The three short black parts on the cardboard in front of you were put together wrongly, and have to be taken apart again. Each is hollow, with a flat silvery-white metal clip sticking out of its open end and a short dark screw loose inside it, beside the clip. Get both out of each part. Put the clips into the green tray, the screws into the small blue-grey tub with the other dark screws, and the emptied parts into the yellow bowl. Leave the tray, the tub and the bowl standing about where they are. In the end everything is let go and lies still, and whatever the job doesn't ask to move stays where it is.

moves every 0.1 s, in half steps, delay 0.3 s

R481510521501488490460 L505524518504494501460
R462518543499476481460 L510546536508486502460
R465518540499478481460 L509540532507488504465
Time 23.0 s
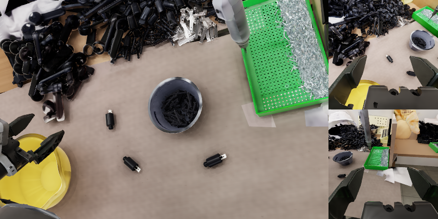C566 R526627254473525593596505527082e507630183 L391632282538560571589497454082e381629222

R461522540498476480469 L513538527505488510484
R455528545500476479481 L520542525503486509494
R457528546500476479492 L524542524503486505500
R455536545498476480500 L525542520502486509500
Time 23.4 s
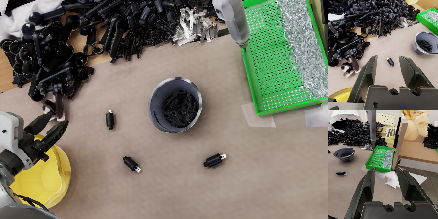C566 R521630260465527590593497537032e509631186 L393638286534558574592497460037e387636223

R452538548496474478500 L526544518500484508500
R450538550498476479500 L528544517500484506500
R446540547498476479500 L524540511498482508500
R444542548496476478500 L523540507498480508500
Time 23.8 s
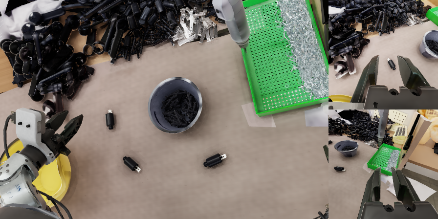C566 R514635268456531584586487550019e511632191 L396647289526559577595499469034e394641223

R444540546497474476500 L522536504498480508500
R444538542497474476500 L517534499496480507500
R445536536496476478500 L509526497496482507500
R450530533498478480500 L508522494496484507500
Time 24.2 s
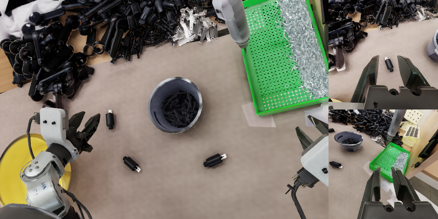C566 R505641276449538577575477562019e514634198 L401656290515562577598500480034e403645222

R463524524498484485500 L506514495498490506500
R470516518498486487500 L504510495499492504500
R473512515498488487500 L504506495499492504500
R475508513500490487500 L502506494499492504500
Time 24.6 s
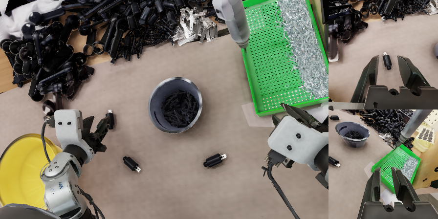C566 R496647283443546569563470572019e516635205 L402661289505565576600503492034e409647220

R480508511499492489500 L504506495499494502500
R484504510500492492500 L503502497499494502500
R486502511500494494500 L504498499
R487502509500494494500 L502498499501496502500
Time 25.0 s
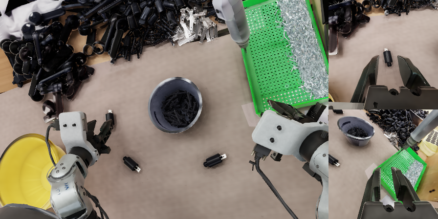C566 R492649284442550564556468576019e517635209 L402664288500567574600504496034e412647219

R487500509500494494500 L504498499e525502499
R489500509500494494500 L504498499501496502500e527502500
R491500508502494494500 L502498501
R494498507502496494500 L501496502
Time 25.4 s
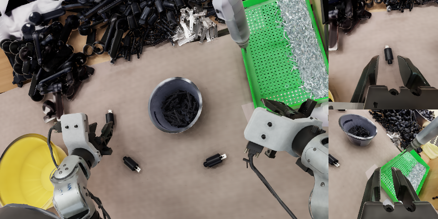C566 R489650286441553561552466579019e517635212 L401665287497568573600504500034e413647219

R496496505 L506496502
R498494506 L508496502
R501494504 L508494502
R501492504 L507494504
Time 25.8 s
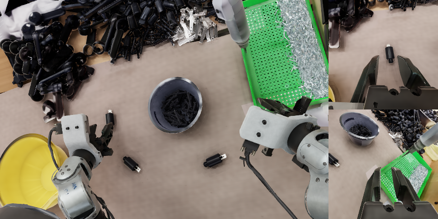C566 R487651286441554559549466580019e517634213 L401666286494569573600506503034e416648219

R501492504 L503494503
R499494504 L501496502
R499496502
hold
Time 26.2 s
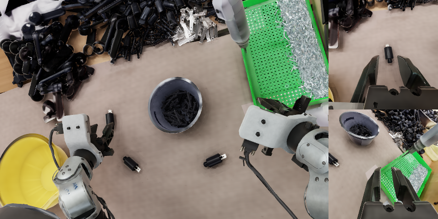C566 R487651286441555559549465580019e517634213 L402665286495568573600506502034e416648219

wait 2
L501516511493500494500
L500532521484498489500
L500542521484498489500
L499542510490498493500
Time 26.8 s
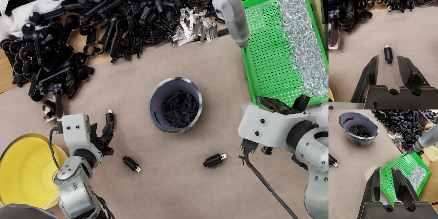C566 R487650287441554560548464580019e517634214 L402665287495568573600506502034e417648219

L501530504
L500518506
L499512504498500499492
L499508502498500499492
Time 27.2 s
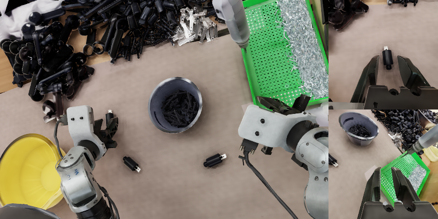C566 R487650287441554560548464580019e517634214 L402670290498572569600501502034e417648223

L500504500498500499484
L499502502500500500484
L499502502501500498486
L502502501501500498487
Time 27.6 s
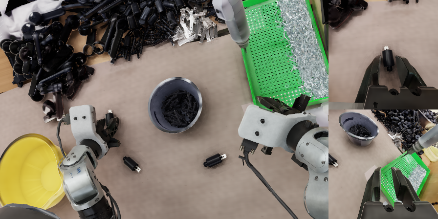C566 R487650287441554560548464580019e517634214 L402672291497572569600502502025e418648223

L502502501499500498492
L502502501498500499492
R486510498501494498500 L506492500507514498492
R470520497499488496500 L513484498515528498490
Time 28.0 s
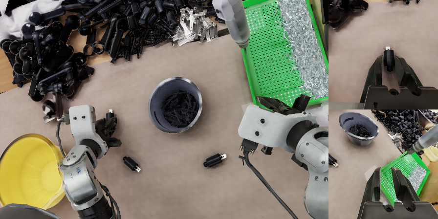C566 R487650287441554560548464580019e517634214 L402672291497572569600501502020e417648223

R457522496500482494500 L521474498523538499490
R456520495499480496500 L527466502528540498490
R454512492499480496500 L532462503530540498490
R454508492499480496500 L534462504530542498490
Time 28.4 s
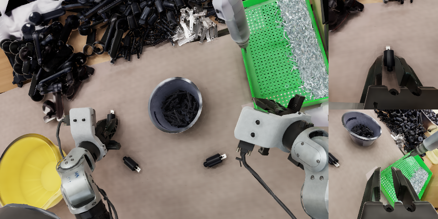C566 R485651287440555558545464581019e517634214 L402672290503571570600501496020e416648221

R452504492499480496500 L539464501530542498490
R454500492499480496500 L542466498528540498490e496496478
R454494492499480496500 L547468495526540497490e499496481
R457492491499480496500 L547468495526540497490
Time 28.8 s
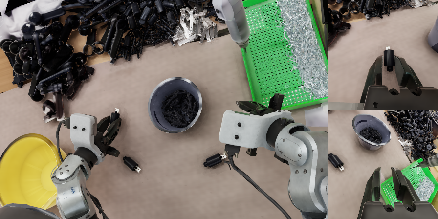C566 R477653286435558550533462586019e516634218 L408667290524558578595502469020e413647214

R457488491499480496500 L548470492526540497490
R457488491499480496500 L548470492526540497490
R458484494501480496500 L551470490526540497490
R460486494501480496500 L553470491526540497490
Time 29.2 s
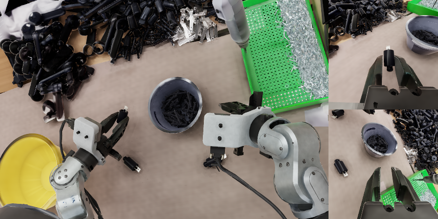C566 R470652285432560542521460589019e516634222 L417662290544546578585507448020e412646211

R462484495502480494500 L555472490526540497490
R464484495500480494500 L553472489526540497490
R466484496499480496500 L551470490526540497490
R468482497499480496500 L549470490526540497490
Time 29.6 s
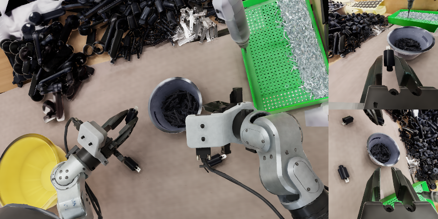C566 R464649284429561535509459591019e515633228 L425657288562534571571515431020e410646211

R470484497499480496500 L547470491526540497490
R470484497499482496500 L543472490524540497490
R478490496498488499500 L528480492516526496490
R480490496498488499500 L521484492513524498490
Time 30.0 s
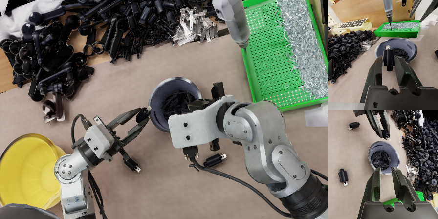C566 R459645284428564527496457590019e513631233 L434652287578523558553526419020e408646214

R482490499498488499500e504480520 L518482495515522498490
R482488499501486498500e505478525 L520482498515524498490
R486494498500490500500 L514488496511516497490
R479488500499492502500 L514484496513522498490
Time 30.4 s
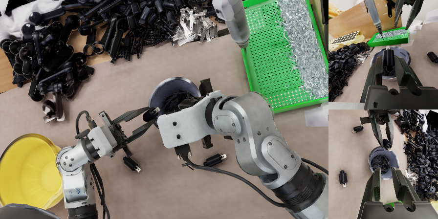C566 R455643284428565522488457589019e512629237 L439648286587517546539534414020e406646218

R475480505500492500500 L516476496520530498490e474490538
R480482502500492500500 L511480497515524498490e476490530
R490494499 L506492495507512498490
R496500499 L503496497
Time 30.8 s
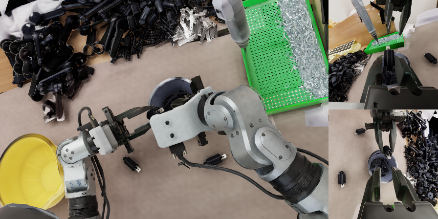C566 R453641284427566518482456588019e512627241 L443646286593513535527541413020e405646222

R496498501 L498496499
R496498501 L498494501
R496498501 L498494501
R498498501 L498496501
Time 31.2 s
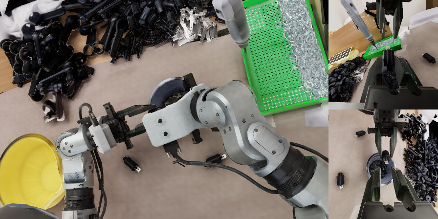C566 R451639284427567516479456587019e511626243 L444645285595511528520545413020e403645226

hold
hold
hold
hold
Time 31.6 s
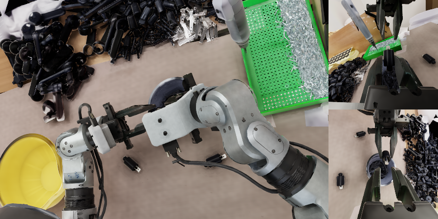C566 R451640284427566515479457588019e511626243 L444644285595511528520545413020e403645226

hold
R495502503498500499500
R490506505494500498500
R484512506
R482520503
R487518502e498494506
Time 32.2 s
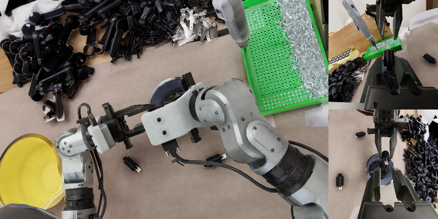C566 R450639285427566515479457588019e511625243 L444644285595511528521545413020e403645226

R491514503e503492505
R496508501501500498492
R498506499498500499492
R502502501500500500491
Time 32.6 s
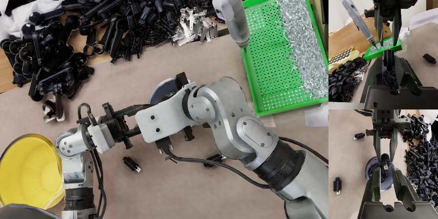C566 R447641285427567514479458588019e509625245 L443644285595511528521545413020e403645226

R502502501500500500495
hold
hold
hold
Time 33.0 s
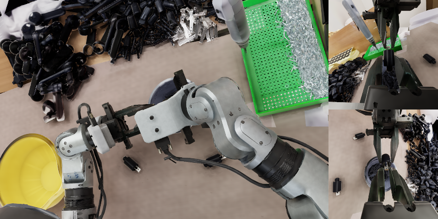C566 R447642285427567513478459589008e509625245 L444644285595511528521545413020e403645226

hold
R508496500
R515492500
R523484499
R530480497
R535476496
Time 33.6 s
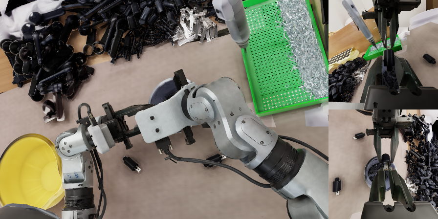C566 R447642285427567513478459588007e509624245 L444644285595511528520545413020e403645226

R537474496
R524480497e522484496
R509490497e515488498
R499496496
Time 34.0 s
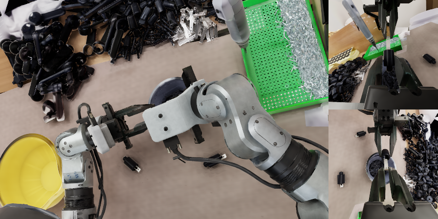C566 R453638285427567514478459588007e513623244 L444644285595511528521545413020e403645226

R497498497
hold
hold
hold
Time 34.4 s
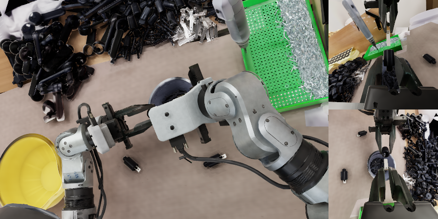C566 R455637285427567513479459589007e515621244 L444644285595511528521545413020e403645226

R529504507502508494500 L499504504503502509490
R559508512503516489500 L498508508509504519490
R573510514504520487500 L499512510513506527490
R575516516506520487500 L499518510512506529490
R577522521506520487500 L499520510512508531490e471484519
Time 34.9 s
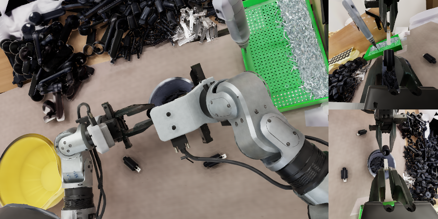C566 R457637285429568515480459589007e517620243 L443644286595512528519547414020e402644226

R574522524506518487500 L499522510512506529490e470482518
R573526528506520487500 L499522510512506529490
R575534529506520487500e520490477 L501522511513506527490
R574538526504520487500e517492478 L496520513512506529490
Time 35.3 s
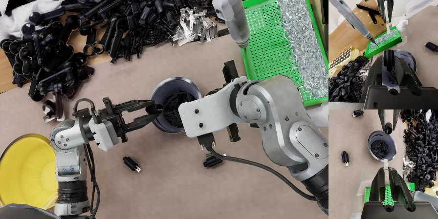C566 R470640288437573524486458590007e522619238 L443646288593526526507557418020e399643230

R570546525504520487500 L496522513512504531490
R564554523504522487500 L497524511512504531490
R566554524505522485500 L497524511512504529490
R560560522505522485500 L496522513515506532490
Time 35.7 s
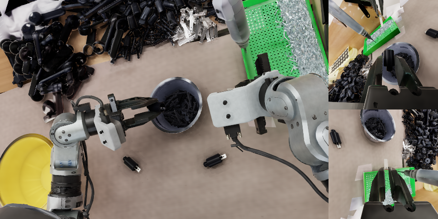C566 R482645292445577533493456590007e525618234 L443648289589538524494563423020e396640233

R554570521503522484500 L496524513516508536490e488486519
R538556513502518488500 L497520511512506529490e487486515
R525544507500510492500 L499520510514506529490
R518538503 L498522512515506534490
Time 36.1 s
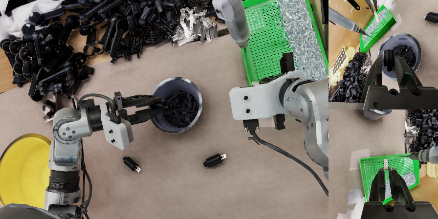C566 R492655296456579542501454589007e526619232 L442652291582552525480567428020e395639235

R512536502 L497522516521506542490
R509530498 L495522515520506544490
R506520495499500498512 L496520513520508544490
R506512495499500498512 L494518513522508544490
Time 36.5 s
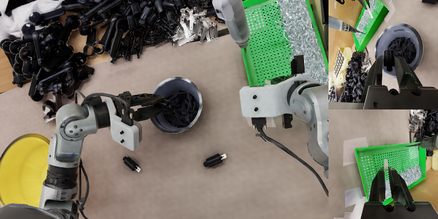C566 R495662298461581545504453588007e525621232 L442655293572564526463567436020e394637238

R503508497498500499508 L495512511522508544490
R503506497 L496506507522506544490
R504484493 L496498507522506544490
R503462490 L496496505522506544490
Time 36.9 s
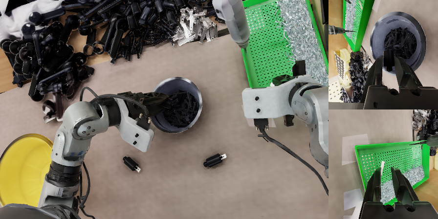C566 R496664298461581545503453588017e524621232 L443658294557577531443563447020e394636241

R500464492 L498496506514504529490e495486517
R493468488 L496500505508500515490e490484512
R488474484 L494502505
R489472482 L501498504
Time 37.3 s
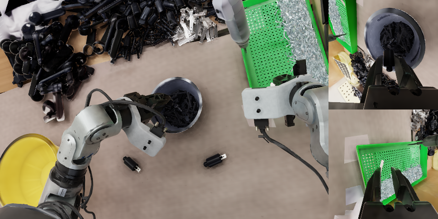C566 R496662297462581544503453588017e525621231 L443658294540584537427554457020e395636243

R490476484 L500496506
R493480488 L498496506
R495484490 L498498506
R497488491 L499498504e490488505
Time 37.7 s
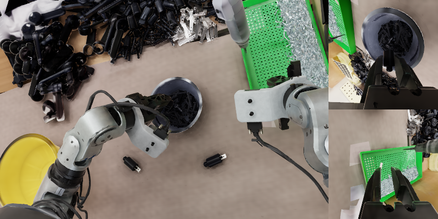C566 R494656295461581544503453588017e526619230 L442659294535585539423550460020e394634244

R498490491 L499498504e488486507
R500492492
R500492492 L505500497
R500492492
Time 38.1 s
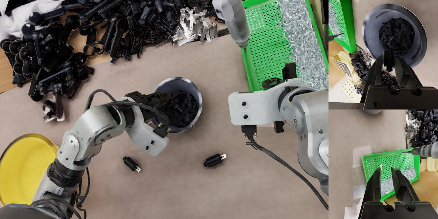C566 R492653293461581544503453588017e527619230 L442658295534585540424550459020e394633245

R502496494
R503498497
R505502497
R504502499
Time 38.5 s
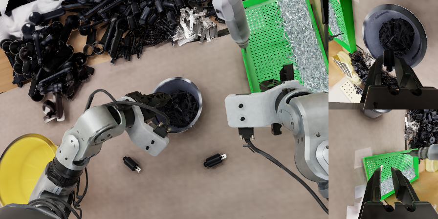C566 R491651292461581544503453588017e527618229 L442658295535585540424550459020e393632245

R504502499
R506502500
R506502500
R504502499
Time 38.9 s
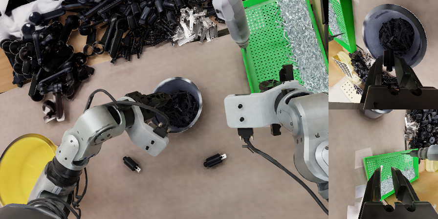C566 R491651292461581544503453588017e527618229 L442658295535585540424550459020e393632245

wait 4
L466472496493488496490
L433444492486474492490
L416438487483468488490
L424446481484472489490e445452473
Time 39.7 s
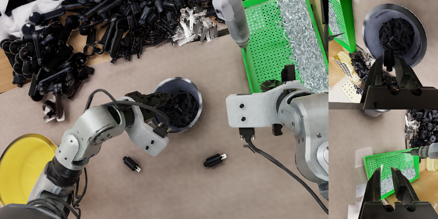C566 R492651292462581544504453588017e527618229 L442658295535585540424550459020e393632245

L429456481486476490490e445444469
L429462479488476492490
L434468476489478488490
L427466478490478491490
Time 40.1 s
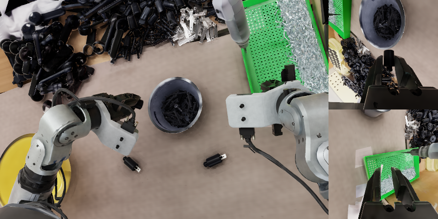C566 R492651292462581544504453588017e527618229 L428649292531587537434548442020e385626241

L423468477492478491490e464448445
L421472476492478491490e469448445
L421472478492478491490
L426472482495478488490
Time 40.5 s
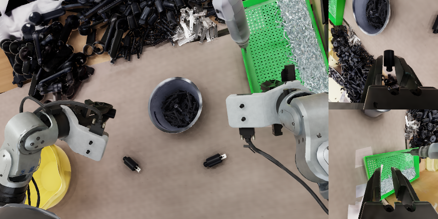C566 R492651292462581544504453588018e527618229 L415645287530589534444545430020e377619234

L419480478496476493490
L416488473493476494490e493486454
L415494470491476495490e492478456
L417496469491478495490
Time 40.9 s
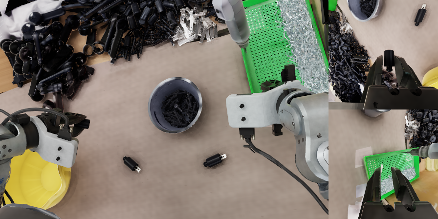C566 R492651292462581544504453588018e527618229 L402642282530590531456542421020e374613224

L421498472493476494490
L421512466490476493490
L419522463487474494490e498478472
L422530460485474493490e497472474
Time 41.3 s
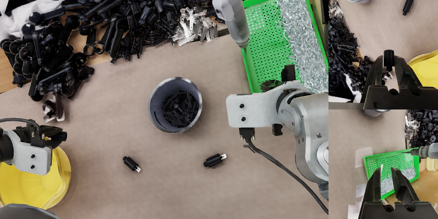C566 R492651292462581544504453588018e527618229 L389642276529591530468538413020e373612217

L429538464487472494490
L438544471490472493490
L441556466485472493490
L450570466483474495490e498490499
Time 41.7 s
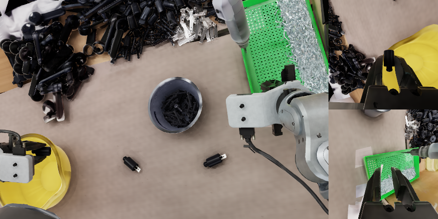C566 R492651292462581544504453588018e527618229 L376647270528593526482532407020e373610213

L462578468485476495490e499494504
L471574470487482496490
L484562478492488498490
L485558479493494502490
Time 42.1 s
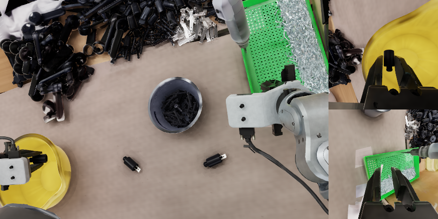C566 R492651292462581544504453588018e527618229 L368656266528593525497527404020e373611213

L491546481493496502490
L491536483493498502490
L493520483493498502515
L490512484495498503515
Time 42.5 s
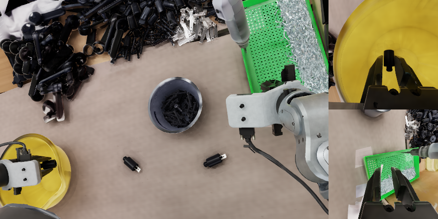C566 R492651292462581544504453588018e527618229 L367666265529593524503525403019e374613214

L491506487495498503511
L491504487
L495472488
L500440487
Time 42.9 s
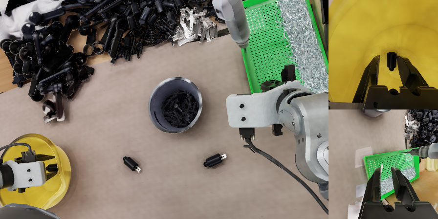C566 R492651292462581544504453588018e527618229 L367668264529593524503524403032e374614214

L515412500499502498500
L524404511503504497500
L528404511502506494500
L529406507501506496500e496448493
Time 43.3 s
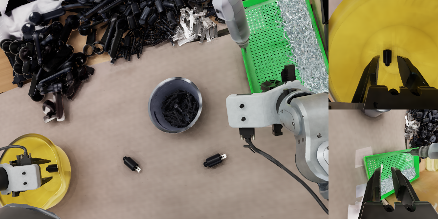C566 R492651292462581544504453588018e527618229 L366664261527594520503520402033e373610212

L519436506e497458497
L510466507
L502486509
L498494501
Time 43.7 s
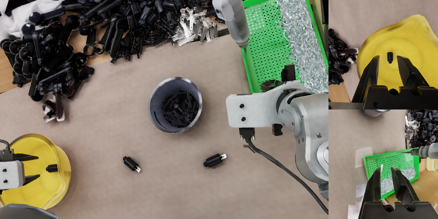C566 R492651292462581544504453588018e527618229 L371649262530594517500518402033e373604210

L496496501
L496498499
L496498499
hold
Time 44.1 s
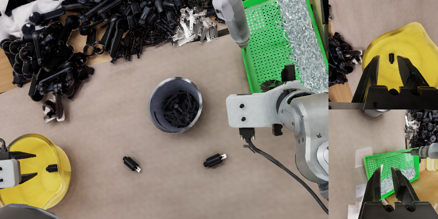C566 R492651292462581544504453588018e527618229 L372646263530593519499520402033e373601210

hold
hold
hold
hold
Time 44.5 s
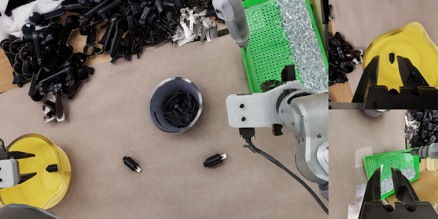C566 R492651292462581544504453588018e527618229 L372646263530593519500520402033e373601210

L518498516504510487500
L536496532508518473500
L554498535510526466500
L560504529509528463500e498492549
L571508519508530467500e499490546
L580510518507532469500
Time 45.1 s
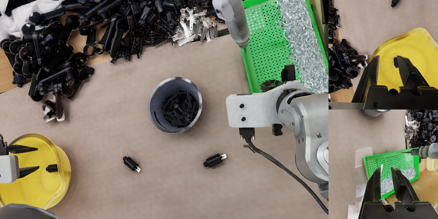C566 R492651292462581544504453588018e527618229 L375645267540589520495524403033e372601214

L558510507505520476500
L557516498501522484500
L564522490499524489500
L573522493501528490500
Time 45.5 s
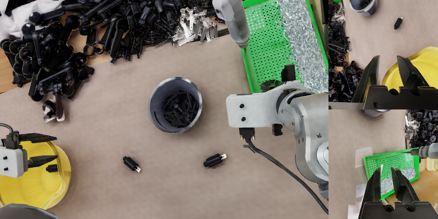C566 R492651292462581544504453588018e527618229 L387645272559579517483532407033e372601221

L574534483494530498500
L571542478490532505500
L565548472486530511500
L550550471483526516500
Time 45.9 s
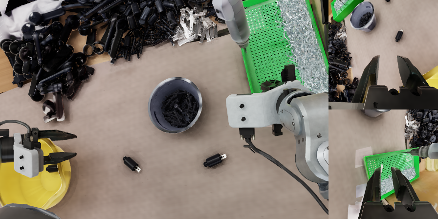C566 R492651292462581544504453588018e527618229 L398647272567574510473536411033e372603225

L538550472480520517500
L526546475482516520500
L517538478485514516500
L510532482487512515500
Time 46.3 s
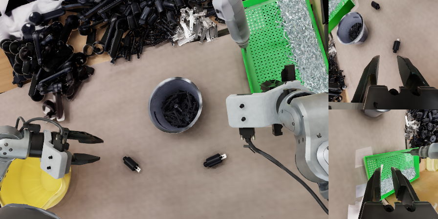C566 R492651292462581544504453588018e527618229 L409654269564577495458530414033e373606229

L506528487490510514500
L503524489490508514500
L503520490490508512500
L504516493493506508500
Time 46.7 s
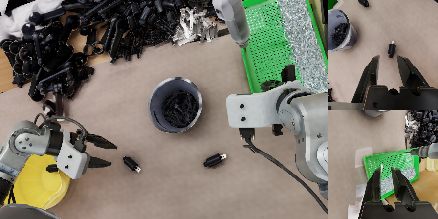C566 R492651292462581544504453588018e527618229 L412659267557581484450519416033e374609231

L504516493493506508500e504498514
L502516494495506509500e504496516
L502516494493506508500
L502512494496504507500
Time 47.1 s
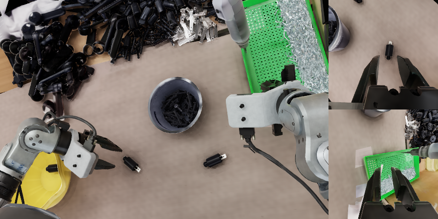C566 R492651292462581544504453588018e527618229 L413662266552583479447512416033e375612233

L501506496
hold
hold
hold
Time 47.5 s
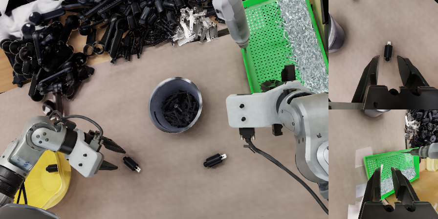C566 R492651292462581544504453588018e527618229 L413664265549583475445508417033e375612235

hold
hold
hold
hold
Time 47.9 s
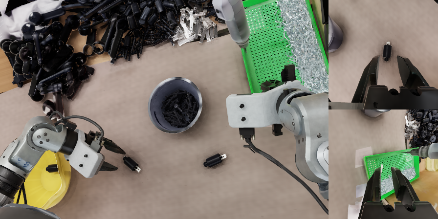C566 R492651292462581544504453588018e527618229 L413665265548584475444507417033e375611235

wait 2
L507518498
L517538493
L517542491
L511536493
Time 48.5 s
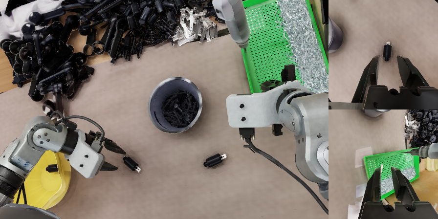C566 R492651292462581544504453588018e527618229 L413665265547584475443507418033e375611235

L506524495
L505520497
L502510499498500499492
L500506500498500499492
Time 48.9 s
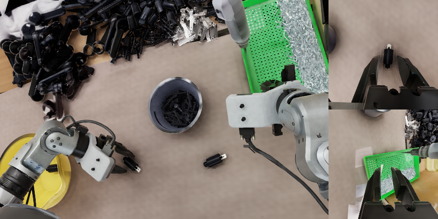C566 R492651292462581544504453588018e527618229 L416671263547584475443507418033e376615235

L501502498498500499484
L501502496498500499484
L502502499501500498486
L502502499499500498487
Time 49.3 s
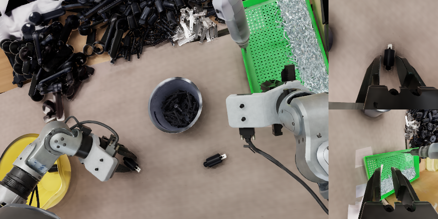C566 R492651292462581544504453588018e527618229 L417672264547585475443507418026e377617235

L501502498498500499492
L499502498500498500492
R479506494499494504500 L507492506502492492492
R459510490497486510500 L513480512505488483490
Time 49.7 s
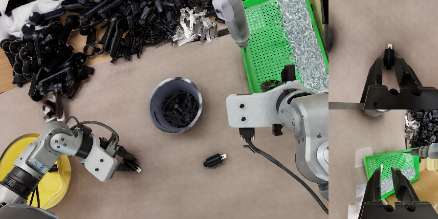C566 R492651292462581544504453588018e527619229 L417672263548584475443508418020e377617235

R441510482497482511500 L524466524509482471490
R435508480496482513500 L531454535512480466490
R432500482498484514500 L539450543513478464490
R430494481498484514500 L543448544513476464490
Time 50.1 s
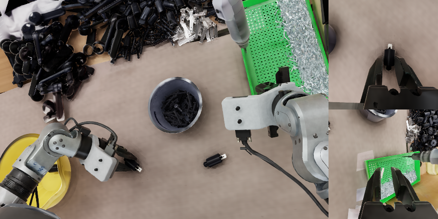C566 R488652291458580542501454589018e526620230 L418671264553582477447511416020e377617234

R430490481498484514500 L547446545513474464490
R430486481498482512500 L549444546515474465490
R430484481498482512500 L551444547515476465490
R430482481498484512500 L549444544515476465490
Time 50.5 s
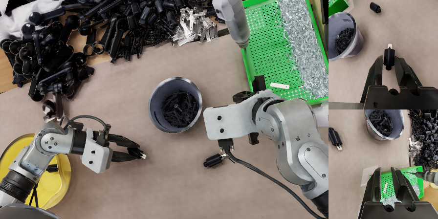C566 R477652288448577536497456590018e524622231 L424664270570571491463525411019e376617233

R432478482496484513500 L549446540515474465490
R434476482496482513500 L547448537516474467490
R456484487497488510500 L532462524511482478490
R457480489497488510500 L529464523511482478490
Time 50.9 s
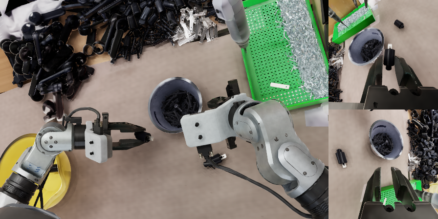C566 R468650286440574532492455589018e521624234 L431657277581558505480536409019e377619232

R453472490498486512500 L531460522514480475490
R452470492498484512500 L530462519514480475490
R468480495498490508500 L521470513512486483490
R478486497499494504500 L512480508509490490490
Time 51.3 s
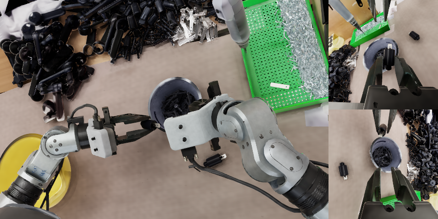C566 R458646284433569526488456589018e518625237 L438651282588543522501544410019e378621231

R482488497499494504500 L511484505507494492490
R484490497499494504500 L510486503507496492490
R484490497499494504500 L510486503507496492490
R484486497 L510486503507496492490
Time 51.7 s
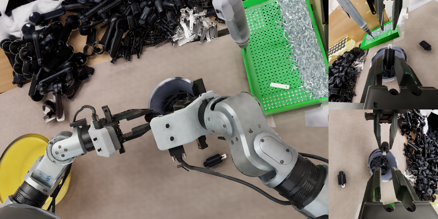C566 R454642284429567522486455588018e515625240 L441647284589533532514548413019e378623229

R484486499 L510484503506496493490
R488490498 L508486502506498495490
R489494497 L504490499
R493498496 L504492499
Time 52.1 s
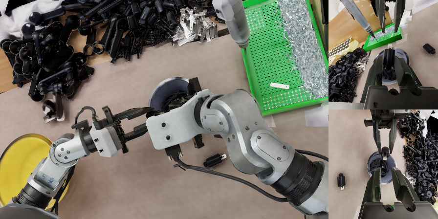C566 R452641284428566521485456588018e515624241 L442646285589529536519549415019e379624228

R493498496 L502492499
R493498496 L504492499
R493496496 L502494501
R493498496 L502496499
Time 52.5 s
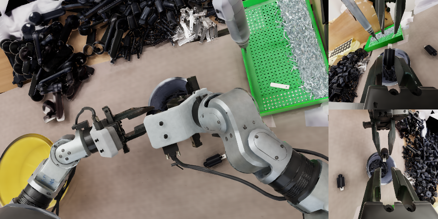C566 R452640284428566521485456588018e514624242 L442646285589528537520549415019e379624228

R495498496
hold
hold
hold
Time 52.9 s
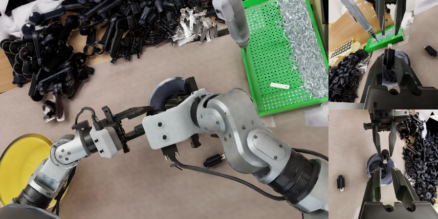C566 R451640284427565520484455588018e514624242 L443645285589527537520550416019e379625228

R496504501500502506500
R492508500503506511500
R485512502502506509500
R481512507503504503500
R485512508
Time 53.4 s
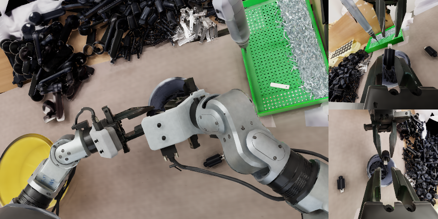C566 R450640283426564520485455588018e514625242 L443645285589527537520550416019e379625228

R491512508
R498508506501502498492
R499504504500502500492
R503502505500502500491
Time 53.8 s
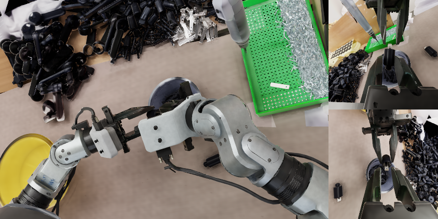C566 R447642283424562521488455588018e512627241 L443645285589527537520550416019e379625228

R503500503
R503502503
R503502503
R503502503
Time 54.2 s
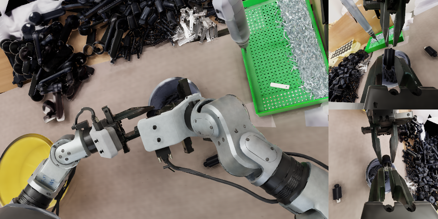C566 R446642284424562521488455588007e512627241 L443645285589527537520550416019e379625228

R503502503
R510498501
R515492498
R526486497
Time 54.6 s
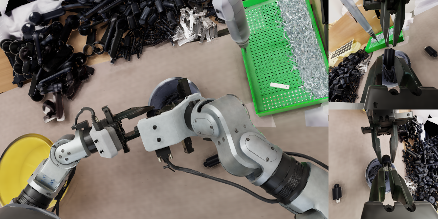C566 R446642284424562521488454588007e512627241 L443645285589527537520550416019e379625228

R533482495
R537480494
R538476493
R525484495
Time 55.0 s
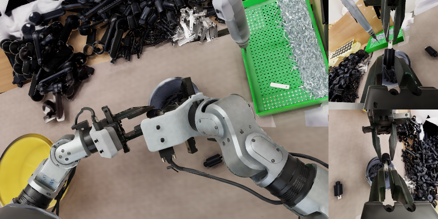C566 R448641283424562522488454588007e513626241 L443645285589527537520550416019e379625228

R509490492
R500496494
R500498494
R500500494
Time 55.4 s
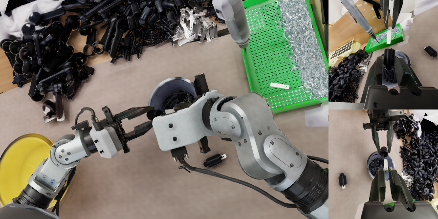C566 R455638283425562523489454588007e517625239 L443645285589527537520550416019e379625228

R499500496
R499500496
hold
hold
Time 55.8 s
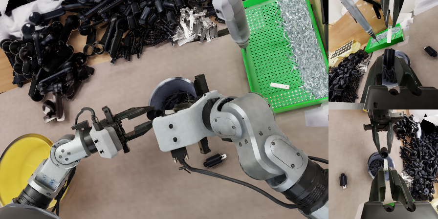C566 R455637283425562523489454588007e517625239 L443645285589527537520550416019e379625228

hold
hold
R529506509502508494500 L498504508503502511490
R558512515502518488500 L498510514504506520490
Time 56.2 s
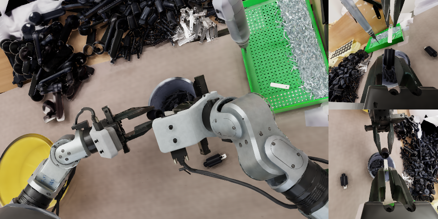C566 R455637282424562522489454588007e517624238 L443645285589527537520550416019e379624228

R573512522503522484500 L497514516506508527490
R571512528504520487500 L496522513504508528490
R574518533504520487500 L493526515505506533490
R573522535504520487500 L493526515503506530490
R572526538505520485500 L493528515505506533490
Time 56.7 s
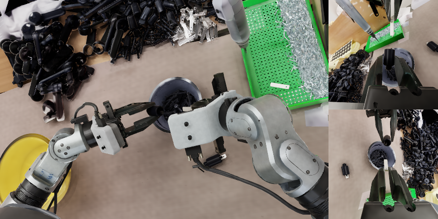C566 R464639284431566528493455589007e521623235 L443645287587534535511555417019e379623231

R571530542505522485500 L495528515505508531490
R570532540503520484500 L493528517505508531490
R568540539503522484500 L493528515503508530490
R566548539503522484500 L493530515505506533490
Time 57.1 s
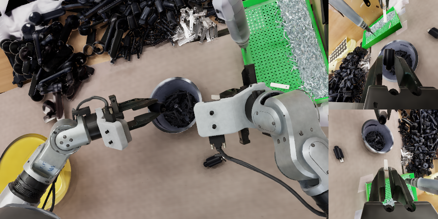C566 R476644289440571536500454589007e524621232 L443648289582548532498559419019e379622235

R560550537503522484500 L493528515505506531490
R555558533503522484500 L493530517507506533490
R549566531503522482500 L495530517506508537490
R535550523502516486500 L493524515505506531490
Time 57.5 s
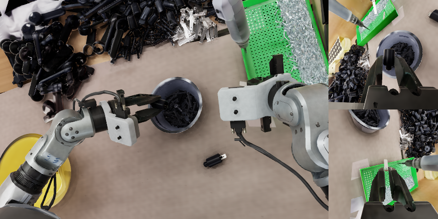C566 R487651296451576544507453588007e524621232 L442652292574560530483560422019e381621240

R523540513501508490500 L493524515505506533490
R516534509 L493526515508508536490
R508528509 L495522517510510543490
R507524506 L492520512510510545490
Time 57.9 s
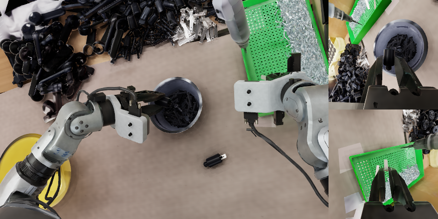C566 R493660300462579549512452587007e523623232 L442656294565571529469559425019e383621244

R503512505502500499512 L493510508510510545490
R501504502502500499512 L498502506510510545490
R501500502502500499508 L498498506511510545490
L499498504511510545490
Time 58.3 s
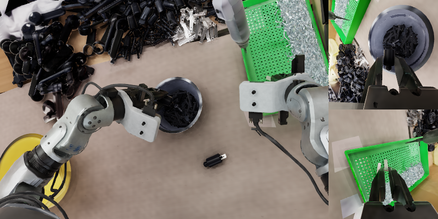C566 R495665301464579549512452587008e522624232 L442659296547583529450552431019e386620249

R501478498 L497498503511510545490
R500458494 L498496506511510545490
R499460496 L496496505510506530490
R492464491 L496498505506502516490
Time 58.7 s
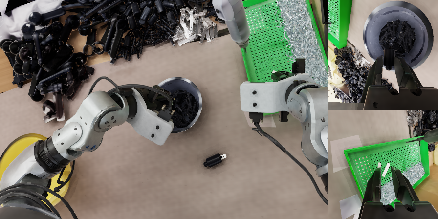C566 R495665301464579549513452587017e522624232 L442659296530591530434542438019e390619254

R487470488 L494498507503498505490
R486468485 L500494508
R489474486 L499492510
R493478489 L500494508
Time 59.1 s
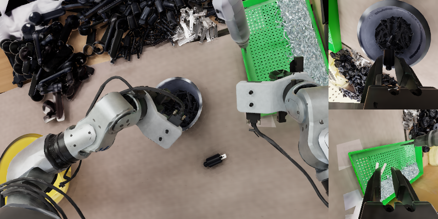C566 R495660300464579550512451586017e523623232 L442659295514593533424531443019e394618258

R494482492 L500494506e498484506
R496484493 L500496506e498482508
R497486495
R499488496 L502506494
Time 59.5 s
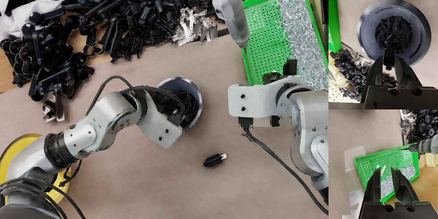C566 R492655297464579550512451586017e524622231 L442659296513593533424531443019e394618258

R497488495
R497488495
R501492498
R502496501
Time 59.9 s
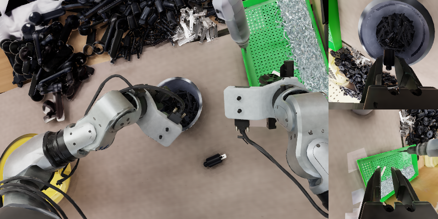C566 R491653296464579550512451586017e525622230 L442659297513593534424531443019e394616259

R504498501
R504498501
R504498501
hold
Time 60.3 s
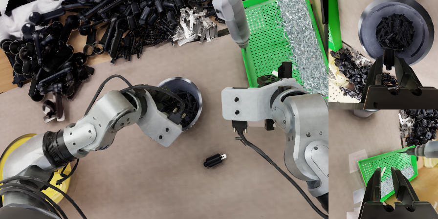C566 R490652295464579550512451586017e525621230 L442659296513593534424531443019e394616259

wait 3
L491484502500486494490
L485470502497472489490
L468458497496460484490
L457458489494456484490
L441460482494456484490
L435460478497460482490e452466465
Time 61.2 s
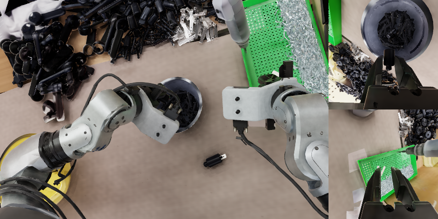C566 R491652296464579550512451586017e525621230 L440655297513593535431534436019e393615259

L451472483498472487490e461466471
L454476480498476487490
L449482474496474486490
L439478475497472489490
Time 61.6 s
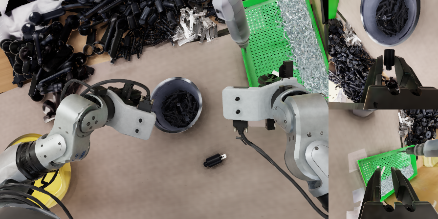C566 R491652296464579550512451586017e525621230 L429649294511593536452537420019e386612254

L442478476500474487490
L440478476500474485490
L434478476500474487490
L440474478503476484490
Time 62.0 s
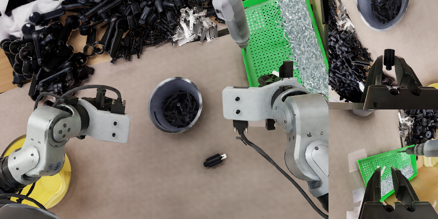C566 R491652296464579550512451586017e525621230 L419646290511593535468537413019e379605245

L443472483505476483490
L439456501515474484490
L425446513524472490490
L412470492511472497490
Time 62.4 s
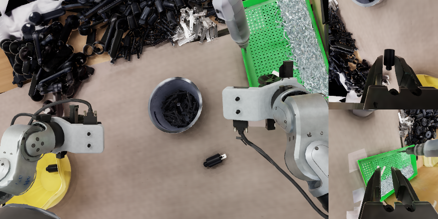C566 R491652296464579550512451586017e525621230 L407647282509595530483531406019e374597234

L412486480503472497490
L411496475501472496490
L413506470497470495490e507504443
L416510468497470495490e505494449
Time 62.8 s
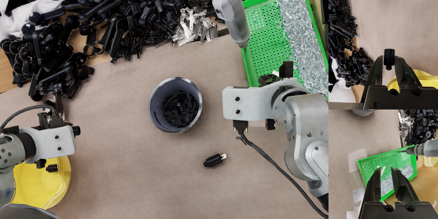C566 R491652296464579550512451586017e525621230 L395643279514592536505536407019e372608220

L422516468496470493490
L423520471499470489490
L430526470497472491490
L433536467495470490490
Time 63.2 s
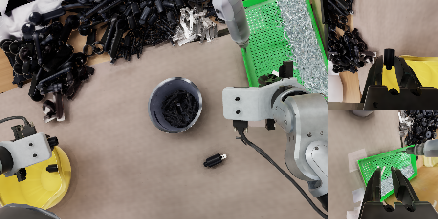C566 R491652296464579550512451586017e525621230 L381644274511592538522535409019e374611211

L433546465493468489490e506498479
L443544468493470489490e503494482
L453554469493474489490
L456564472495476490490
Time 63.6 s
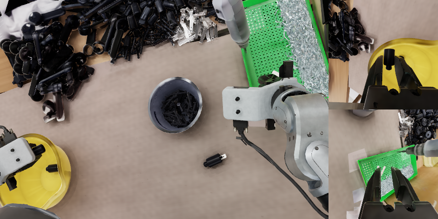C566 R491652296464579550512451586017e525621230 L370648270511591540540533414019e375613206

L464560473493482494490
L474552475494490498490
L480548477494496500490
L483542480494498500490
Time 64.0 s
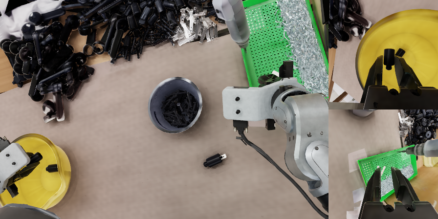C566 R491652296464579550512451586017e525621230 L362657267511591541555529421019e376614205

L487536481493498502490
L491522483495498503515
L493514483495498503515
L494506486495500503511
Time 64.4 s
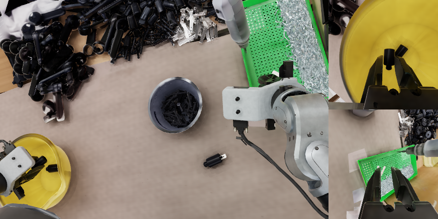C566 R491652296464579550512451586017e525621230 L360664266511591540557528422019e377616205

L494506486
L500476485
L504446487
L518420497498500499500
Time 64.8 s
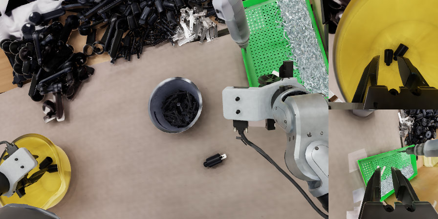C566 R491652296464579550512451586017e525621230 L360665265511591541557528423032e377617205

L530416505501502496500
L536418505
L539420503499502496500
L527446502
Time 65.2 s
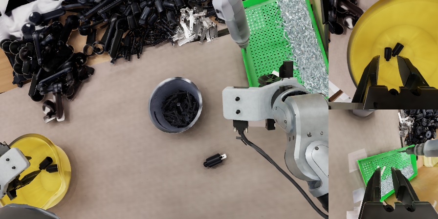C566 R491652296464579550512451586017e525621230 L361657264510592538556526422032e376613204

L511474499
L501496496
L499500496
L497500495
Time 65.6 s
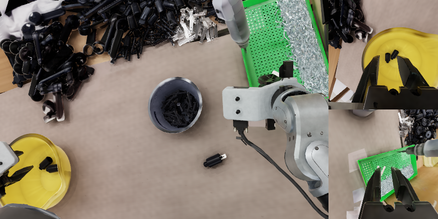C566 R491652296464579550512451586017e525621230 L367645265513591539556526421032e375610203

L497500495
L499500496
hold
hold
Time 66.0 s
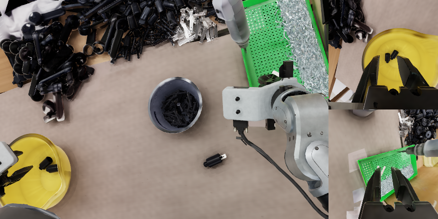C566 R491652296464579550512451586017e525621230 L367645265513591539556526421032e375610203

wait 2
L528504511497504489500
L559508520495510475500
L563510521493512475500
L569514514493510475500e492490520
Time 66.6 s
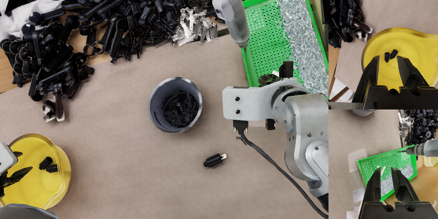C566 R491652296464579550512451586017e525621230 L367645265513592538556525421032e375609204

L576514512492510477500e494490521
L585514515493510475500
L586516513495508475500
L587518509494508477500
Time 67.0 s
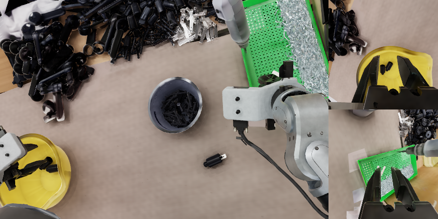C566 R491652296464579550512451586017e525621230 L378646269528590534554515417032e374609208

L586520505494508479500
L587520503493508481500
L586522499493508483500
L585522496494508484500
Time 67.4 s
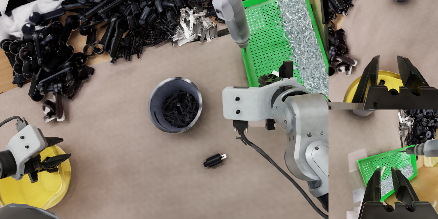C566 R491652296464579550512451586017e525621230 L390647271540586531551507414032e373610211

L585522494494508486500
L587522495494508486500
L586524492494506486500
L585526488493506488500
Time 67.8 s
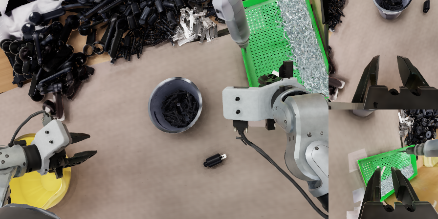C566 R491652296464579550512451586017e525621230 L406650273551582527547500412032e373612217

L586528484493506489500
L586526484493508489500
L585528480492508491500
L584530479494506492500
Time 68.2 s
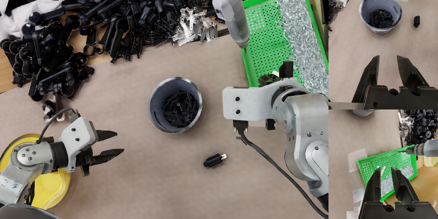C566 R491652296464579550512451586017e525621230 L421653273559577525544496410032e375617223

L582528477496506493500
L581530474497508495500
L581528474499508496500
L575526474499508498500
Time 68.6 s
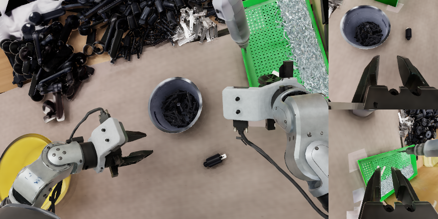C566 R491652296464579550512451586017e525621230 L436656272564573522541492409032e380625230

L551518482
L539516482502506501500
L534514483e512508508
L539512482504504499500e512508508
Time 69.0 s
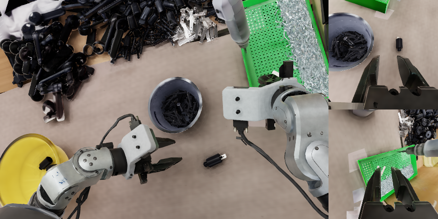C566 R491652296464579550512451586017e525621230 L449660268568571519538488408032e387633233

L537508480503506497500
L530506482
L527504487
L522504490
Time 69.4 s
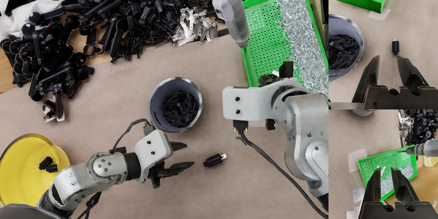C566 R491652296464579550512451586017e525621230 L454663266567571520538490408032e390635234

L519504493
L517504493
L517502493
L517502493e501498511
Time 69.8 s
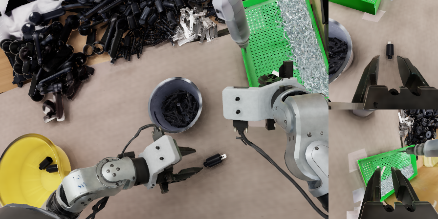C566 R491652296464579550512451586017e525621230 L457664264569570519537489408032e392637234

L514500496e498494512
L512498493501506498500
L511496493
L507496496
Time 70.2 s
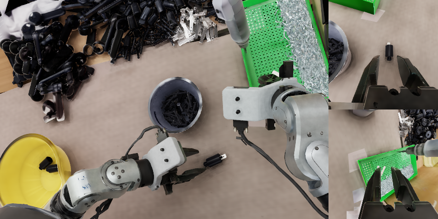C566 R491652296464579550512451586017e525621230 L458665264568571520537491408032e393638234

L510496495
L510496495
L507498496
L504498499
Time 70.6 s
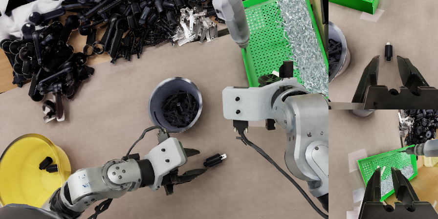C566 R491652296464579550512451586017e525621230 L459665263568571520537490407032e392637235

hold
hold
hold
hold
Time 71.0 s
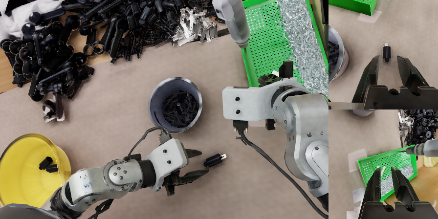C566 R491652296464579550512451586017e525621230 L460665263569570519535490407032e392637236

L511518503
L525536507
L524542509
L517536507
L507524504
L507516504
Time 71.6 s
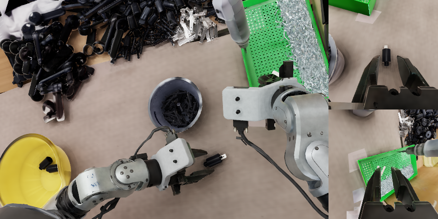C566 R491652296464579550512451586017e525621230 L463668263569570518535490407032e394638236

L503510503502500501492
L501504502502500501492
L499502502502500501484
L498502501500498500484
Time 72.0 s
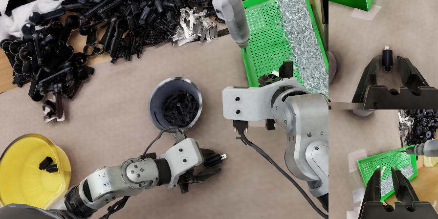C566 R491652296464579550512451586017e525621230 L465672264569570518535490407031e395639236

L498502501500498500486
L498502501500498500488
L497502503499500502492
L497502503499500502492
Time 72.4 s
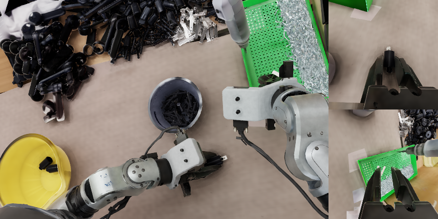C566 R491652296464579550512451586017e525621230 L465672264569570519535490407019e395639236

R477512493496492505500 L493488502506502495492
R455522484495482509500 L487476502511502491490
R434522476494476513500 L476452511522508482490
R430514470494474513500 L473432521529512473490
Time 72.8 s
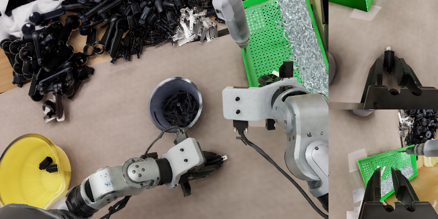C566 R491652296464579550512451586017e525622230 L465672264569570519535490407019e394638236

R430500470494476513500 L465424533531514472490
R430490470496476513500 L467420540532514470490
R444488477497480511500 L477436535526512476490
R444482477497480511500 L471442539526510476490
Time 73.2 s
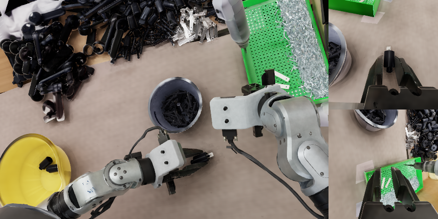C566 R481655292453578543505454589017e523624231 L458667266575562523531497405019e387633232

R439474475497478511500 L466442544528512475490
R448478480499482510500 L470454539524510482490
R449474481497482511500 L471452541527510481490
R444468479496478513500 L469452541529514480490
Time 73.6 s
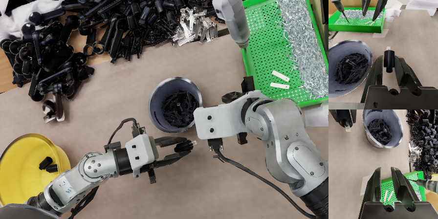C566 R472652288444575535497456590017e521625232 L453657272584548525525507403019e381627229

R437460479497476516500 L468454543532514476490
R447466482498478512500 L477462535529512480490
R458470485497482510500 L484470526524510482490
R472480489498486508500 L487480517516506490490
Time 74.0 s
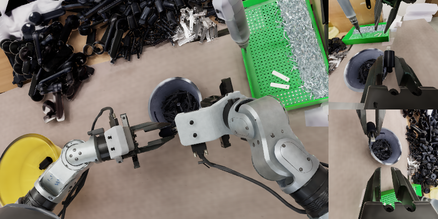C566 R463647286436571528491457590017e519625235 L448650278591534525519518404019e380626228

R477484493498490506500 L492484512513506491490
R478484496498492506500 L497486510512506493490
R478482497499492504500 L499486510513504491490
R482486497499494504500 L498488508511504493490
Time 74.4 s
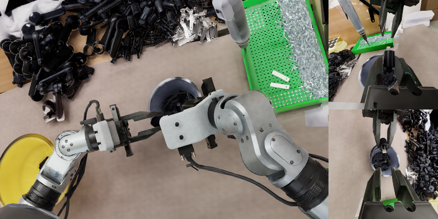C566 R458643284430568522485457589017e517625238 L445647282595523523516528405019e382628230

R484488497499494504500 L498488508508504494490
R484490497499494504500 L498488508508504494490
R484488497499494504500 L498490508508502494490e512512502
R484488497499494504500 L498490506509502492490
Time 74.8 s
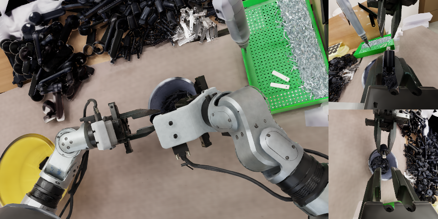C566 R455641284428567519483457588017e516624240 L445645283596517521514533407019e383630231

R486490498 L496490507507502496490
R490494497 L496492505
R492496498 L497492503
R492496498 L497492503
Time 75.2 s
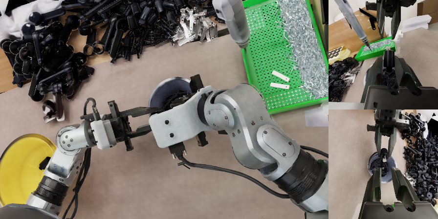C566 R453639284426566517482457588017e515624241 L446644284597513519513536408019e385632231

R494496498 L499492504
R494496498 L499494502
R497498497 L499496502
hold
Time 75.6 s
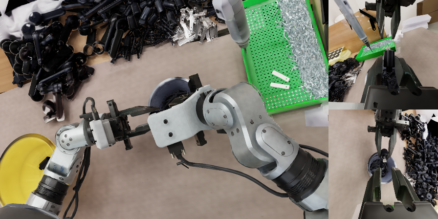C566 R453639284426565517482457588017e515624242 L445644284597513519513537408019e385632231

hold
hold
hold
hold
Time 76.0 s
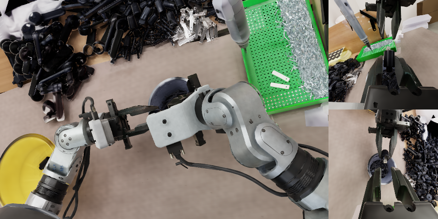C566 R453639284426565516481457588017e514624242 L445644284597513519513537408019e385632232

R491508502501502504500
R483516501502504509500
R480520504502504507500
R481520507
R486516506
R490512505
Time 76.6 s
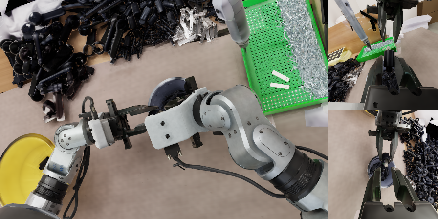C566 R450640283424562516483456588017e513625242 L445643284597513519513537408019e385632232

R498506506501502498492
R500504506501502498492
R503502505501502498492
R501502502
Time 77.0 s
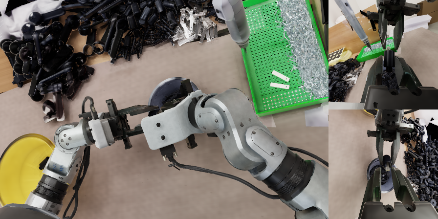C566 R448642283423562516484456588016e512626242 L445643284597513519513537408019e385632232

R501502502
R501502502
hold
hold
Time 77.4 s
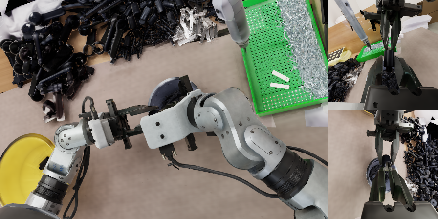C566 R447642284424562517484457589007e511626242 L445644284597513519513537408019e385632232

R508498500
R515492500
R526486497
R534482498
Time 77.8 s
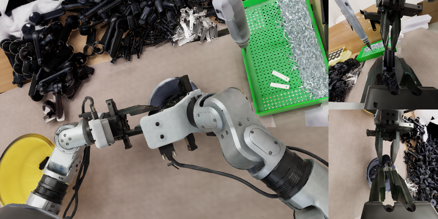C566 R447642284424562517484456588007e512626242 L445644284597513519513537408019e385632232

R539478495
R540476493
R527482494
R510490495
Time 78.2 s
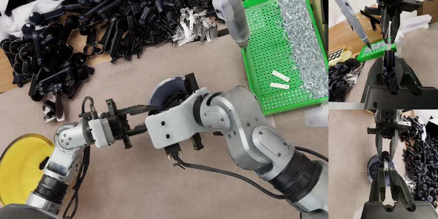C566 R451640284424563518484456588007e514625241 L445644284597513519513537408019e385632232

R499496496
hold
R501498496
hold
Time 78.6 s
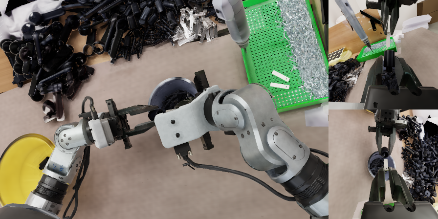C566 R456637283425563518484456588007e516624240 L445643284597513519513537408019e385632232

hold
hold
hold
hold
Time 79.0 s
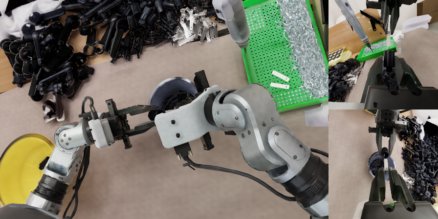C566 R456637283424563518484456588007e517624240 L445643284597513519513537408019e385632232

R530506505500506492500 L498506506501500511490
R559510512500514485500 L495510509501500523490
R571512515501516482500 L495514511504502528490
R570514517501516482500 L497520510503502530490
R575520521501516482500 L498522512502502530490
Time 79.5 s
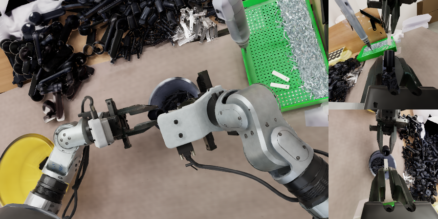C566 R457637283425563518484456589007e517624239 L445644284597513519513537408019e385632232

R574522524503516482500 L497524511501502532490
R574526526503516482500 L496524513501502532490
R575530527504516480500e521480485 L494528513503500532490
R574532526501516482500e518480489 L494526513503500530490
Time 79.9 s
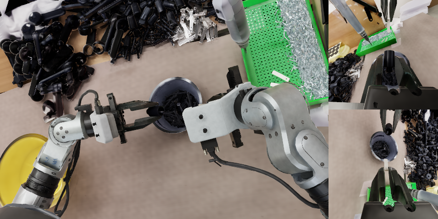C566 R471641286435572525488458590007e523621235 L444646287593532518504541409019e383628235

R570542525501516482500 L495528511503500532490
R563550525501516482500 L494526513503502532490
R566552524502516480500 L492528512501502532490
R560558522502518480500 L492530512502502536490
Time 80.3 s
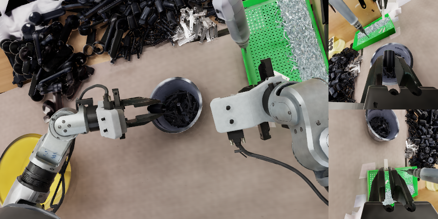C566 R482645289445578531491458590007e526618233 L443649289587545518496542409019e382626238

R556566521503518478500 L492534512502502540490
R540550514501514484500 L493526508503500532490
R524540509501506490500 L491526510503500532490
R517534507 L492526512504500537490
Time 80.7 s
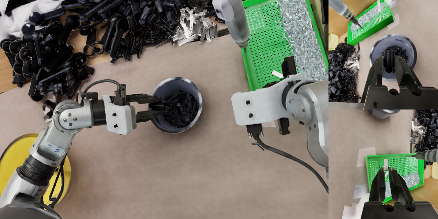C566 R493655293457583536495459591007e526618231 L443653291576562517486542410019e383623242

R511532505 L492524514505502545490
R510524503 L493526510505502547490
R506514502501502498512 L492518506505502547490
R504506501501502498512 L493510504505500547490
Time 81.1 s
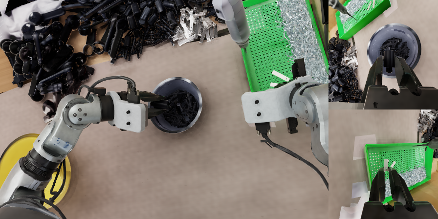C566 R497662294463585537497459591007e525620231 L442657292563576517476540411019e385622247

R502502501501500498508 L495504503505500547490
L495502503506500548490
R502480499 L493502502506500548490
R502458494 L493502504506500548490
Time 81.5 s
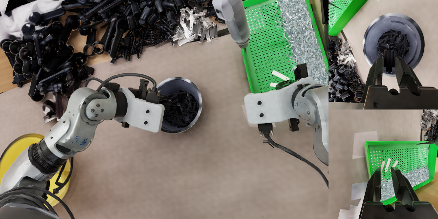C566 R497664294463585537497459591017e525620231 L442659293541590517463533413019e389620253

R489438482 L494502505505500533490
R475432474 L491504508503498518490
R468436467 L491502510505496506490
R481458480 L498496512506498502490
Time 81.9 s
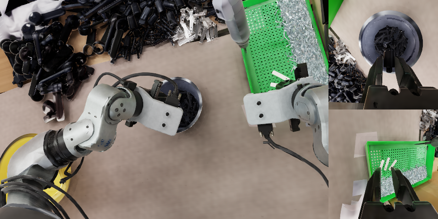C566 R497660293464586537496459591017e526619231 L442659292517597519453525415019e396617260

R489466482499502502540 L499494510e500484506
R493470481499504502540 L501494511e500482508
R494466479500502500540 L501498504
R495470482500502500532
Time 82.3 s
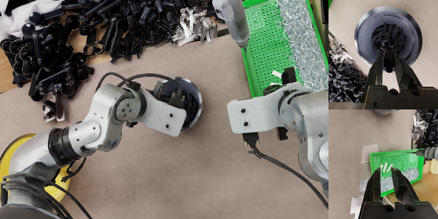C566 R493651289463585537496458591024e528617229 L441660292512597519452522415019e397616261

R496476486500502500520
R497482489500502500508
R498486491
R502488494
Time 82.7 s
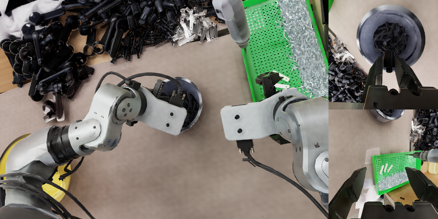C566 R491646286463585537496459591077e529615228 L441659293511597520453523415019e397615262

R502488494 Le499484504
R502488494e509480498 Le499484504
R502486494e509478498
R501492498 L501502496
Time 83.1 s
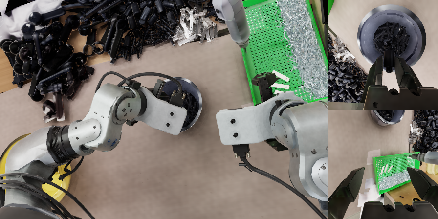C566 R490644284463585537496459591081e530614228 L442659293512597521453524415019e397614262

L501500498
hold
R503498503
R503498503
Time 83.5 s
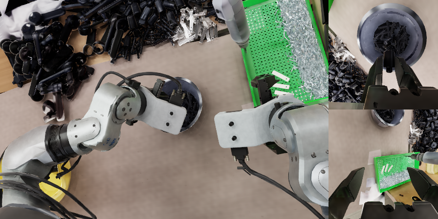C566 R490642283463585537496459591081e531612228 L441659293511597521453523415019e397613263

R501498502
hold
hold
hold
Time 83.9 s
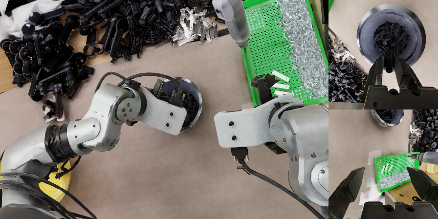C566 R490642283463585537496459591081e531612228 L441659293511597520453523415019e397613263

hold
L490480499500484494490
L480462496499470489490
L459448490500458485490
L448450480498458485490
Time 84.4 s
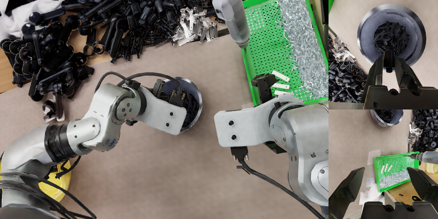C566 R490642283463585537497459591081e531612228 L441659293511597521453524415019e397612263

L434456476500460485490
L433462472498464485490
L442470476500472487490
L442472476502474488490
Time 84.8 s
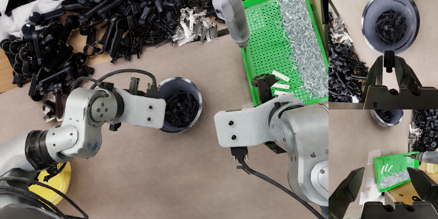C566 R490642283463585537497459591081e531612228 L433651292513596524476526407019e391610259

L440476478502476488490
L432476477502474488490
L435474478503476489490
L433474480505476489490e464464418
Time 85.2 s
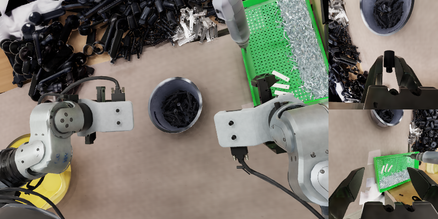C566 R490642283463585537497459591081e531612228 L421647287514596525496525403019e382607250

L434472484508478488490e471472416
L436472489510478486490
L434466499517476486490
L425468500517474493490
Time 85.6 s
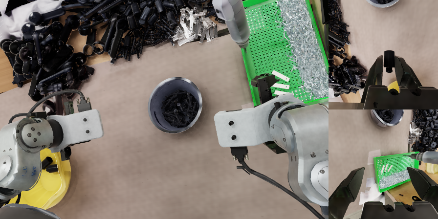C566 R490642283463585537497459591081e531612228 L407647279513596523514521403019e375605236

L414478493513474498490
L413492484509474497490
L413500478505474497490
L415510477501472496490e506502445
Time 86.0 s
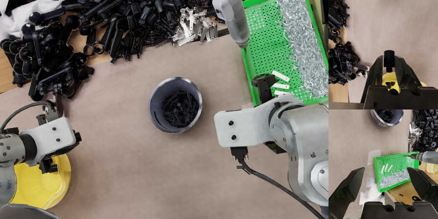C566 R490642283463585537497459591081e531612228 L396645276518594528530522407019e372607222

L416518473499472496490e506496452
L423522471498472491490
L427530472501470490490
L430540470498468491490
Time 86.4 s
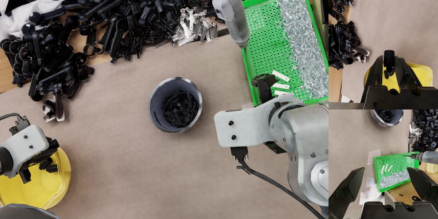C566 R490642283463585537497459591081e531612228 L382646272516593533545523414019e374612212

L436544470498470493490
L444556471495474494490
L448568470495476496490e508510486
L462560474495482496490e505506491
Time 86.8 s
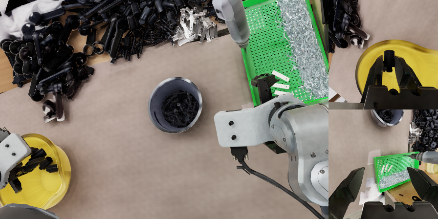C566 R490642283463585537497459591081e531612228 L371650268516591538561521424019e375614207

L476552476494490498490
L485548479494496498490
L489542482
L491534483
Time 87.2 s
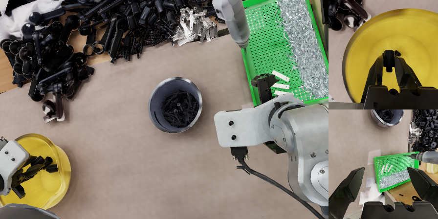C566 R490642283463585537497459591081e531612228 L363660266514591540571519432019e377616205

L493522483495498503515
L494512486496498501515
L494506486496498501512
L494504486
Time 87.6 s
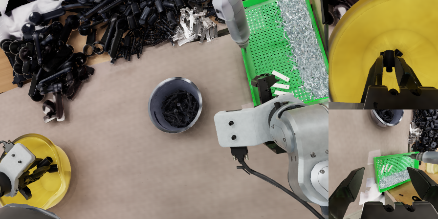C566 R490642283463585537497459591081e531612228 L363665265515591540572518433020e377618205

L496476486
L498448487
L506422495
L510416501
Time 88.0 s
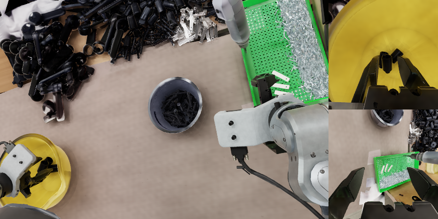C566 R490642283463585537497459591081e531612228 L362666265514591540572518433033e378618205

L515416500500500500540
L515416498500500500540
L511446497500500500535
L503474497500498500516
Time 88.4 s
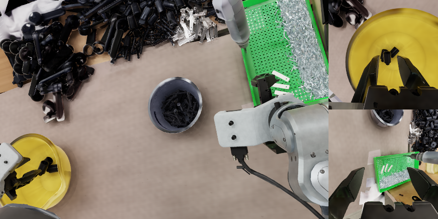C566 R490642283463585537497459591081e531612228 L363654264514591538572517433039e376613204

L499494496498498499506
L497498495
L499500496
L497500495
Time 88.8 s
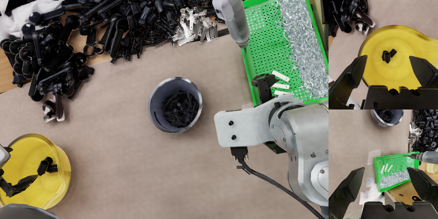C566 R490642283463585537497459591081e531612228 L365645264514591539572518433080e375610204

L499500496
L499500498
hold
hold
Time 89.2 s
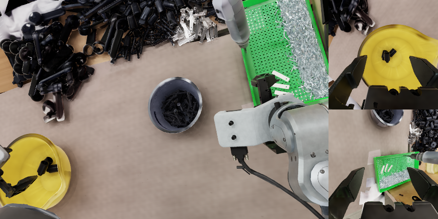C566 R490642283463585537497459591081e531612228 L365645264514591538572517433080e375610204

hold
hold
hold
hold
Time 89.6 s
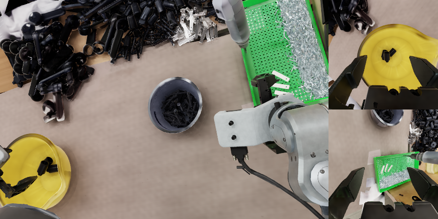C566 R490642283463585537497459591081e531612228 L365645263514592538572517433080e375610204

hold
hold
hold
hold
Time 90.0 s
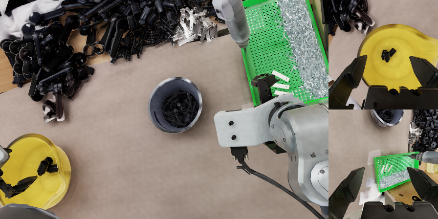C566 R490642283463585537497459591081e531612228 L365645263514592538572517433080e375610204

hold
hold
hold
hold
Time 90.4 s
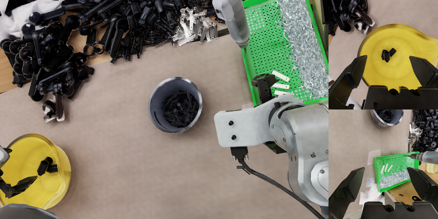C566 R490642283463585537497459591081e531612228 L365645263514592538572517433080e375610204

done
